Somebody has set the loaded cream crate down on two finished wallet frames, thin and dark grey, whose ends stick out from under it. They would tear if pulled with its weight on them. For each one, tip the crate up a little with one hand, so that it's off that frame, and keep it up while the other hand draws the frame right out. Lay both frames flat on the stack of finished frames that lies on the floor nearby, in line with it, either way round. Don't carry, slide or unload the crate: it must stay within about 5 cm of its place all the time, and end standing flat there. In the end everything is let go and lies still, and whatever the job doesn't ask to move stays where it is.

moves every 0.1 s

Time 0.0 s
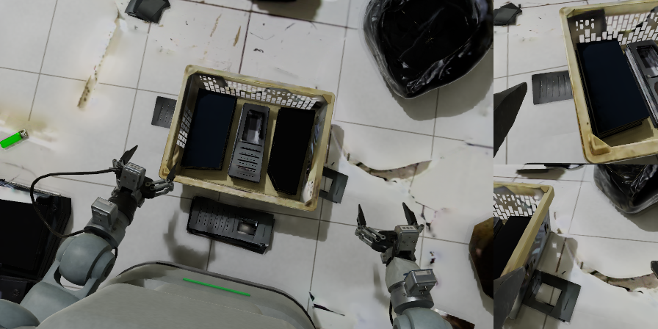C583 R579735261495555583600502505102e576646121 L450737290531556576593499463102e390663154

R491502500499495499460 L497504505499505501500
R481504501497491498460 L495508510499510502500
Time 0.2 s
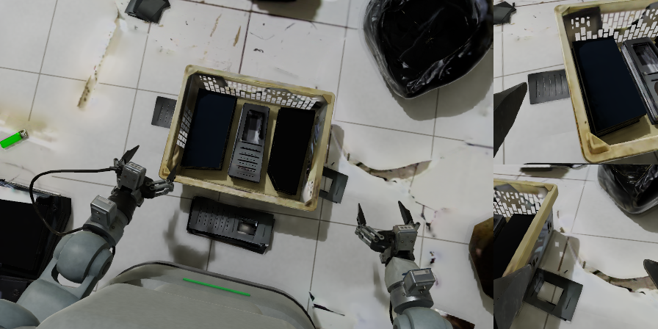C583 R577736260492556582600501509083e578646122 L450738290535557574591499458102e387663157

R472506502496486496460 L489511519499514504500
R466505503496483496477 L488514521499517504500
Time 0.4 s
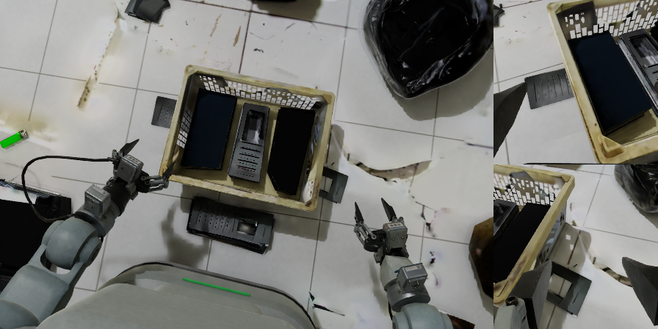C583 R571737260486559579598498519058e582645124 L449740293542559569585500448102e381664163

R464506503495483496489 L485514524499518505500
R464506503495483496500 L485515523499518505500
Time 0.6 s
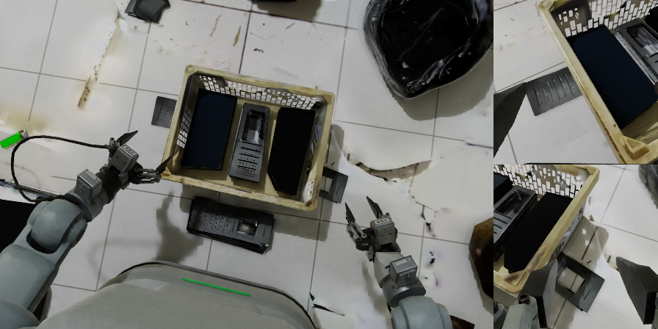C583 R564739261478563575595496531052e587644128 L447743297549561562577502437102e374665173

R463505503496482496500 L485515523499518505500
R464506503496482496500 L485516523498518505500
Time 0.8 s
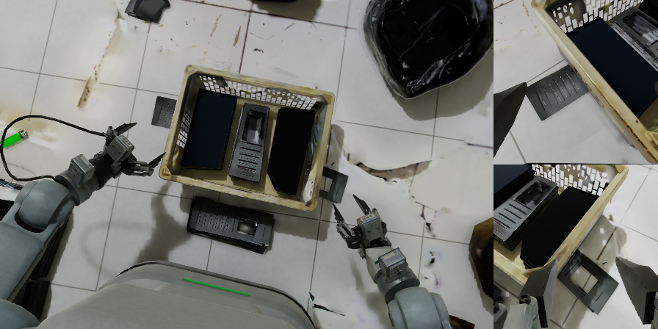C583 R557740261471566569590494543051e591644132 L444746301555564554568504427102e368665183

R464506503495482496500 L486516523498518505500
R464506504495482496500 L488517523499518504500
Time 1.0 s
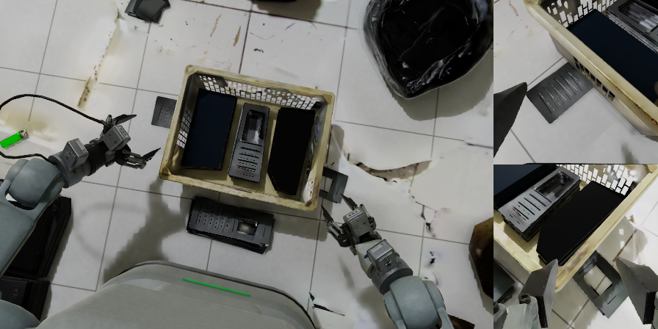C583 R550742261465570562584494554051e595645137 L442749305560566546557504418102e364665193

R464505504496482496500 L488520522498518504500
R464505504496483496500 L487522522498517505500
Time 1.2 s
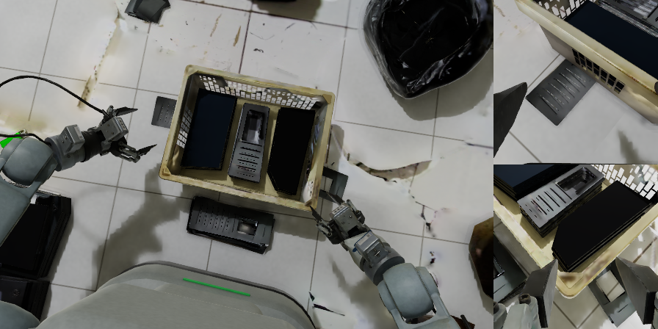C583 R543744261459573555576493565051e599647143 L440753309564568536546504411102e362665203

R464505504496483496500 L488522523499517505500
R464504504496482496500 L489524522498518504500
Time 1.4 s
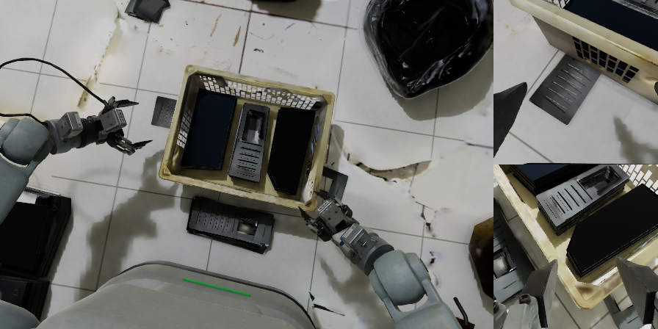C583 R536745261455576547567494574051e600651149 L438757312566570527533505406102e363667213

R464504505496482496500 L490526522498518504500
R465505506496483496500 L489527524498517505500
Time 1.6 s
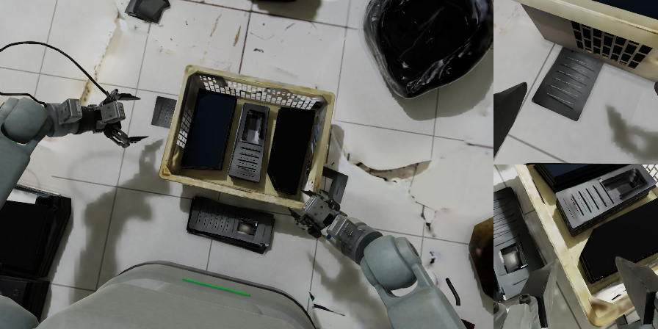C583 R529746261453579538557494582051e601656156 L436762316567573517520504402102e366669224

R464505506496483496500 L492530522498517504500
R466505505496484496500 L493530522498517504500
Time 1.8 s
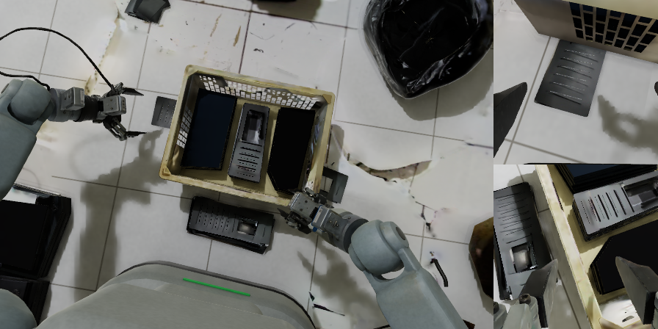C583 R522748261451582529546496589051e600661162 L435768319566575507507503400102e371672234

R477502505498490498500 L495521515498510503500
R481501504498492499500 L496516514499507502500
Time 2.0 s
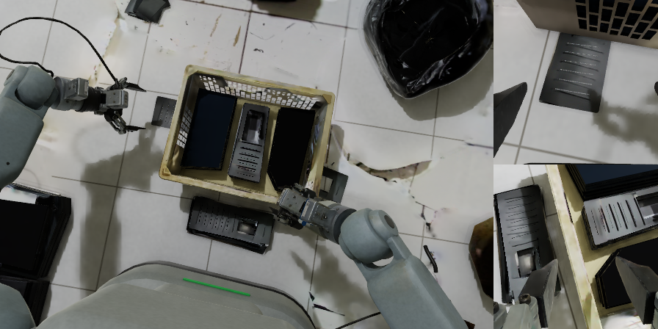C583 R518748262450583525540497592051e600665168 L434772322565576502500503400102e377674242

R483504502497491498500 L495518510499509502500
R481502504498491498500 L498517511498509502500
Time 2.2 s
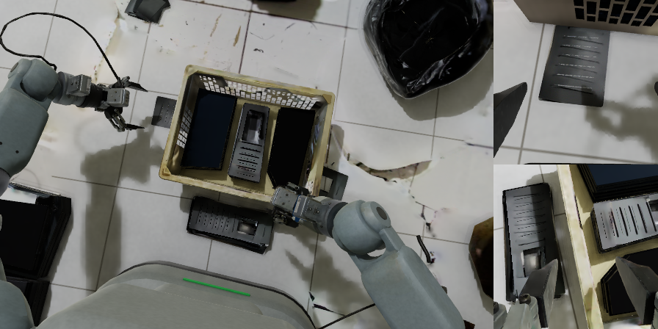C583 R514749262450585519534498594051e599667172 L434776324564577497492502400102e381674248

R485502503499493498500 L497514510499507502500
R491501502499496499500 L497508506499503501500
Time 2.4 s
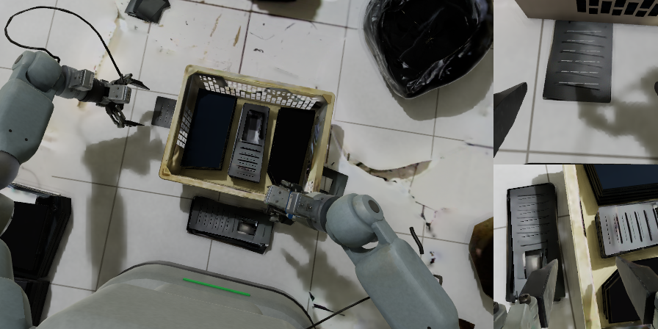C583 R512749262450585517529498596051e598669175 L434778326563577494488501401102e386674253

R493501501499497499500 L497507503499502501500
R493502501499497499500 L498507503499504501500
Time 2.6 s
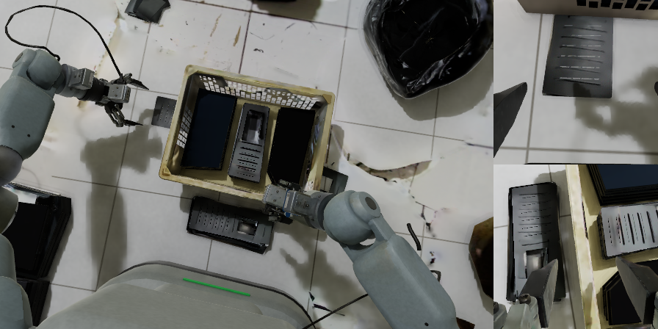C583 R511750262451586515527499596051e598670177 L433779326563578492486501401102e388674255

R491501501499496500500 L500507504499504501500
R493501501499496500500 L499507505500503501500
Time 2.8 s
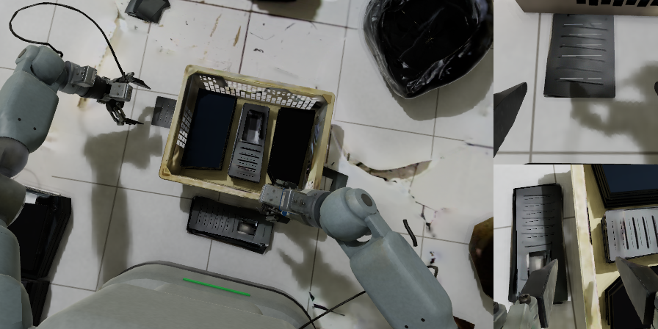C583 R509750262451586513525500597051e597671179 L433780327562578490483500401102e391674259

R493501502500497499500 L498507504500503501500
R492501502500497499500 L499507504499504501500e517492522
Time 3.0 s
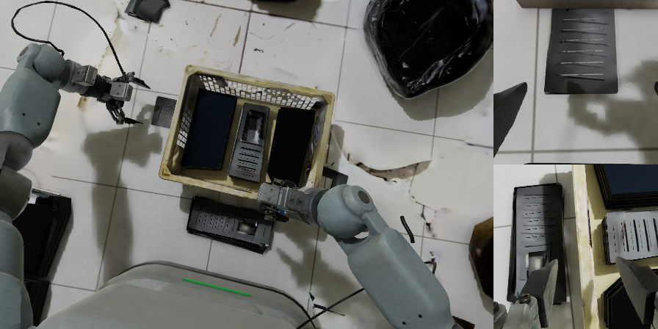C583 R508750262451586512523500597051e597671181 L433782327561578488481500402102e394673262

R493501501 L499505503499503501500e515492519
R497500501 L496503502
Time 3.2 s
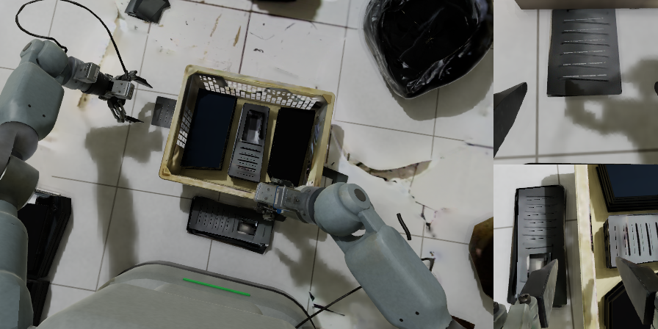C583 R507750262451587511522500598051e596672182 L433782328561578487479500402102e397671266

Re496504499 L497502500
Re496504499
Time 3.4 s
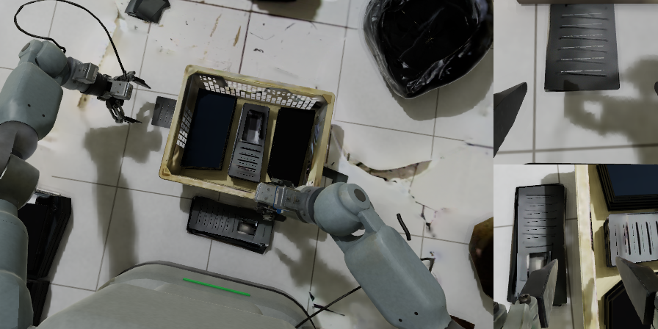C583 R507751262452587511522500598051e596672181 L432783328560579487479499402102e397671266

hold
hold
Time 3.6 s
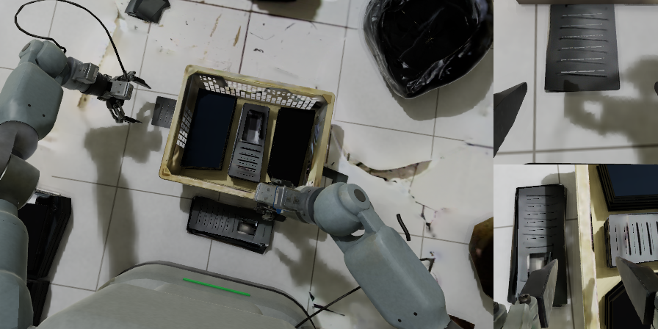C583 R507750262451587511522500598051e595673181 L432783328560579487479499402102e397671266

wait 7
R496510502
R492519504500499500500
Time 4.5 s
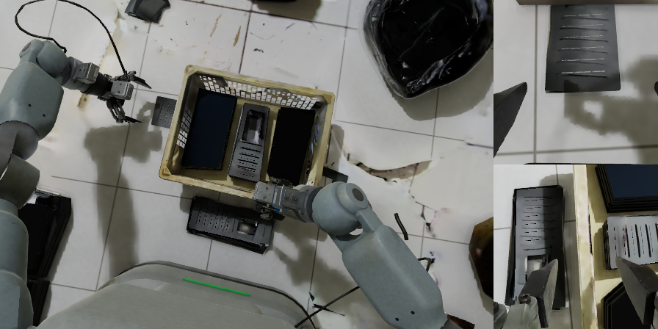C583 R506752263451587511521500598051e594674182 L432783328560579487479499402102e397671266

R490525504
R491525505
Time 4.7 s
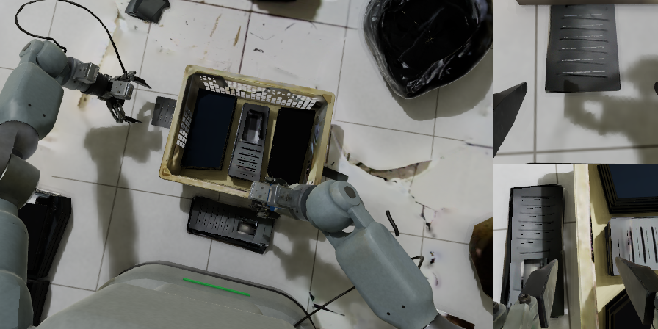C583 R504757264451586511521500598051e592676183 L432783328560579487479499402102e397671266

R491525504
R491524504
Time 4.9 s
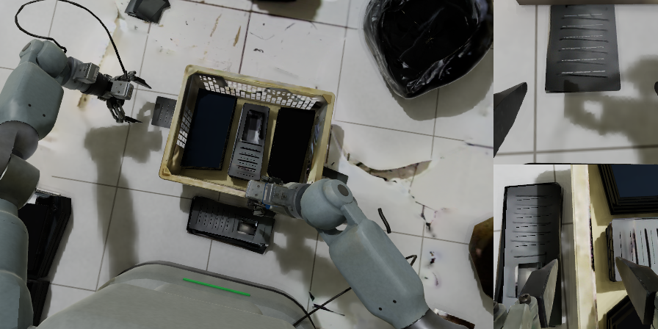C583 R502762265451586511521500598051e589679184 L432783328560579487479499402102e397671266

R495515502499499500460
R499506501499499500460e494505500
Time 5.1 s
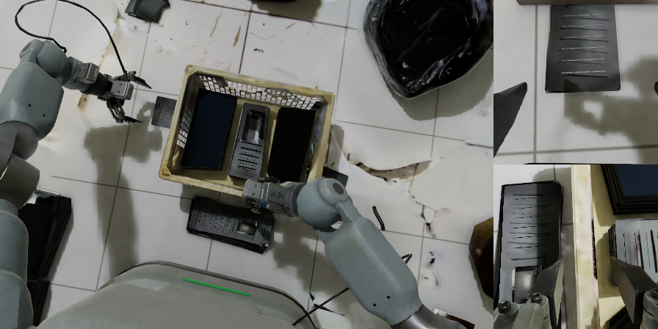C583 R501764265451587510520500598032e588680185 L432783328560579487479499402102e397671266

R501501501500500500460e496503498
R500500501500501500477
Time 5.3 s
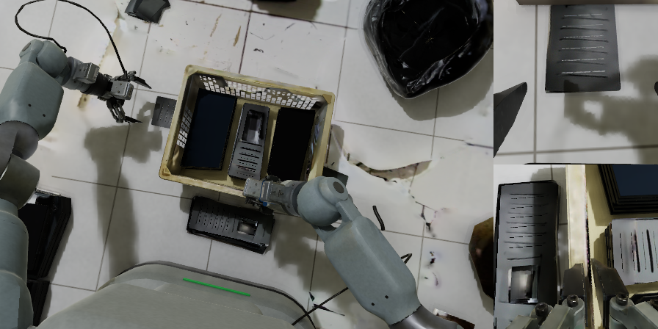C583 R501764266451587511521500598006e587681185 L432783328560579487479499402102e397671266

R500500498500500500491
R499501496
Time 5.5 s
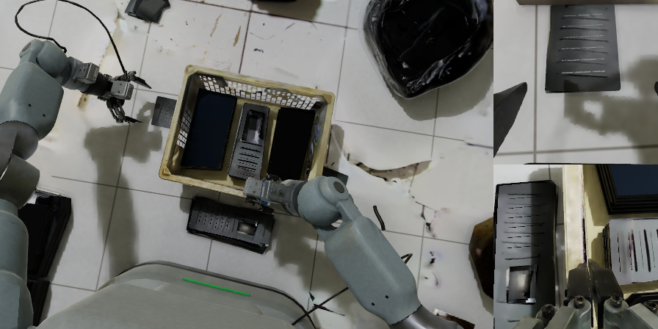C583 R501764267451587511521499598003e587681185 L432783328560579487479499402102e397671266

R499501496
R499501496
R499501497 L512506498
R499501497 L524513496
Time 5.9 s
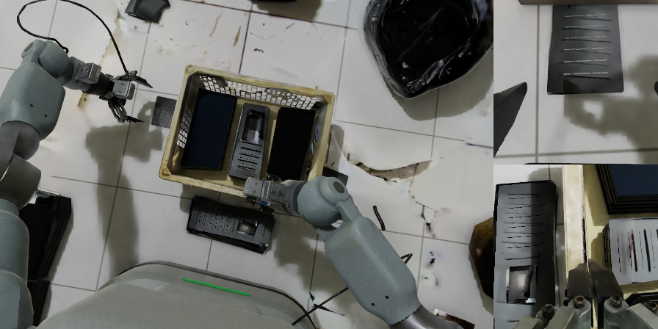C583 R501764267451587511521499598003e587681185 L435784329560579487479500402102e398672266

R499501497 L533518492
R499501497 L532520491
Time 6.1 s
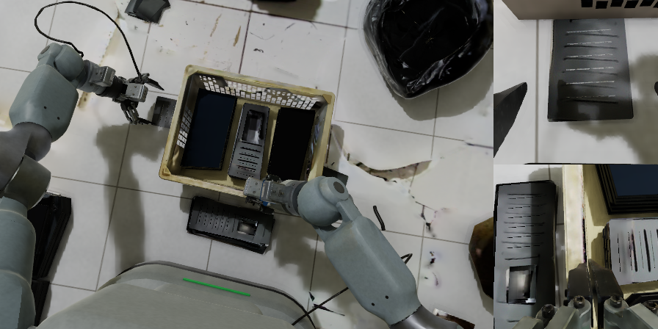C583 R501764267451587511521499598003e587681185 L442788328561579487479500402102e402674266

R499501497 L525517492
R500496500497499500497 L521515493
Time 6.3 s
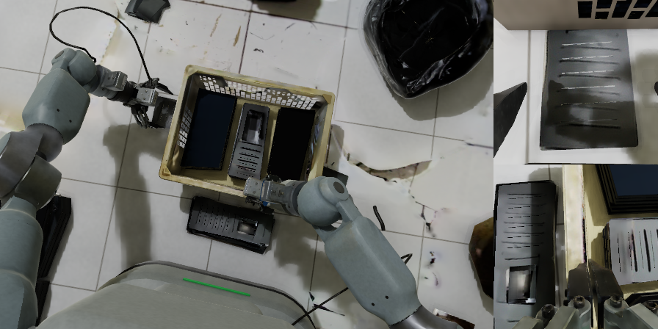C583 R502764267451587511521500598003e587681185 L447791326561578487479500402102e406675267

R501491502495499501497e495504505 L520513496
R500492503497500501497e494505502 L512508497
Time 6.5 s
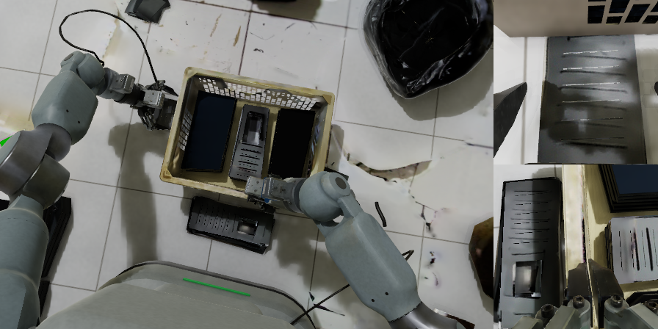C583 R502764266452587507520504598004e586681186 L451793325560578487479500402102e409675267

R498487509497501502497 L507505498
R499482512495501502497 L502505499
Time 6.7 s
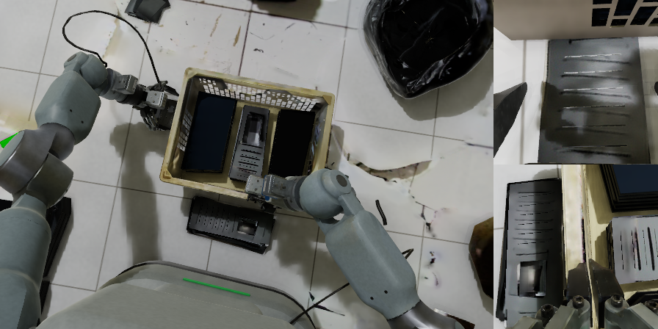C583 R502762265451587503520508598004e586681187 L452794325560579487479500402102e410675268

R499479515495501503496 L504505498
R499483515498501502496 L503503499
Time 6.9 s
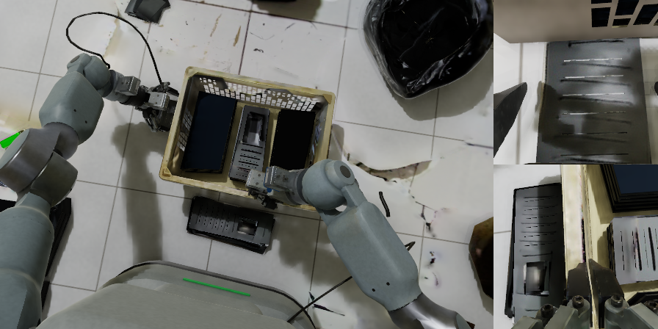C583 R503760266450587500520512597004e586681190 L453795325560579487479500402102e412675269

R499485514499501502496 L501503500
R499486514499500502496 L502503500
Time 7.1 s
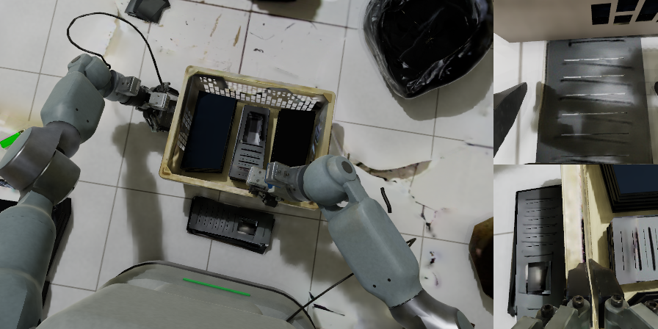C583 R503758267450586498520514597004e586681192 L454796325560579487479500402102e414675269

R499486514499500502496e495503510 L503503499
R499486515499501501496e495503510 L501503499
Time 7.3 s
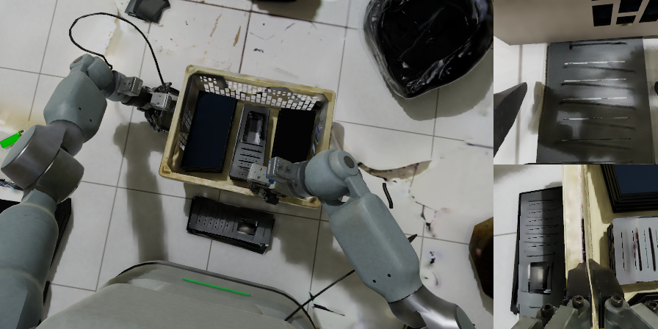C583 R503757268449586495519516597004e586682194 L454796324560579487479500402102e415675270

R499486515499501501496 L501503499
R499486515500501502496 L502503500
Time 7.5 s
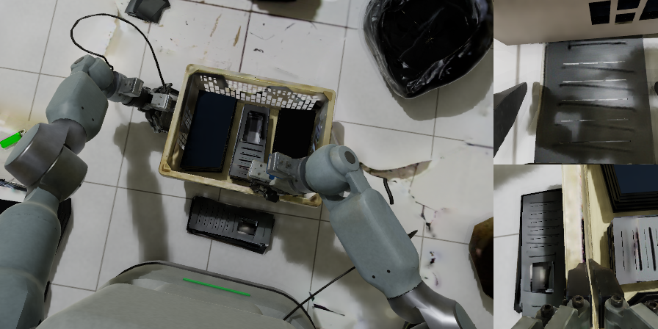C583 R503756269449586494519518596004e585682195 L455797324560579487479500402102e417674271

R499490513
R498492512 L499501500500500500472
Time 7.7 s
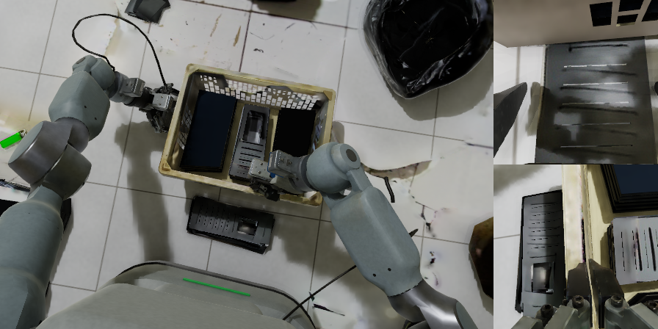C583 R503755269449586493519519596004e585682195 L455797324560579487479500402098e418674272

R498492511 L498500500500500500472
R498492511 L499500500500500500480
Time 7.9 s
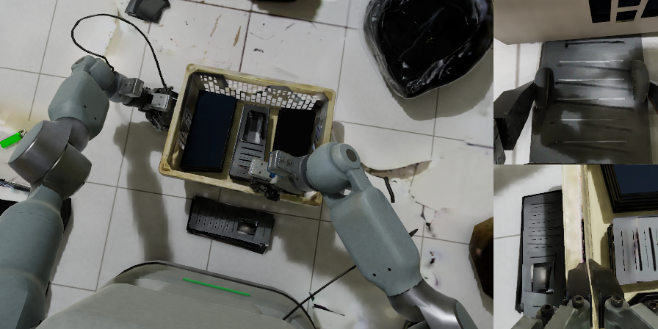C583 R503755269449586493519519596004e585682195 L455797324560579487479500402086e418674272

R498492511 L500500500500500500488
R498492511 L500500500500500500488
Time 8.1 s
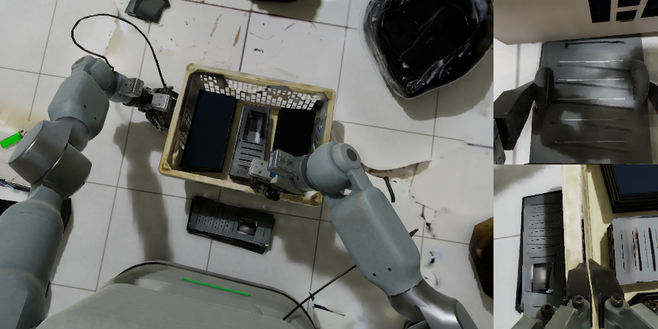C583 R503755269448585493520519596004e585682196 L455797324560579487479500402086e418674272

R499493510 L500500500500500500488
R499496507
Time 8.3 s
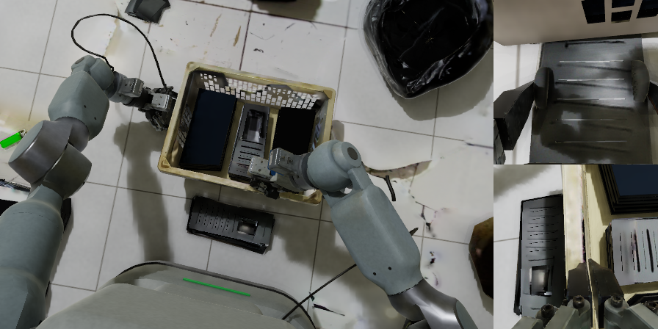C583 R503754270448585494520519596004e585682196 L455797324560579487479500402086e418674272

R500498505
R500499503
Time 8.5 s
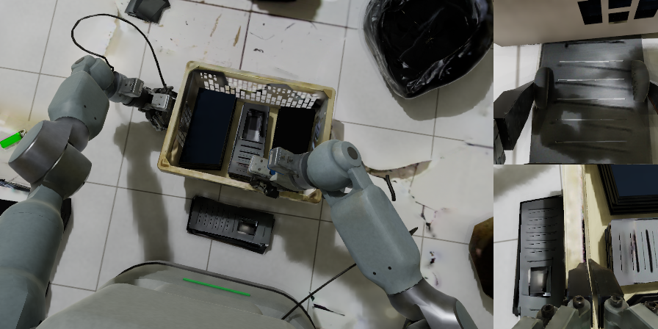C583 R502753271448585495520518596004e585682196 L455797324560579487479500402086e418674272

R501499502
hold
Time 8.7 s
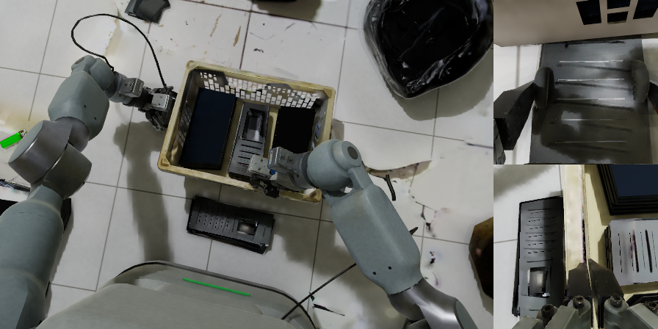C583 R502753271448585495520518596003e585682196 L455797324560579487479500402086e418674272

hold
L488498501
L475496502
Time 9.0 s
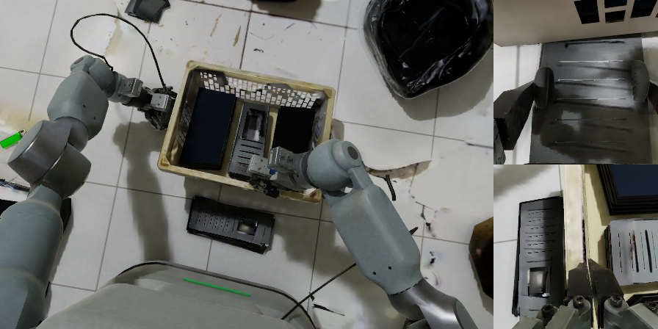C583 R502753271448585495520518596003e585682196 L453797324560579487478500402086e418674272

L464497497
L463498490
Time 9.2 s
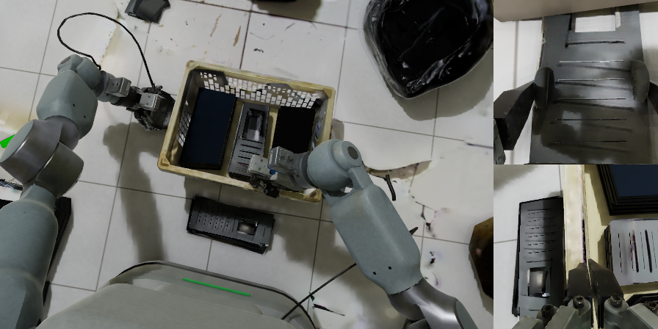C583 R502753271448585495520518596003e585682196 L445796324560579487478500402086e414673272

L468499486
L467500483
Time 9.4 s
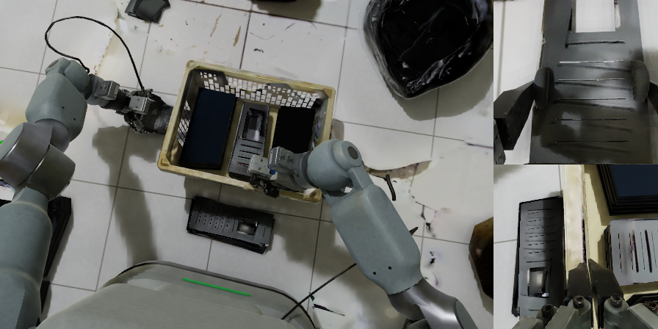C583 R502753271448585495520518596003e585682196 L439796322560579487479500402086e409674269

Re505496504 L468499483e454510469
Re505496505 L468499480e467504477
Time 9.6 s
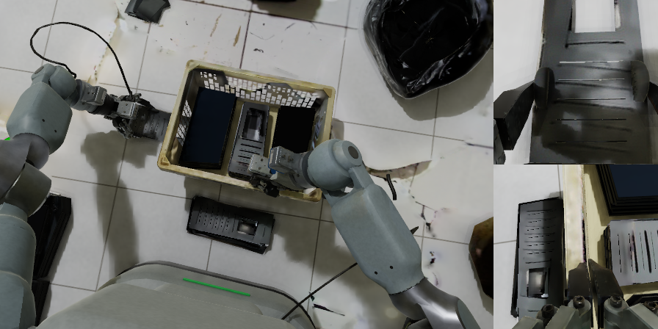C583 R502753272448585496520517596003e586681197 L431795318560579487479500402086e400675263

L483499488e487500492
R500502498 L482498485
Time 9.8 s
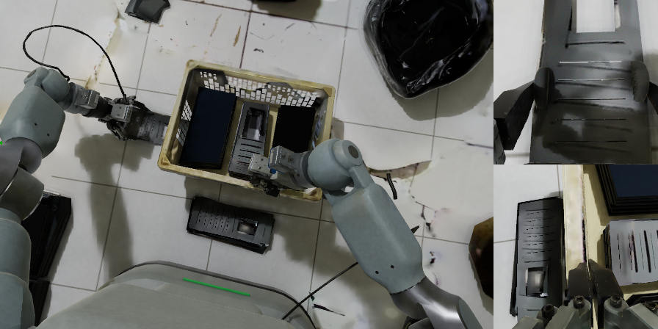C583 R503753272448585496520517597003e586681197 L428795316561579488479500402086e396675260

R500502498 L476497476
R500501498 L470497470
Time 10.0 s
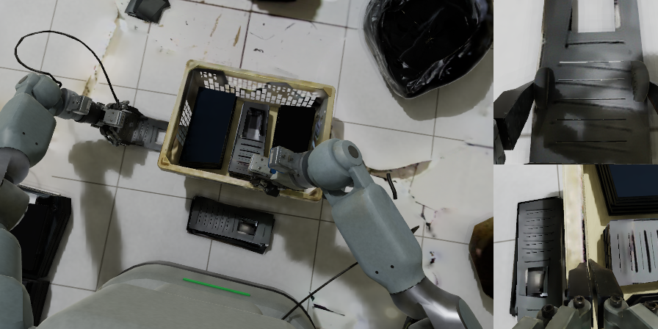C583 R503753272448585496520517597003e586681197 L422794311560579487479500402086e390675255

R500501498 L482498480
R499506495502500499497 L491497478
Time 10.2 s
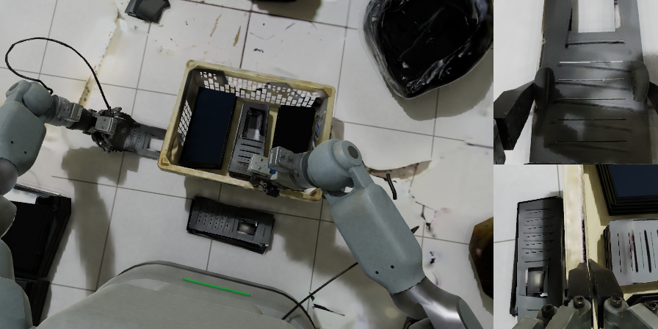C583 R503753272448585496520517597003e586681196 L419794307560579487479500402086e384675250

R498512492504500498497 L492494471
R498515489505500499497 L485494462499501500490
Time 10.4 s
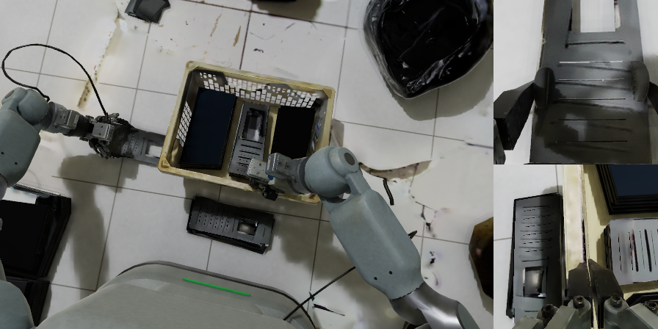C583 R502756270449586499520513597003e586681194 L417793301560579487479500402086e379674245

R498510492504500499497 L492496473
R498510493504500499497 L497495475
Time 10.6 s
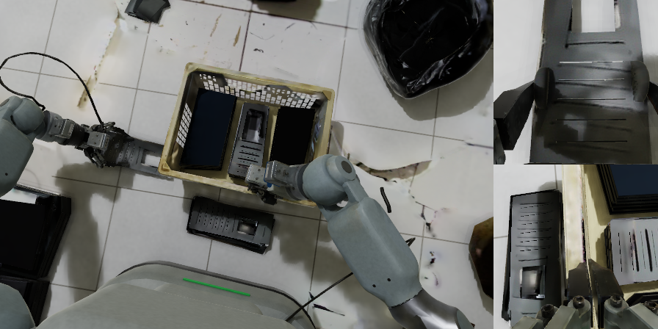C583 R502758269450586502521510597003e586681191 L416792296560579486478499402086e374672240

R498512493505499499497 L496493470
R498515490506499499497 L491493461500502500490
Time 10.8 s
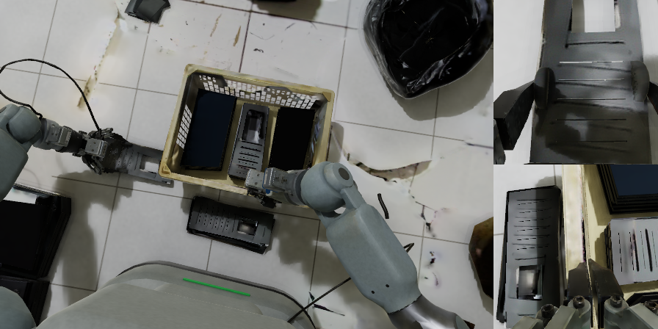C583 R502761268450587505520506598003e586681188 L414790290560579487478500402086e370670235

R498510493504500499497 L496495472
R498507494503500500497e494504486 L500494473
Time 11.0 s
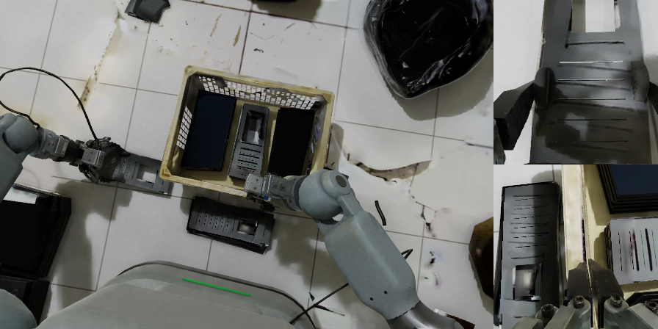C583 R502763267451587507521503598003e586682186 L414789285560579486477500403086e366667231

R499506495503499500497e493504487 L501493469
R497506495503500500497 L498493460
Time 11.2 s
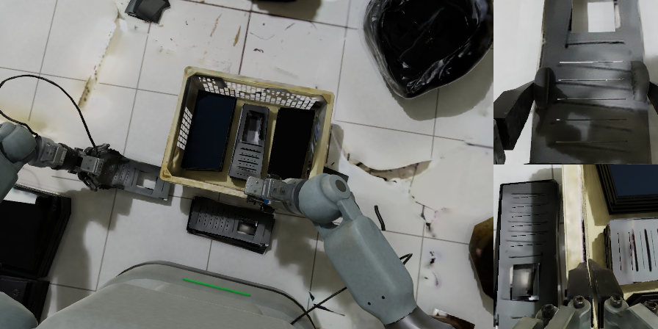C583 R502764266451587509520501598003e584682183 L413788279560579486477500403086e363664227

R498505496 L501495472
R498503497500500500540 L508495474
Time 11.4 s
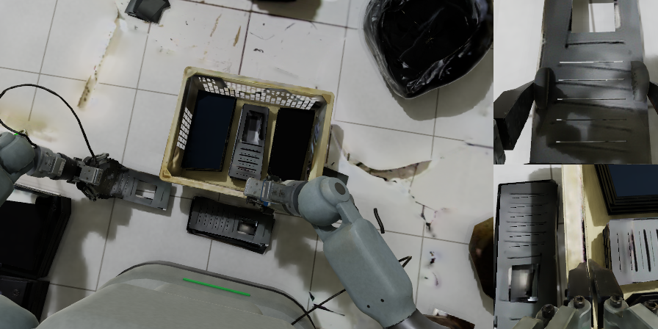C583 R502764266451587511521500598006e584682182 L414787273560579486477500403086e360661224

R499503497500499500540 L514494472
R499504496499499500540 L517493464
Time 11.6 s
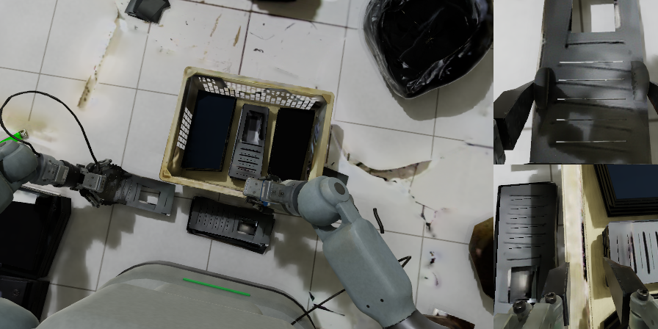C583 R501764266451586511520500598035e584683182 L417786268560579486478500403086e358659221

R500504495499500500521e494503495 L512495475
R500504496499500499509e493504494 L518496480499502500490
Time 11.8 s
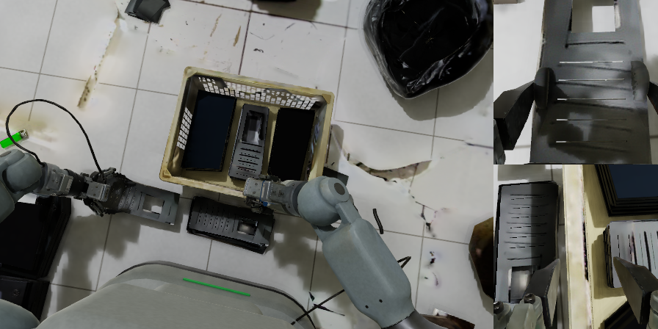C583 R501764266451587510520500598048e583683182 L420786263560579485477500403086e356657219

R500503497 L524497482
L532496478
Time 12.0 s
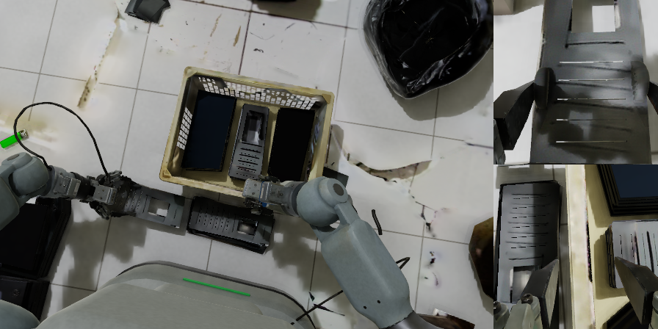C583 R501764266451587510520500598050e583683181 L425785260560579485477500403086e356657218

L522497482e500501489
R505493498 L525498486e502505490
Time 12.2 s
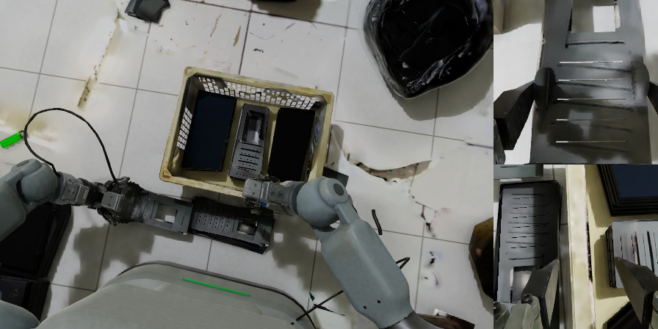C583 R501764265451587510520500598050e583683181 L429785257560579485476499403086e356657216

R510484498 L529498489
R513479498e505495490 L538497488
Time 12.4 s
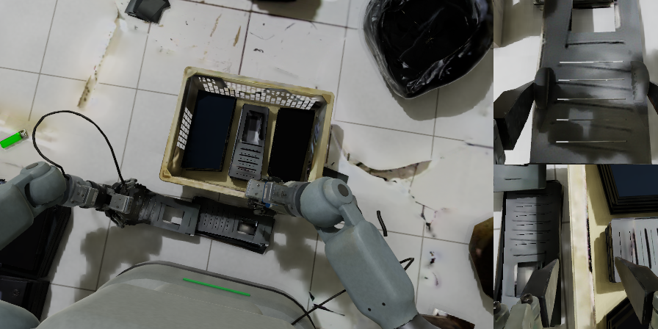C583 R503761265451587509520501598050e584682180 L435785255559579485476499403086e357659215

R509486499e500499490 L526498489
R512484498 L526499491
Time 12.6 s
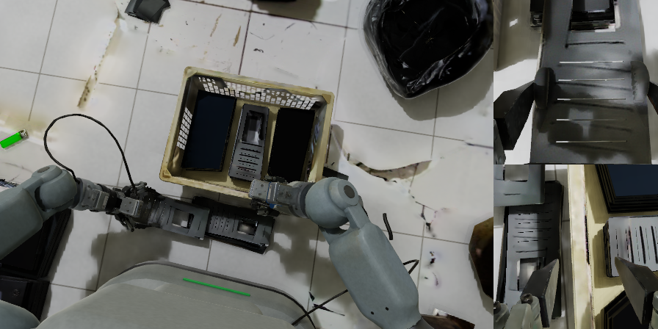C583 R505758264451587510520501598050e585682179 L441784253560579485476499403086e358661214

R518479497 L529500493
R524474499 L539498492
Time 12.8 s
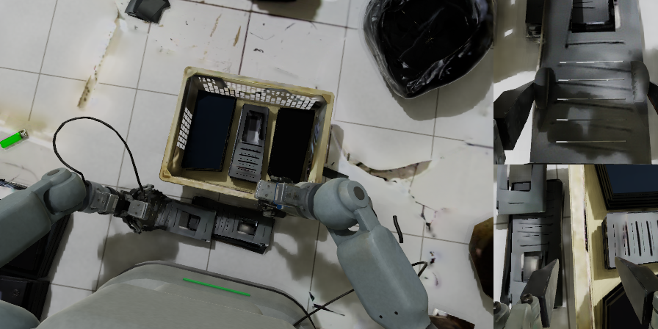C583 R509753264451587509520501598050e587679177 L447785252559579484476499403086e360663213

R516482499 L527498496
R520490500501501500540e505493488 L526499497
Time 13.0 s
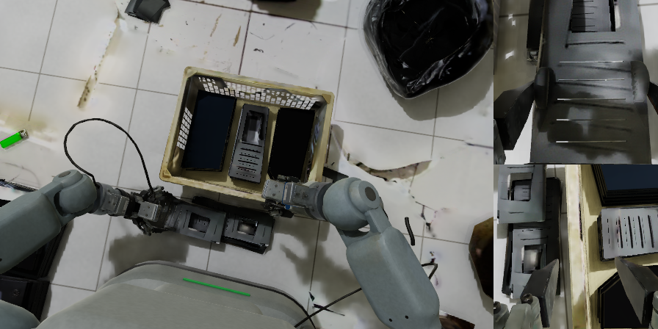C583 R512750264451587510520500598055e590677176 L452785251560579485476499403086e361665213

R527495498500501501540e506491485 L530500496
R536495499500502501540 L540498494
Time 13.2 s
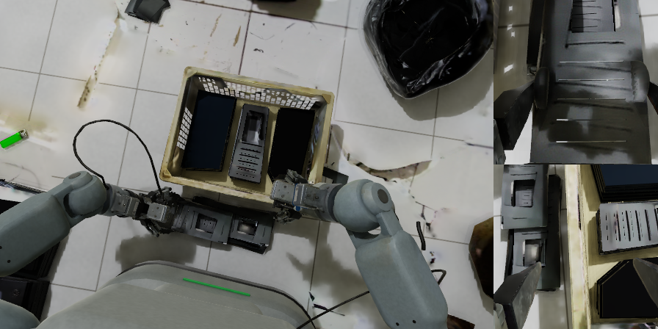C583 R517749264450586511521500598084e591676174 L459785250559579485476499403086e364668213

R526498499500502500522 L527498496
R526501499500501499511 L526499497
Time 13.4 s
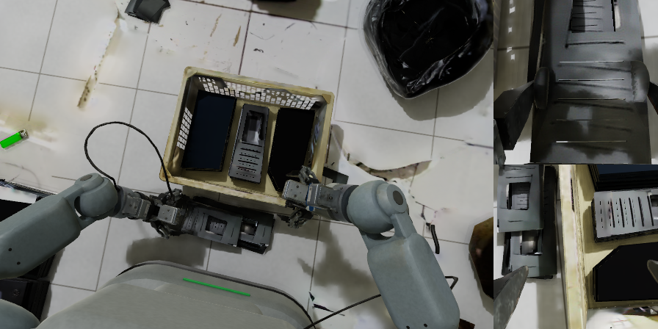C583 R522748264450586511522500598099e593673172 L464785249560579485476499403086e366670212

R529502498500501500500 L530500497
R539504500 L540498494
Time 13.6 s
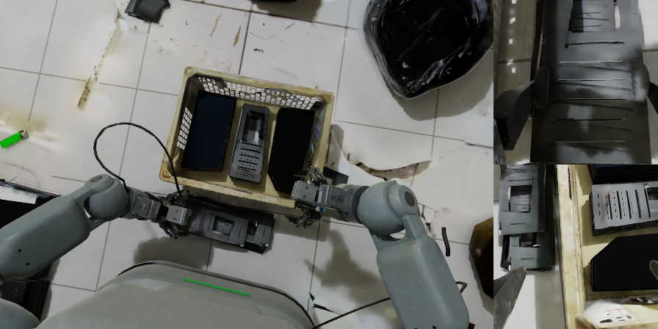C583 R528748263450586512522500597100e595671170 L471785248560579485476499403086e369673212

R526503499 L526498496
R527503500500502500500 L519500497
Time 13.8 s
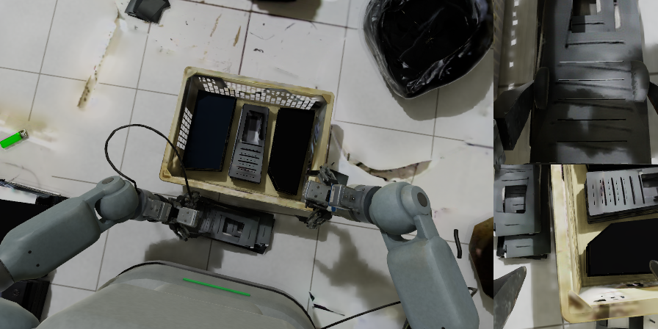C583 R533749264449585512523500597100e596669169 L476785248560579485476499403086e371676212

R531503499 L519503497
R541505499500502500500 L524502495
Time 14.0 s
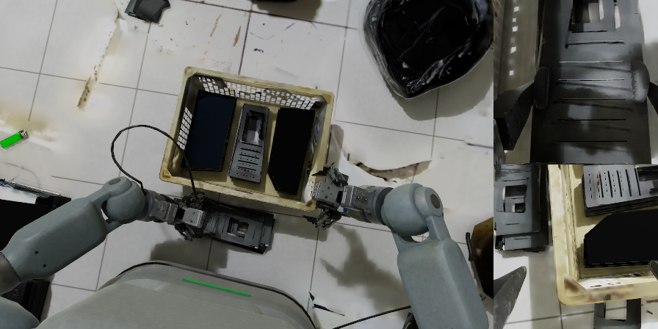C583 R539749264449585513524500597100e598667168 L480785247560579485476499403086e373678212

R539506499 L517504497
R540509499500502500500 L508507500
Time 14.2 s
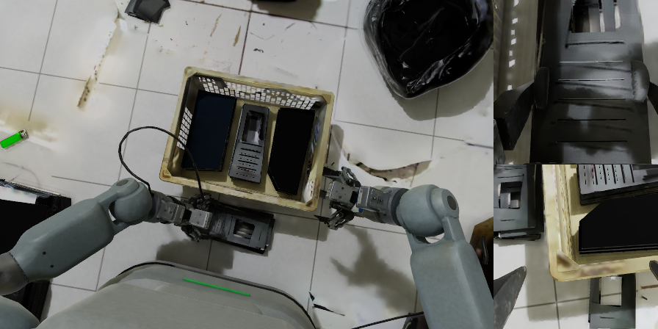C583 R546750264448584514525500597100e599665167 L483786247560578485476499403086e376679212

R538509499 L504508502
R538513500500503500500 L502509502
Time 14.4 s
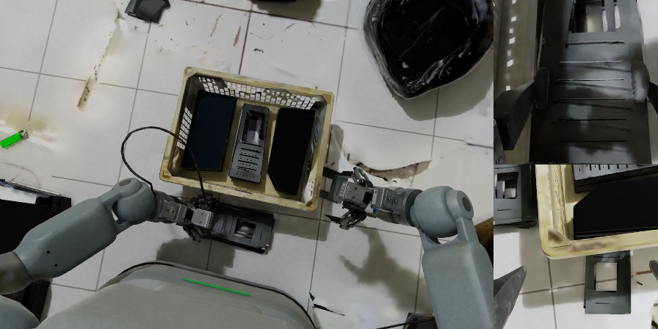C583 R553752264448584515526499597100e600664167 L484787247560579484476499403086e377680213

R536517501500503501500 L501510502
R535519500 L499511502
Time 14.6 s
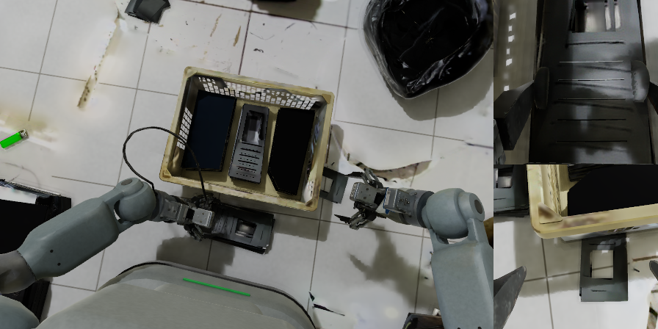C583 R560756264448584515527499596100e600664167 L484789247560578484476499403086e378681213

R530523502499502501500e501503510 L499506502500500500516
R525527505500502501500e498507513 L499502501500500500516
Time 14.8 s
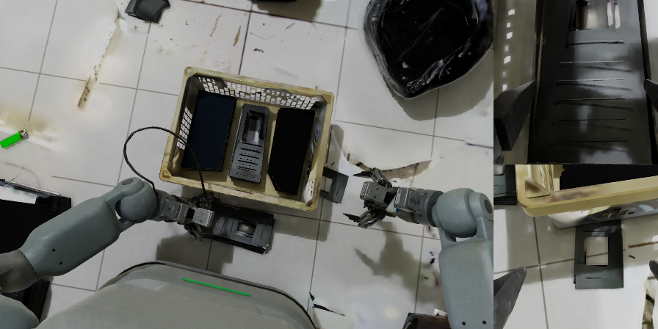C583 R566760265447583516529500596100e600665169 L484790247560578484476499403092e378682213

R521531504499502501500 L499500501500500500513
R516533504499502501500
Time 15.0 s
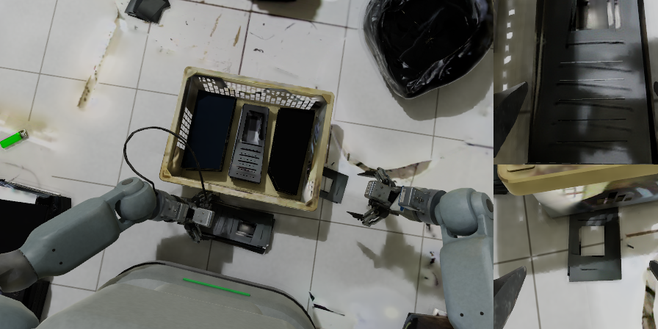C583 R570766266446583517530500595100e599667172 L484790247560578484476499403100e378682213

R513535505500502501500
R510535504
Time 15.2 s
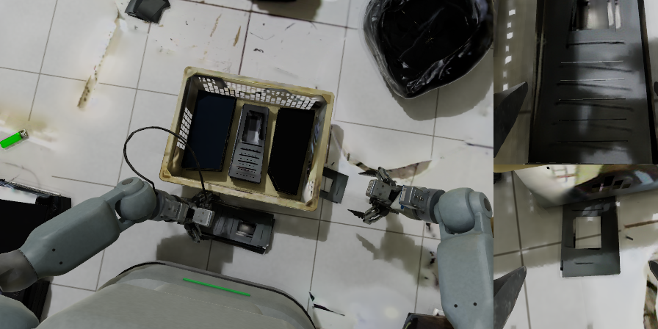C583 R572772268446582518531500595100e597670175 L484790247560578484476499403101e378681213

R510535503499502500500 L495487495
R510535505499502501500 L490474490
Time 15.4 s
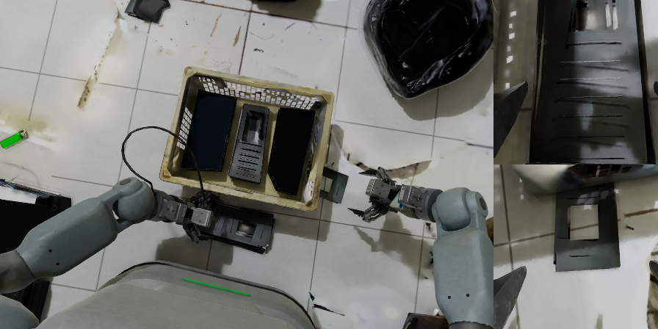C583 R574779269446582518532500595100e595673179 L483787247560579485476499403101e376680213

R506522502 L492480490
R503509500 L496477492501500501460
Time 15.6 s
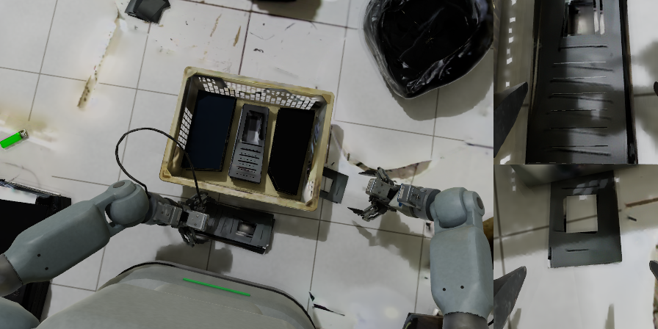C583 R574783269445582518533501594100e593675181 L481783245559579485476499403096e373677211

L496470494501499502460
L496463495501500502460
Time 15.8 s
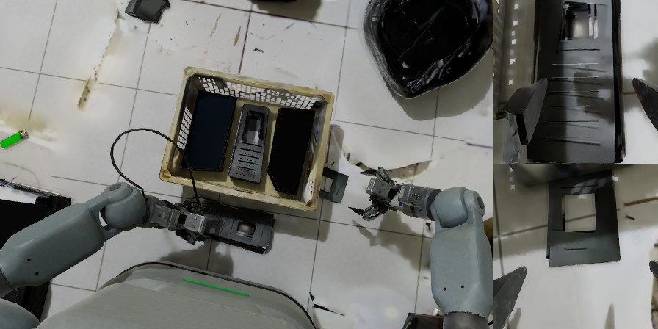C583 R575783269446582519533501594100e593675182 L480777244558580486477500403066e369674211

L498462495500500502478
L498462495500499502490e487486494
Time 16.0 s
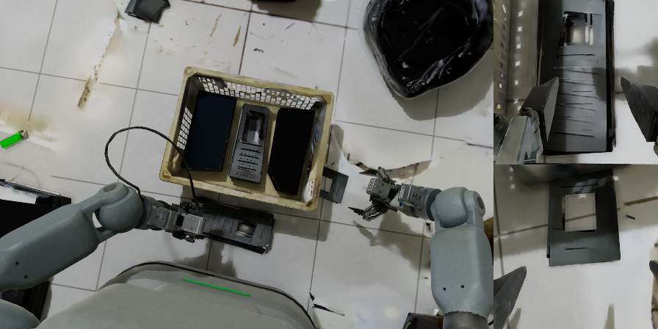C583 R575783269446582518533501594100e593675182 L479770244556581486477499403052e366671210

L498462495501499502500e488486494
L498462498501500503500
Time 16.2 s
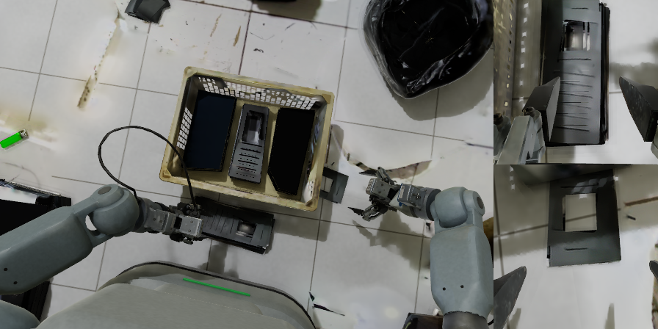C583 R575783269446582518533501594100e593675182 L478763243554583487478499402051e364668209

L499461501501500503500
L500462503501500502500
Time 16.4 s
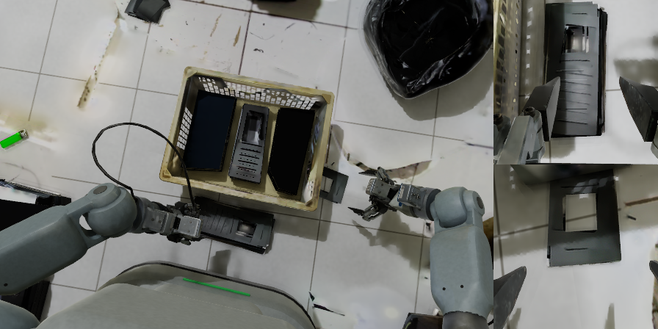C583 R575783269446582518533501595100e593675182 L478756244552584487478499402051e362666211

L503470514501500502500
L506478525501499503500
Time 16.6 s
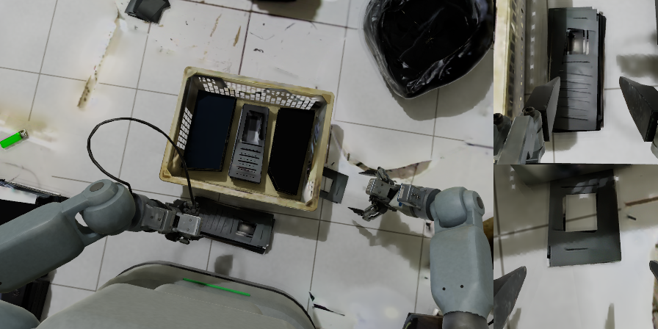C583 R575783269446582518533501595100e593675182 L478751246551585487478498402051e362666213

L507482531502499502500
L509493531
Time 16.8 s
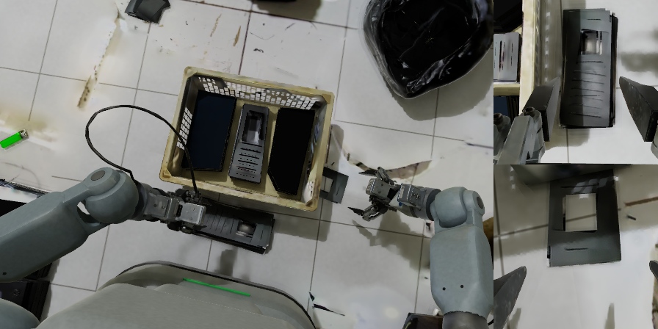C583 R575783269446582518533501595100e593675182 L479748252550586488479499402051e364668216

L508502531501500501500e517519511
L507507528e518518509
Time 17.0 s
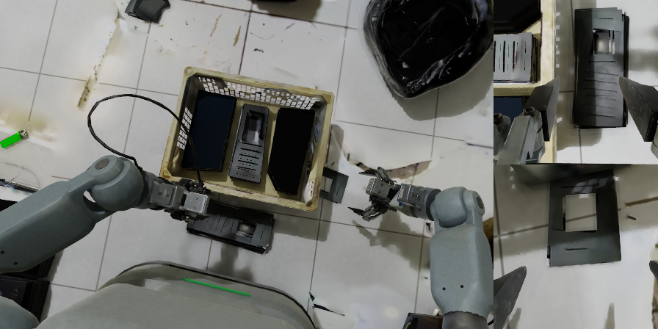C583 R575783269446582518533501595100e593675182 L481749258549586488478499402051e367671219

L506505523
L502503514
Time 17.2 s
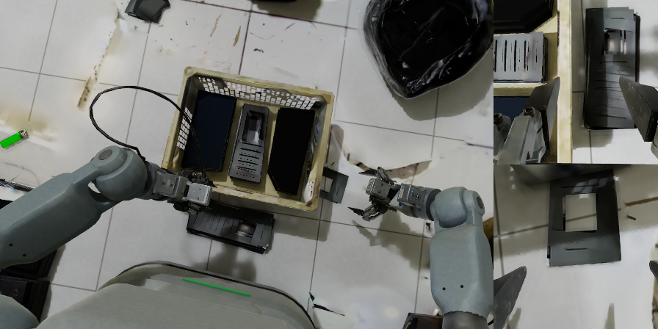C583 R575783269446582518533501595100e593675182 L482750262549586489479500402051e369673220

L502503509
L503503509
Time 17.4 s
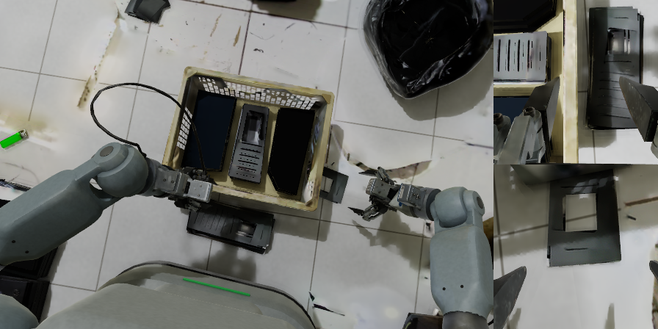C583 R575783269446582518533501595100e593675182 L482750264549586489479499402051e370674221

L503503510500500501500e510509501
L502503509e509509499
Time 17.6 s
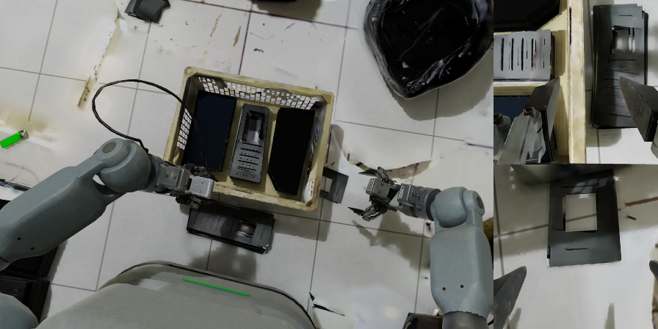C583 R575783269446582518533501595100e593675182 L483751265548587489479499402051e372676222

L503502508
L501502509
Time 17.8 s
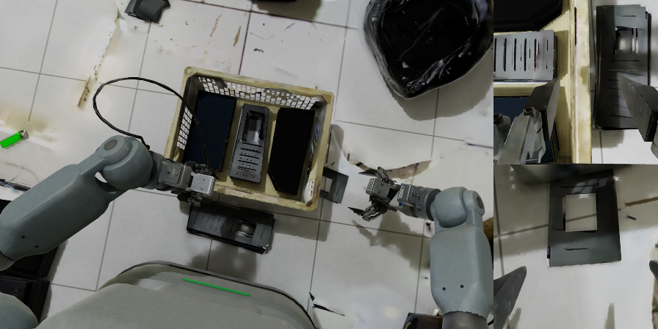C583 R575783269446582518533501595100e593675182 L483751267548587489479499402051e373677222

L501502508
L501502507
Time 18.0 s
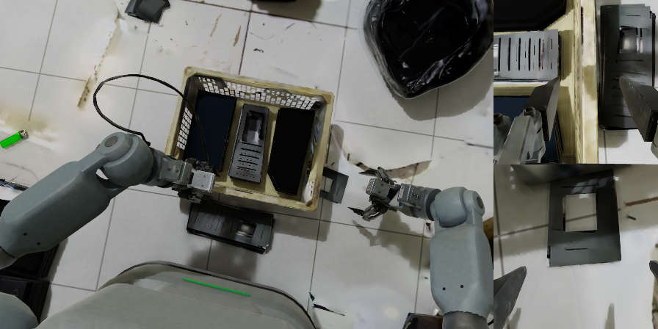C583 R575783269446582518533501595100e593675182 L483751269548587489479499402051e374677223

L501501504e505505497
Le504504496
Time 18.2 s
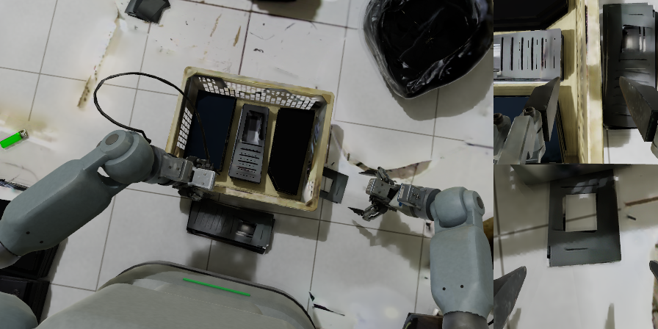C583 R575783269446582518533501595100e593675182 L484751270548587489479500402051e375678223

hold
L499501498
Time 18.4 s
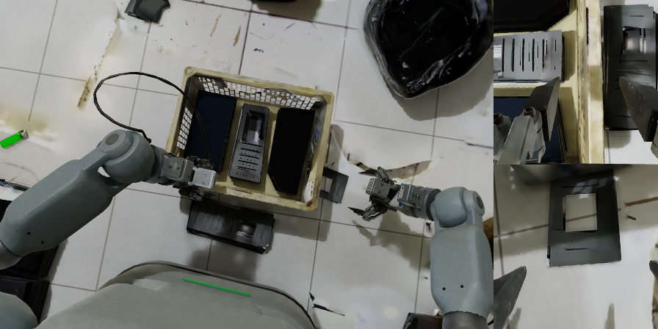C583 R575783269446582518533501595100e593675182 L484751270548587489479500402051e375679223

L499501498
L499501498
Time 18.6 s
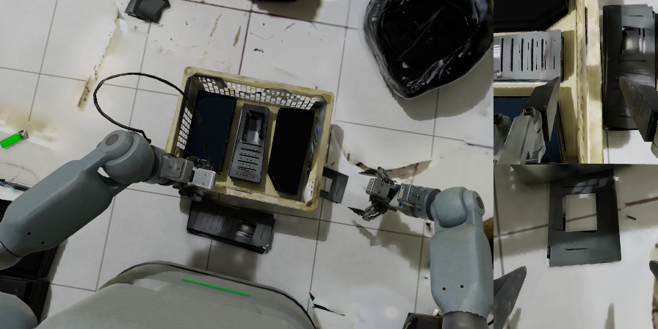C583 R575783269446582518533501595100e593675182 L484751269548587489479499402051e375679222

hold
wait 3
L505509499
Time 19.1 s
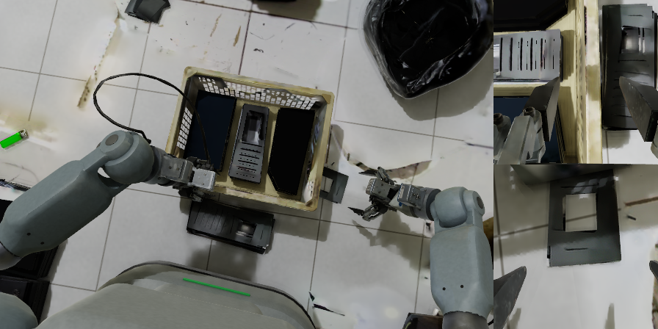C583 R575783269446582518533501595100e593675182 L484752269548587489479499402051e376679222

L510518498500499500500
L514523496
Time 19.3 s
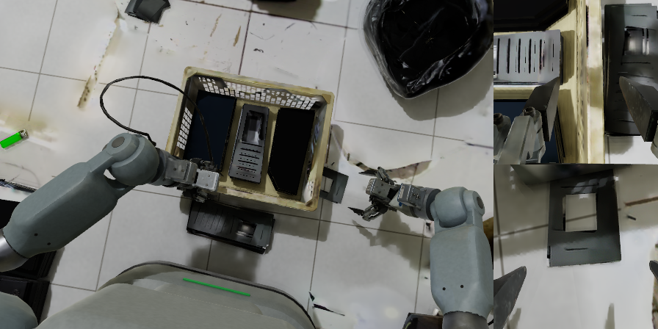C583 R575783269446582518533501595100e593675182 L486756269548587490480500402051e378681222

L514523495
L513523496
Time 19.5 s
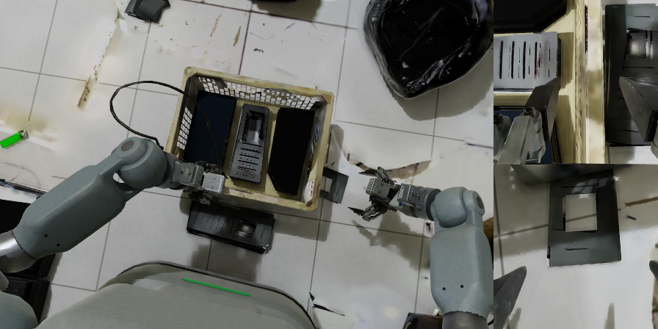C583 R575783269446582518533501595100e593675182 L489761268548587489480499402051e381683221

L513523497e519513492
L508514499500499501460e513510492
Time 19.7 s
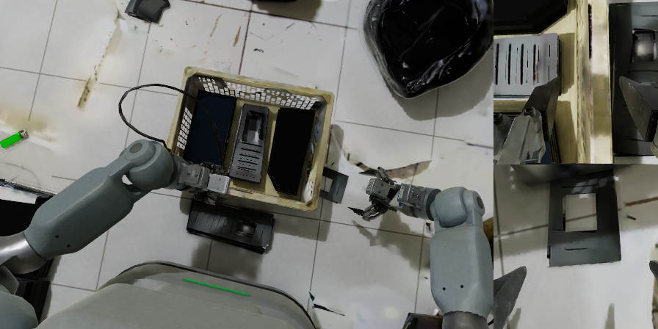C583 R575783269446582518533501595100e593675182 L491764267548587490480500402046e384685220

L503505498499499500460
L499500501500500500460
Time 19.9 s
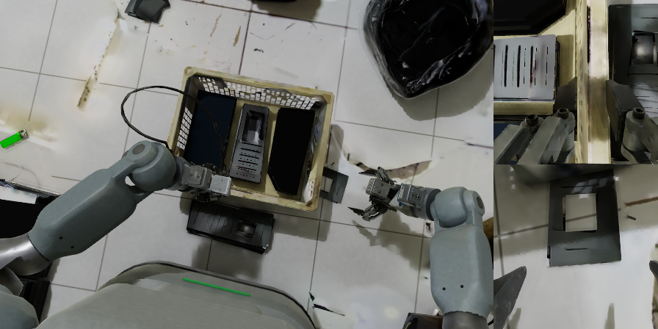C583 R575783269446582518533501595100e593675182 L492765267548587490480500402014e385686219

L500500500500500500479
L500500499500500500493
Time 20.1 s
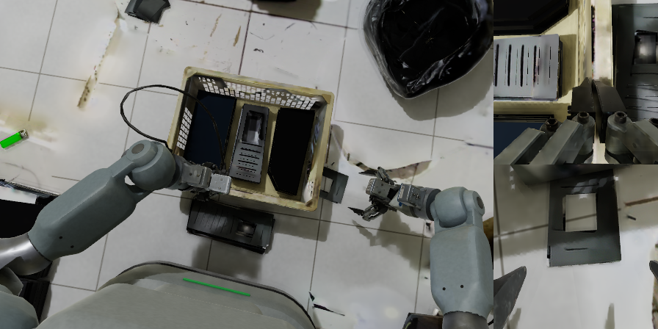C583 R575783269446582518533501595100e593675182 L492765268548587490480500402003e385686219

L500501497
L499501498
L500501498
R488506504501501501500 L500500498
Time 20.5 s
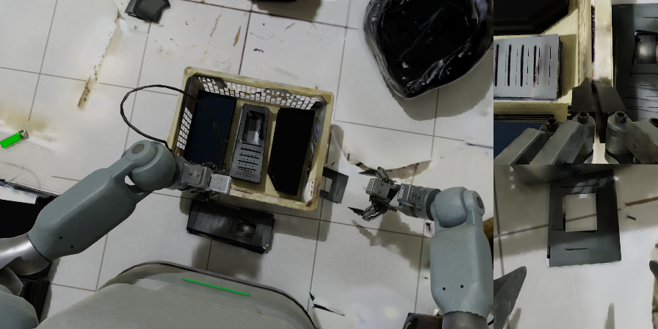C583 R574783269446582519533500594100e593676182 L492765268548587490480500402003e385686219

R476512509501502503500 L500500498
R468516510501502504500 L500501498
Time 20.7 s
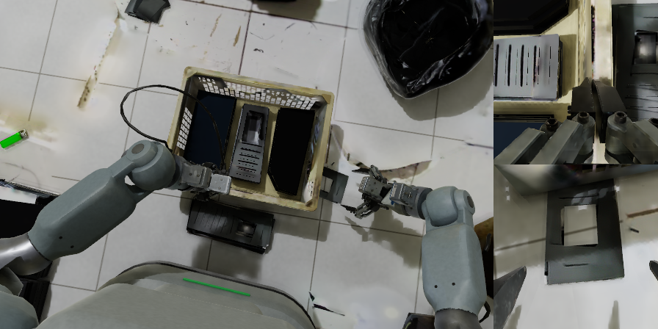C583 R568786271444580520534500594100e590678183 L492765268548587490480500402003e385686219

R469518510501501503500 L500501498
R473515510501501503500
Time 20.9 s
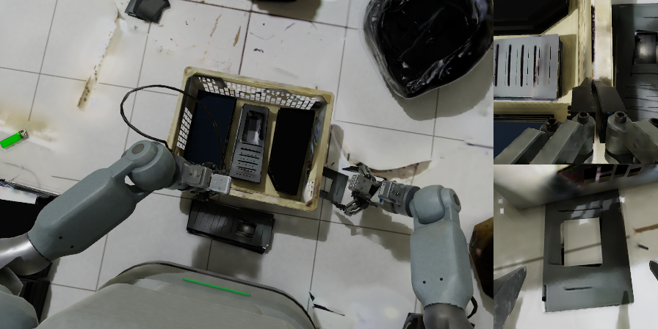C583 R562789273442579521535500594100e587680185 L492765268548587490480500402003e385686219

R475513509501501503500 L500496500498500501497e506504497
R479513508501501502500 L501492502496500501497e509505500
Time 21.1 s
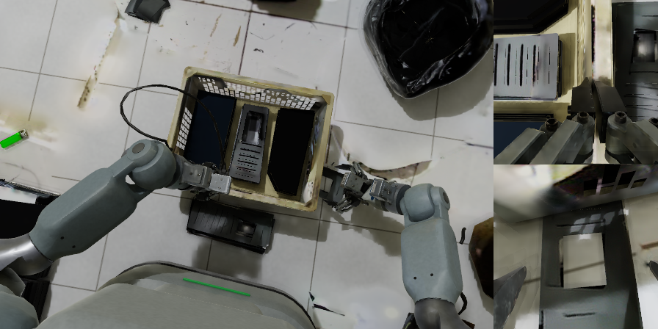C583 R558792275441578522536500593100e585682186 L491765268547587489480498402004e386686219

R486508505 L501493503497499500497
R492505502 L503488508497499500497
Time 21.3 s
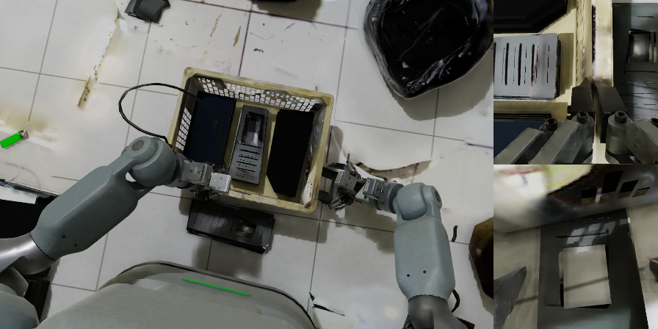C583 R555793276440577523536500593100e583684187 L491764267546588486481495402004e387687220

R497505502 L504483510495500500497
R495505502 L506481513496500499497
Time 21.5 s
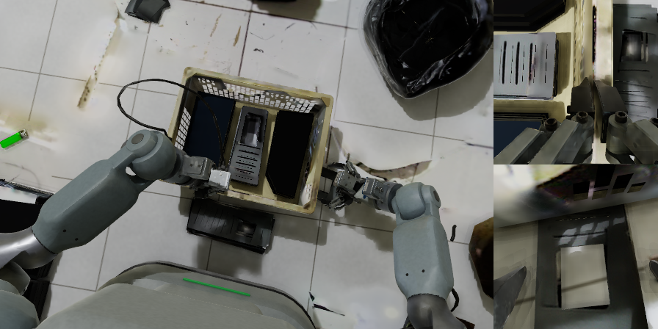C583 R554794276441577523536500593100e582684188 L490762267545587482480490402004e387687222

R495503502 L507483514498500499496
R497503502 L507485513499499499496
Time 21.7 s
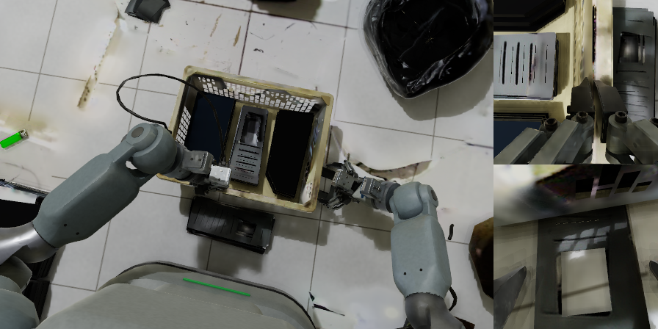C583 R553795276440577523536500593100e582684188 L490760268545587480480488403004e388687224

R498504502 L507486513499499499496
R497504501 L507486513499500499496
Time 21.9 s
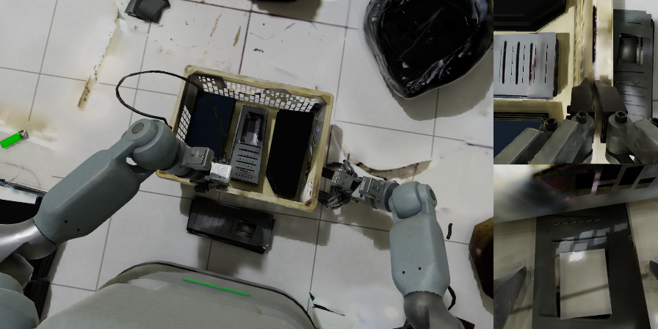C583 R553796277440577523536500593100e581685189 L490759269544587478481485403004e389687226

R497503501 L507486513499500499496
R497503501 L507486513499499499496
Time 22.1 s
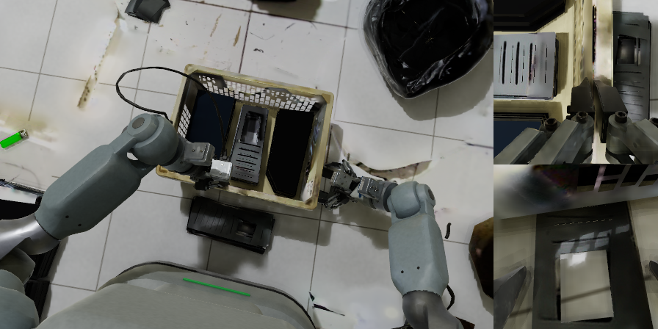C583 R553796277440577523536500593100e581685189 L491758270544587476481483403004e389687228

R497502502 L507488512e499495516
R498501501500500501473 L507490511e497496513
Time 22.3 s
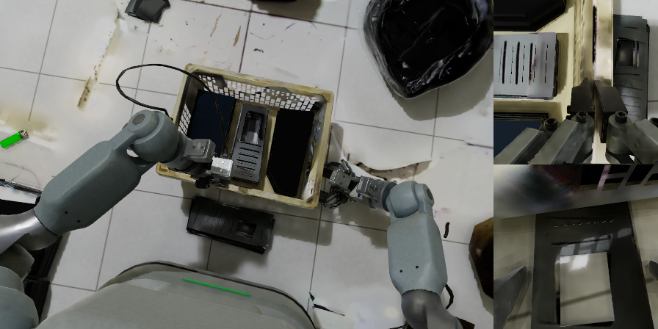C583 R552797277440577523536500593098e581685190 L491757270544586476481482403004e389686230

R500501500500500501473 L505492509
R500501500500501500480 L505493509
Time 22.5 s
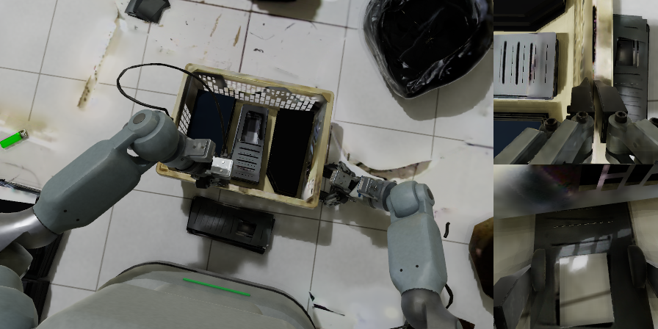C583 R552797277440577523536500593086e581685190 L491757270544586475481482403004e388686231

R500500500500501500488 L505493509
R500500500500500500488 L505493509
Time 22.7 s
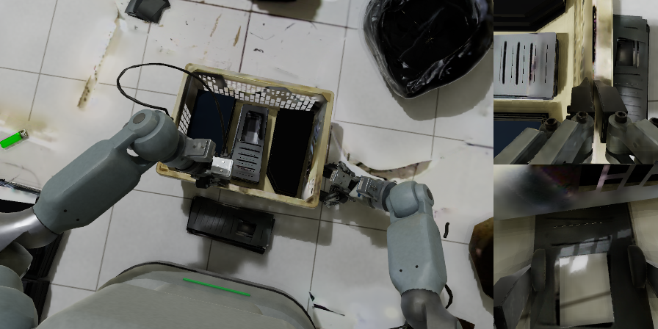C583 R552797277440577523536500593086e581685190 L491756271544586476481482403004e388686231

R501501499500500500488 L505493508
L504495507
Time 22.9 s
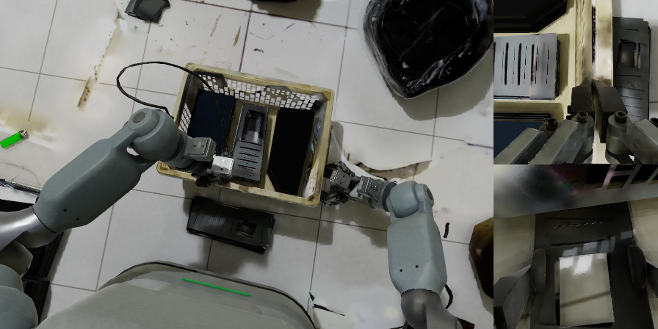C583 R552797277440577523536500593086e581685190 L492756271545586476481483403004e389686231

R500500500 L502497505
L501499503
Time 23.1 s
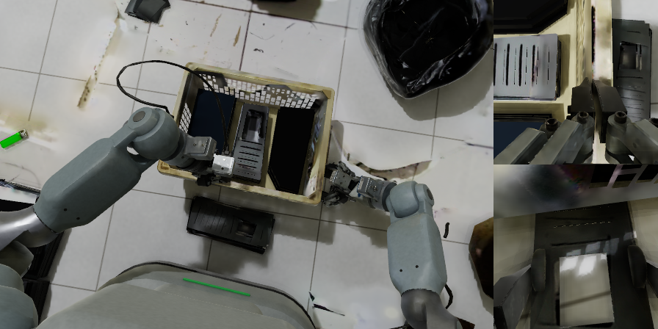C583 R552797277440577523536500593086e581685190 L492755272545586477481484403004e389686231

L500500502
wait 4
R511498495
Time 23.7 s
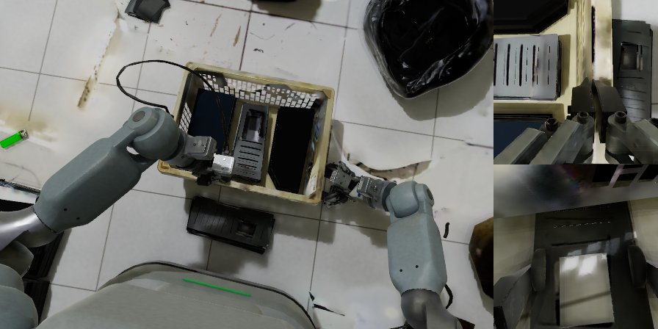C583 R552796277440576523536500593086e581685190 L492755272545586477481484403003e389686231

R522496490
R533497485
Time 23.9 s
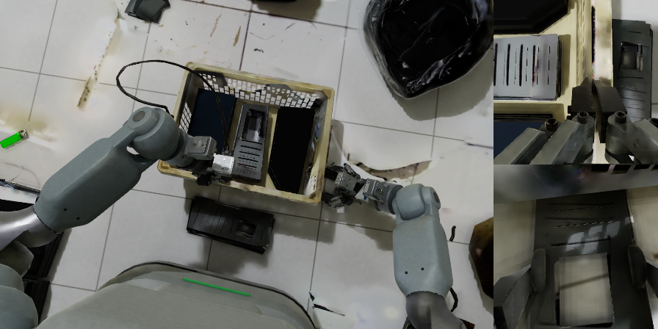C583 R557796275440576523536500593086e583684189 L492755272545586477481484403003e389686231

R535498482
R529499484 Le495496507
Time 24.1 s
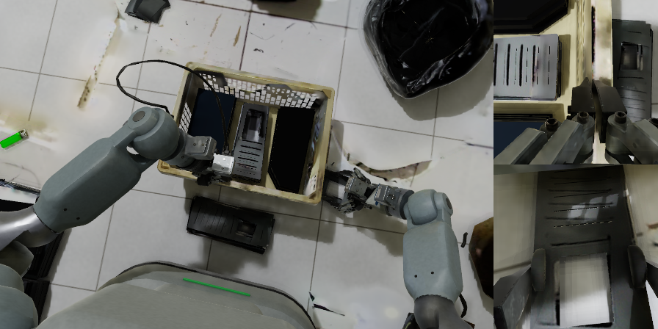C583 R563795272440576523536500593086e585682188 L493755272545586477481484403003e389686232

R529498483 Le495495507
R530497482
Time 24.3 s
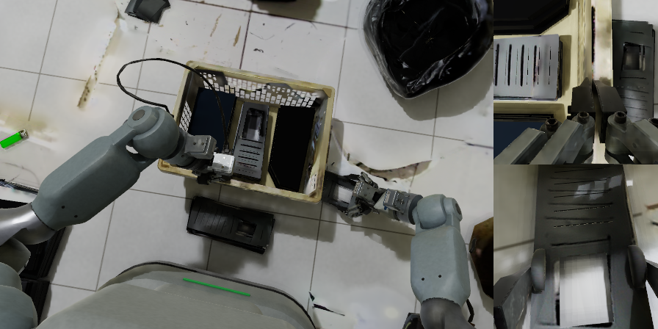C583 R568795269440576523536500593086e586681187 L492755273545586478481485403003e388685233

R534498478 L499501497
R521499486 L500501497
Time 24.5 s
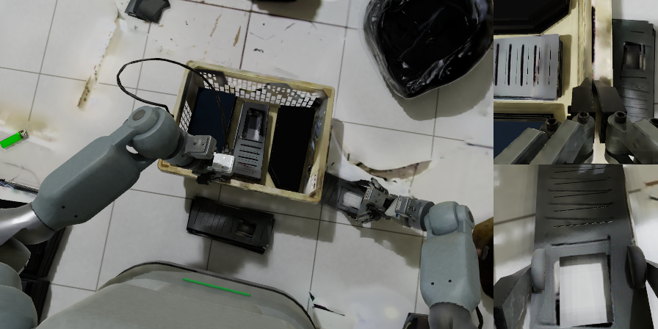C583 R575795265440577523536500593086e588680186 L492755273545586478481485403003e388685233

R514496481500499500490 L500501498
R511492474500497500490 L500500498
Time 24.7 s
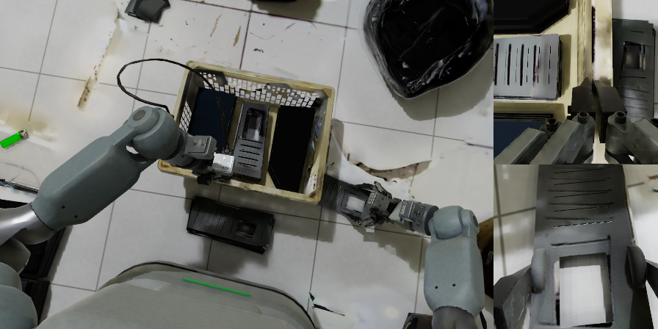C583 R576794261440576523535500593086e590678183 L492755273545586478481485403003e388685233

R517491465499497499490 Le495495506
R507489466500496500490 L499505495502501499497e493496499
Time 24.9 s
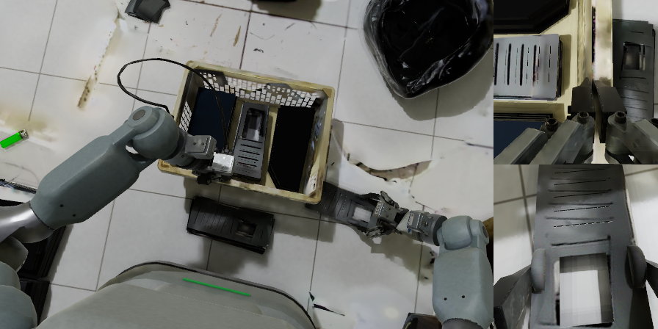C583 R580792254440577521534501594086e592676179 L492755273545586478481485403003e387684233

R497488465501496500490 L498511492504501499497
R492487465500496500490 L498514490505500499497
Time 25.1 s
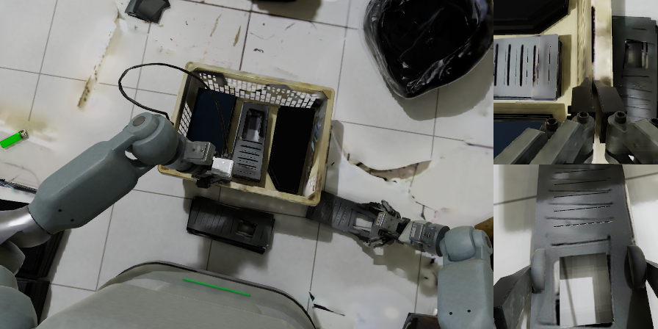C583 R579790247439577520531500595086e594673173 L492758271546587481481488403003e386684231

R494491477500497500490 L499509493503500499497
R487492483500497501490 L499509493504500499497
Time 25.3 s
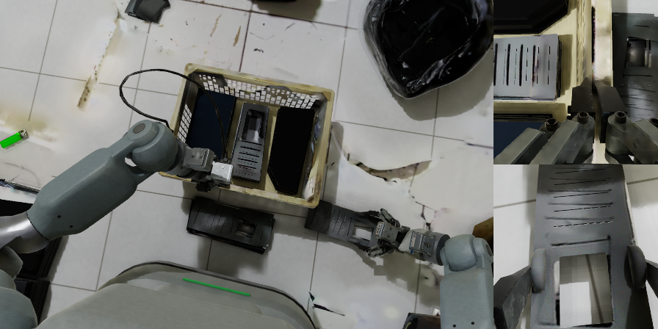C583 R577788243439577518529501596086e595670168 L492760270546587483481491402003e385684229

R478490482501497501490 L499512492505500499497
R474489476500496500490 L498515491506500499497
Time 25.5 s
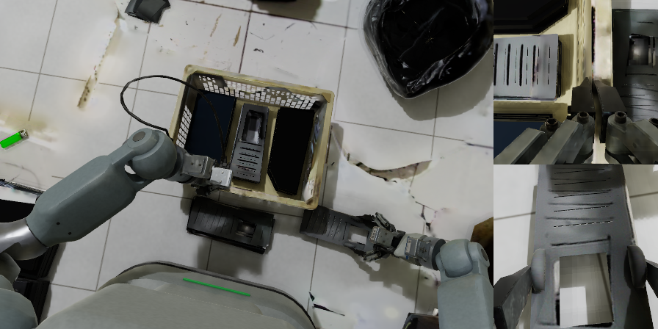C583 R573786239438577517528500596086e595668164 L492762269547587486481495402003e384684226

R468491482500496500490 L499512493504500499497e499503480
R464493490 L499508494503500499497e502504482
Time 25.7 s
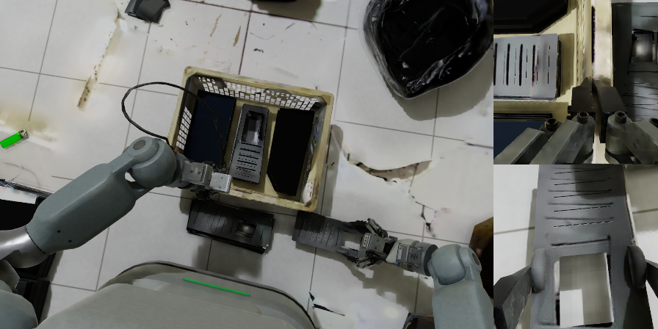C583 R567785236438577516526501597086e595666160 L491764268547588489480498402003e384685222

R461494494 L500506496502500499497
R476496496 L500504497
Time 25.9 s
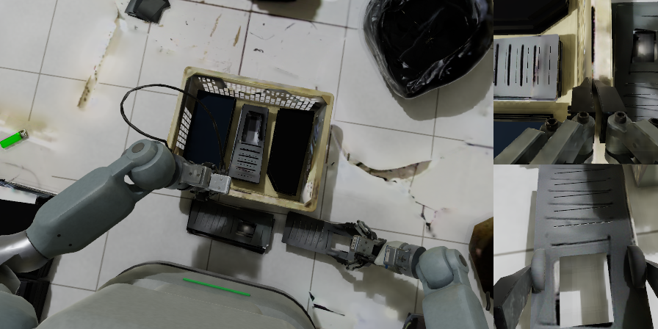C583 R560784234438577516525500597086e595666158 L491765268548587490480499402003e384685221

R475496500500498501490 L500503497501500500540
R469498502 L500503497500500500540
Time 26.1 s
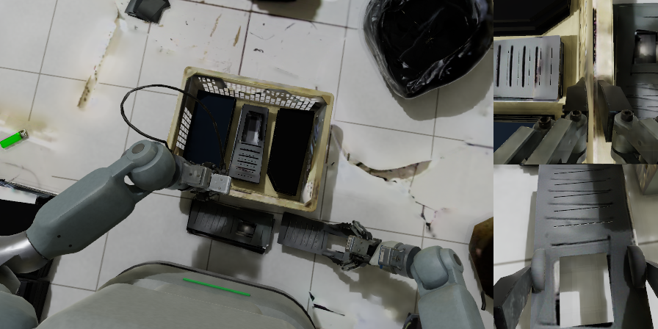C583 R557784235438577515525501597086e594666157 L492764268548587491480500402020e384685220

R458497503 L499504496500500500540
R472498500 L498504496500500500521e504503491
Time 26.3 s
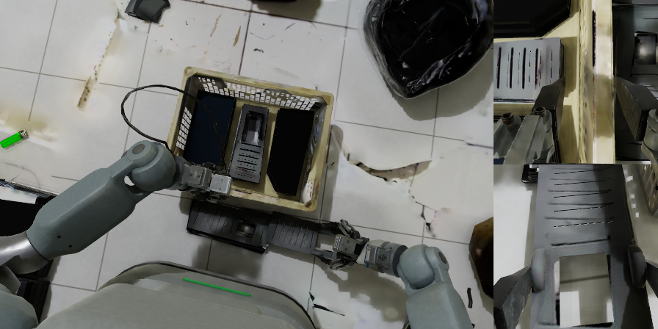C583 R549784235438577515524501597086e593667156 L492765268548587491480501402045e384685220

R474497502 L498504496499500501508e505504491
R470499505 L499503497
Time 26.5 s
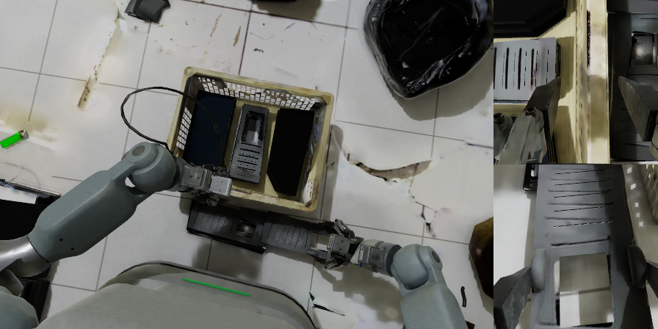C583 R545784235438577515525501597086e591668155 L492765267548587490480500402049e385686218

R459498507 L498502501
R473498504
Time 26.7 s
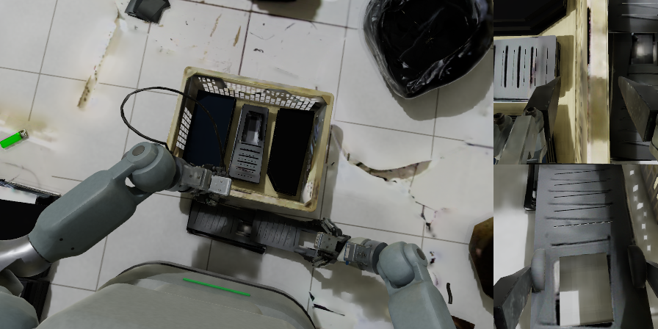C583 R538784236438577515524501597086e590669155 L492765267548587490480500402049e385686218

R475498505 L495492501
R470500506 L491484502e495497493
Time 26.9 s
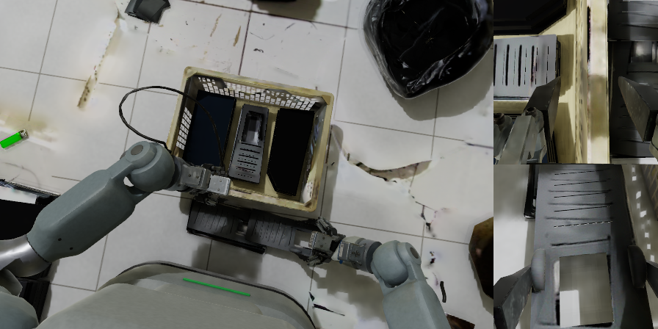C583 R534784237438577515524501597086e588671155 L490763267548587490480500402049e384685218

R458498508 L488479503e492496492
R474498506 L493486501
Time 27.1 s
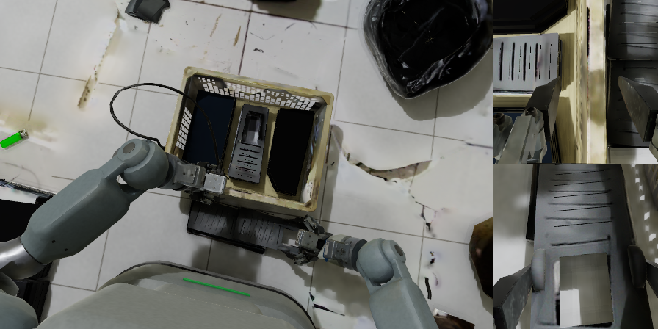C583 R526784238438577515524501597086e586673155 L488760268548587490480500402049e383685217

R475498507 L489484502
R471500508 L483477501
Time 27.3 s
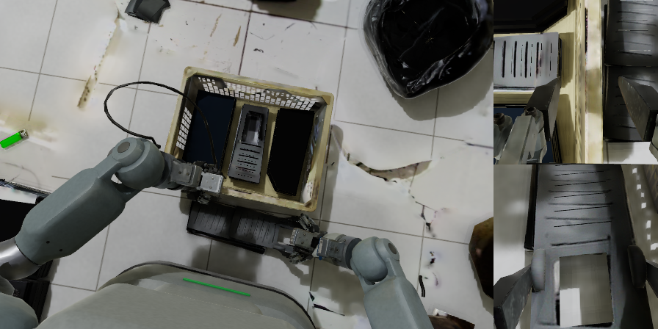C583 R523784239438577515524501597086e584675156 L486756268548587490480499402049e381683217

R459497509 L478472505
R474497506 L487482503
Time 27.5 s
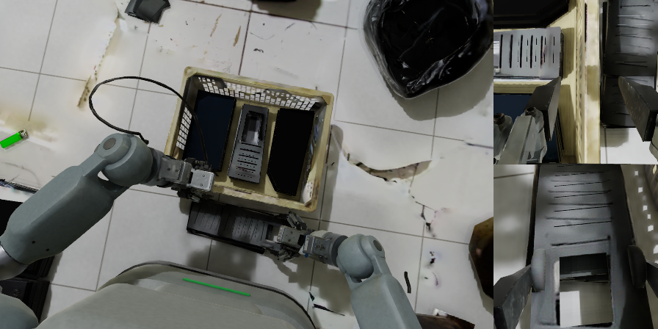C583 R515784240438577515524501597086e581677156 L482751269548587490480500402049e377681217

R475498506 L483488503501500500540
R471500508 L474488503500500500540
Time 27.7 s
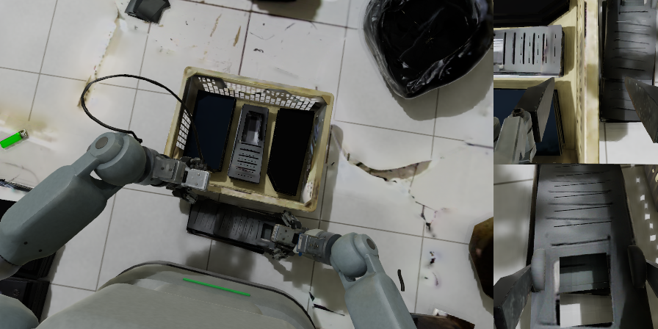C583 R511784241438577515524501597086e579679157 L479749270548587490480500402070e375679217

R460498509 L466486507500500500540
R467499508 L466488507500500500522
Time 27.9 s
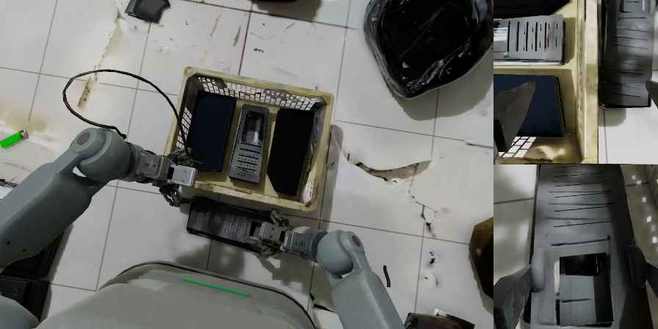C583 R504784242438577515524501597086e576681158 L472746271549587490480500402094e370675216

R473500507 L464491507500500500510
R478501506 L465493506
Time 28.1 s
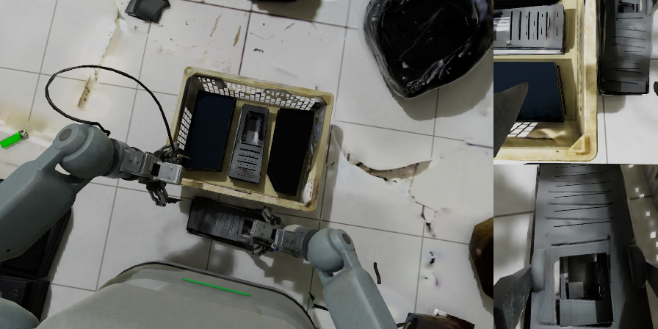C583 R499784244438577515524501597086e574683159 L465744273549587490480501402100e366671214

R484504504 L465494506
R490509503 L465494506e479474499
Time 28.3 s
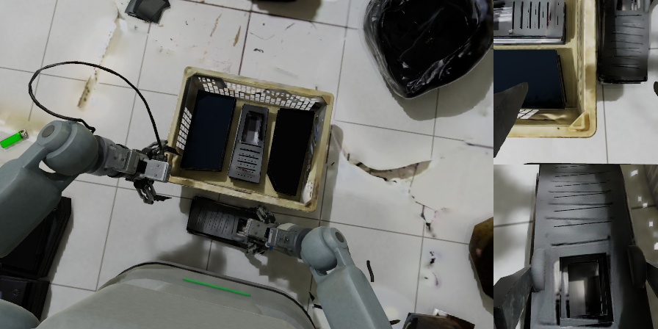C583 R496786244437577515524501597086e572684160 L459743274549586490480501402100e363667213

R495513501 L477497504e484480502
R497513501 L489501502
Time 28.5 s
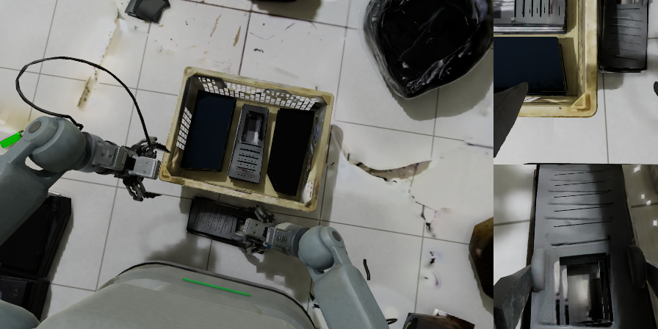C583 R495788244437577515524501597086e571685160 L455742275549587491480501402100e360663214

R500508500500499500515 L499501497
R500503501501499500515 L499501498
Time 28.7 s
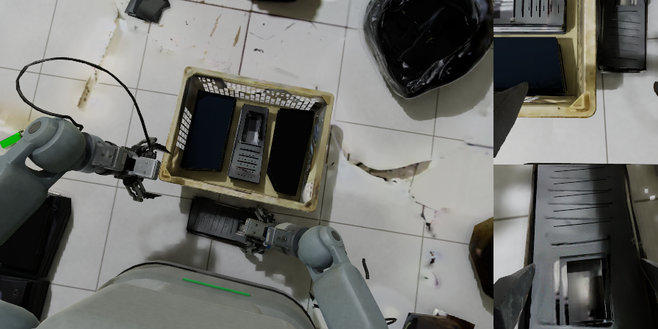C583 R495790244438577515524501597092e570686161 L455742275549587491480500402100e360663214

R499500501501499500513
R499500500500500500505
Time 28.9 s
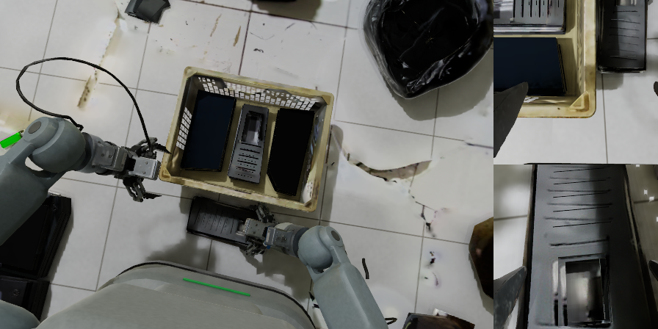C583 R495790245438577515524500597100e570686161 L455742275549587491480500402100e360663214

hold
hold
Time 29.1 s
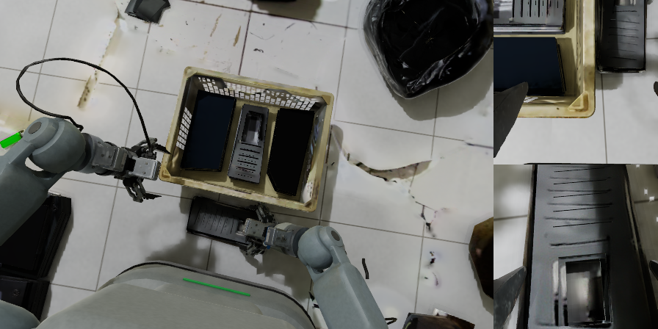C583 R495790245438577515524500597100e570686161 L455742274549587490480500402100e360663214

hold
hold
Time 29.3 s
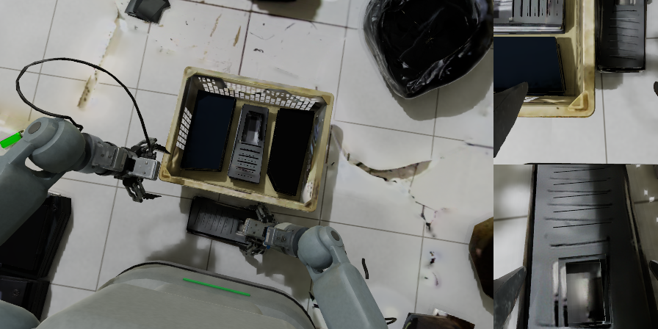C583 R495790245438577515524500597100e570686161 L455742274549587490480500402100e360663214

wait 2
R504487493
R508475486
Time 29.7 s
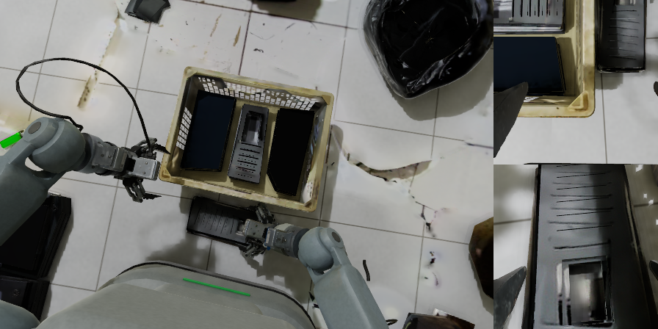C583 R496786243437577515524500597100e571684159 L455742274549587490480500402100e360663214

R508478487
R515481489
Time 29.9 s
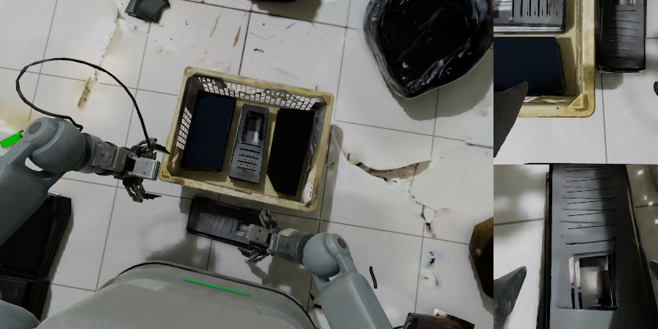C583 R497782241437576515524500597100e575681156 L455742274549587490480500402100e360663214

R524481489 Le496495505
R532480487 Le496494505
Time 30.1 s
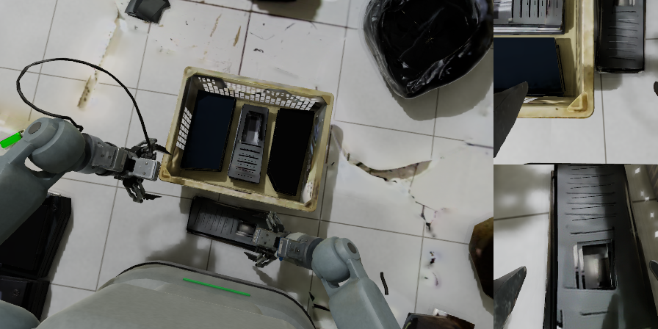C583 R503778238437577515524501597100e578678153 L455742274549587490480500402100e359662214

R520486492
R521487492
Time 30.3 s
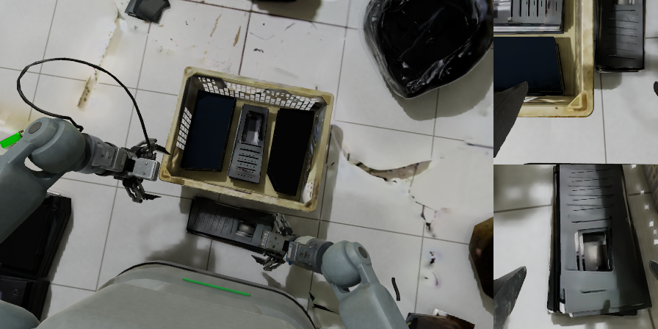C583 R507776237437576515524500597100e582674151 L455742274548587490480500402100e359661215

R524485491
R529486490
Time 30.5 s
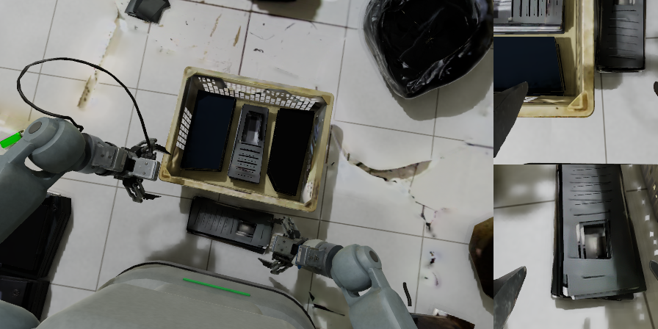C583 R512773235437577515524500597100e585671150 L455742274549587490480500402100e359661215

R521488492
R512493495
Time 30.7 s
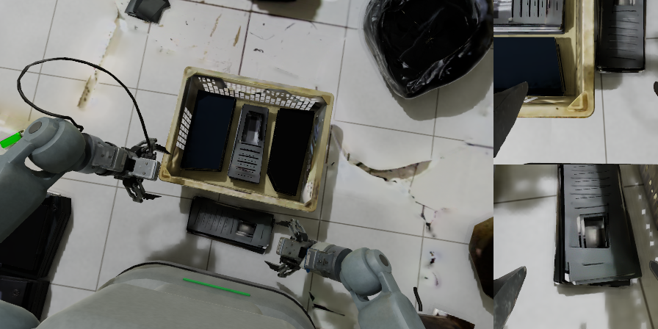C583 R516771234438577515524500597100e587668149 L455742274549587490480500402100e359661215

R510494496
R511493496
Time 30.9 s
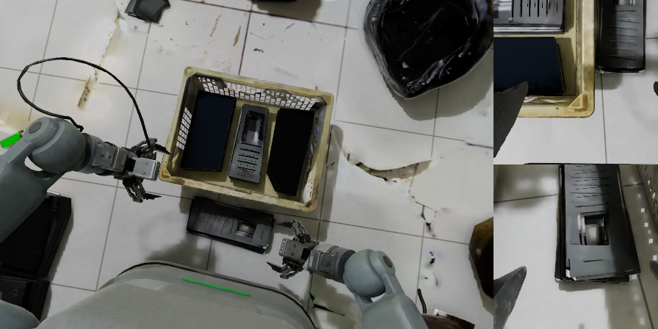C583 R517770233437576515524500597100e588666148 L455742274549587490480500402100e359661215

R512494496
R510495496
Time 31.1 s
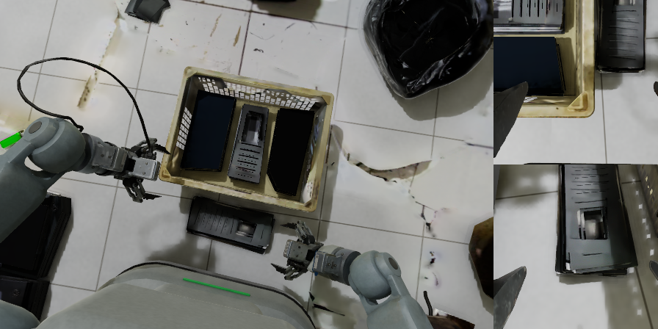C583 R519769232437577515524500597100e589664148 L455742274549587490480500402100e359661215

R508496496
R507496497
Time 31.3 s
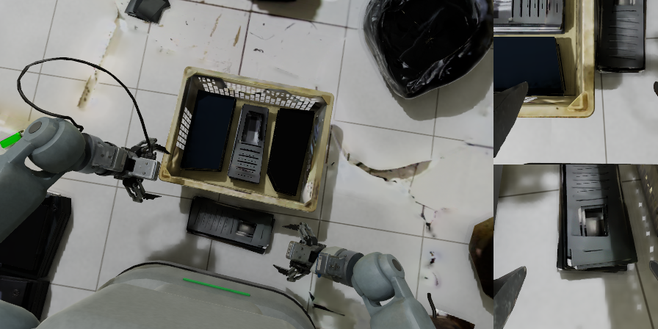C583 R521768232437577515524500597100e590663147 L455742274549587490480500402100e359661215

R507496498 Le498496504
R507496498 Le498496504
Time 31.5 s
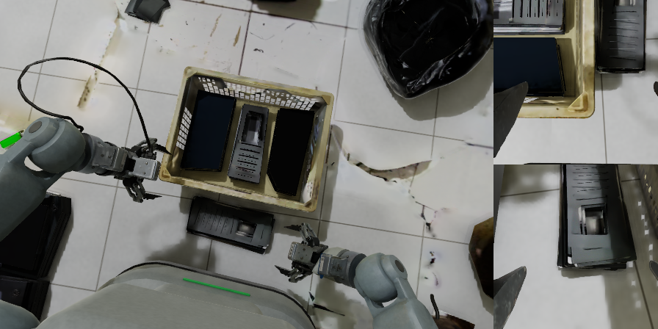C583 R522767231437577515524500597100e591662147 L455742274549587490480500402100e358661215

R506497498
R503498499
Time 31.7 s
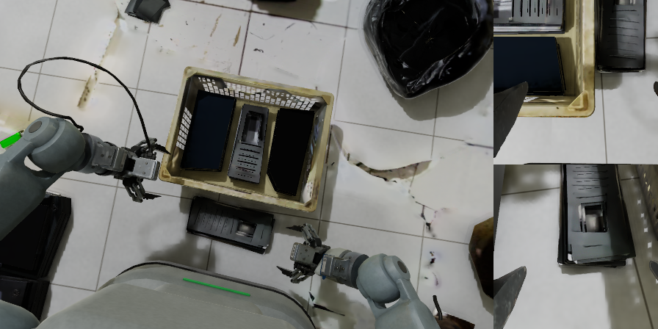C583 R523767231438577515524500597100e592661147 L455742274549587490480500402100e358660216

hold
hold
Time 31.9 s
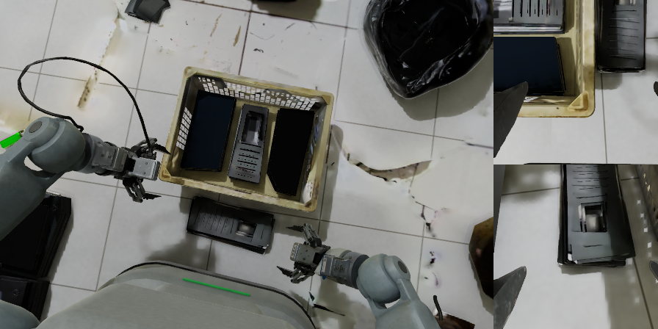C583 R523767231438577515524500597100e592661147 L455742274549587490480500402100e358660216

hold
hold
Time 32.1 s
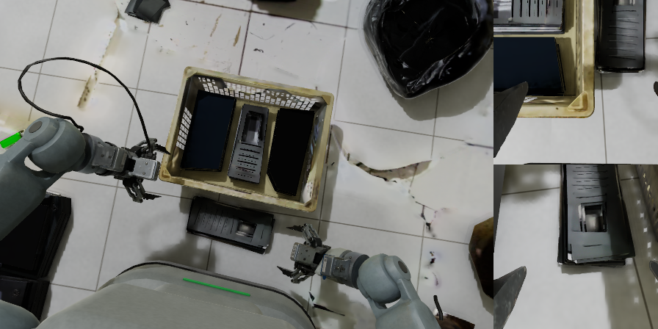C583 R523767231438577515524500597100e592661147 L455742274549587490480500402100e358660216

hold
hold
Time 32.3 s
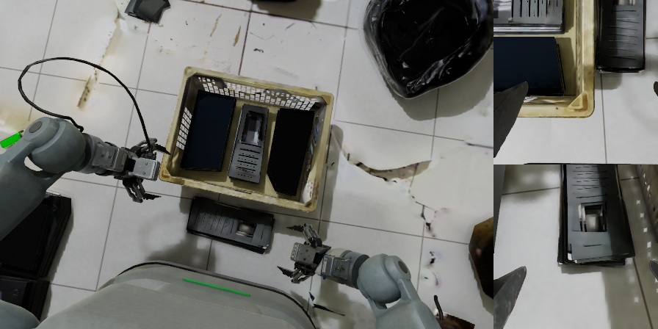C583 R523766231438577515524500597100e592661147 L455742274549587490480500402100e358660216

hold
hold
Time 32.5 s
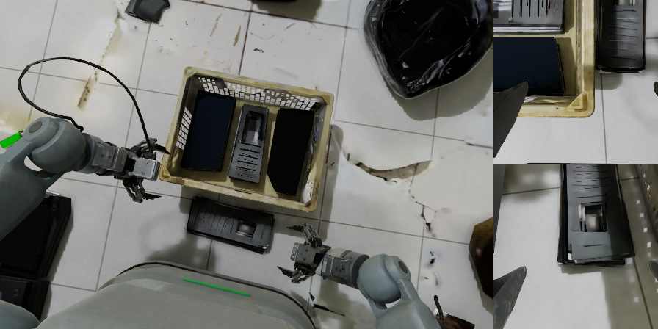C583 R523766231438577515524500597100e592661147 L455742274549587490480500402100e358660216

hold
hold
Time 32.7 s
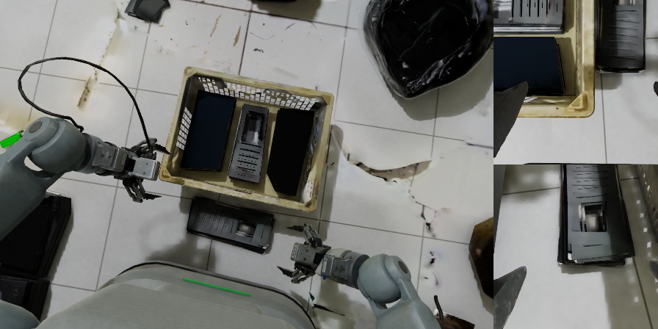C583 R523766231438577515524500597100e592661147 L455742274549587490480500402100e358660216

hold
hold
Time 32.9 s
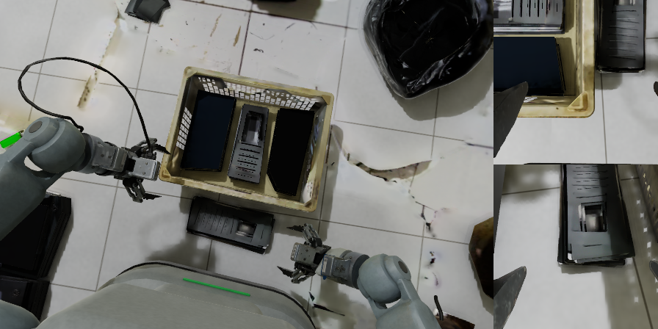C583 R523766231438577515524500597100e592661147 L455742274549587490480500402100e358660216

done
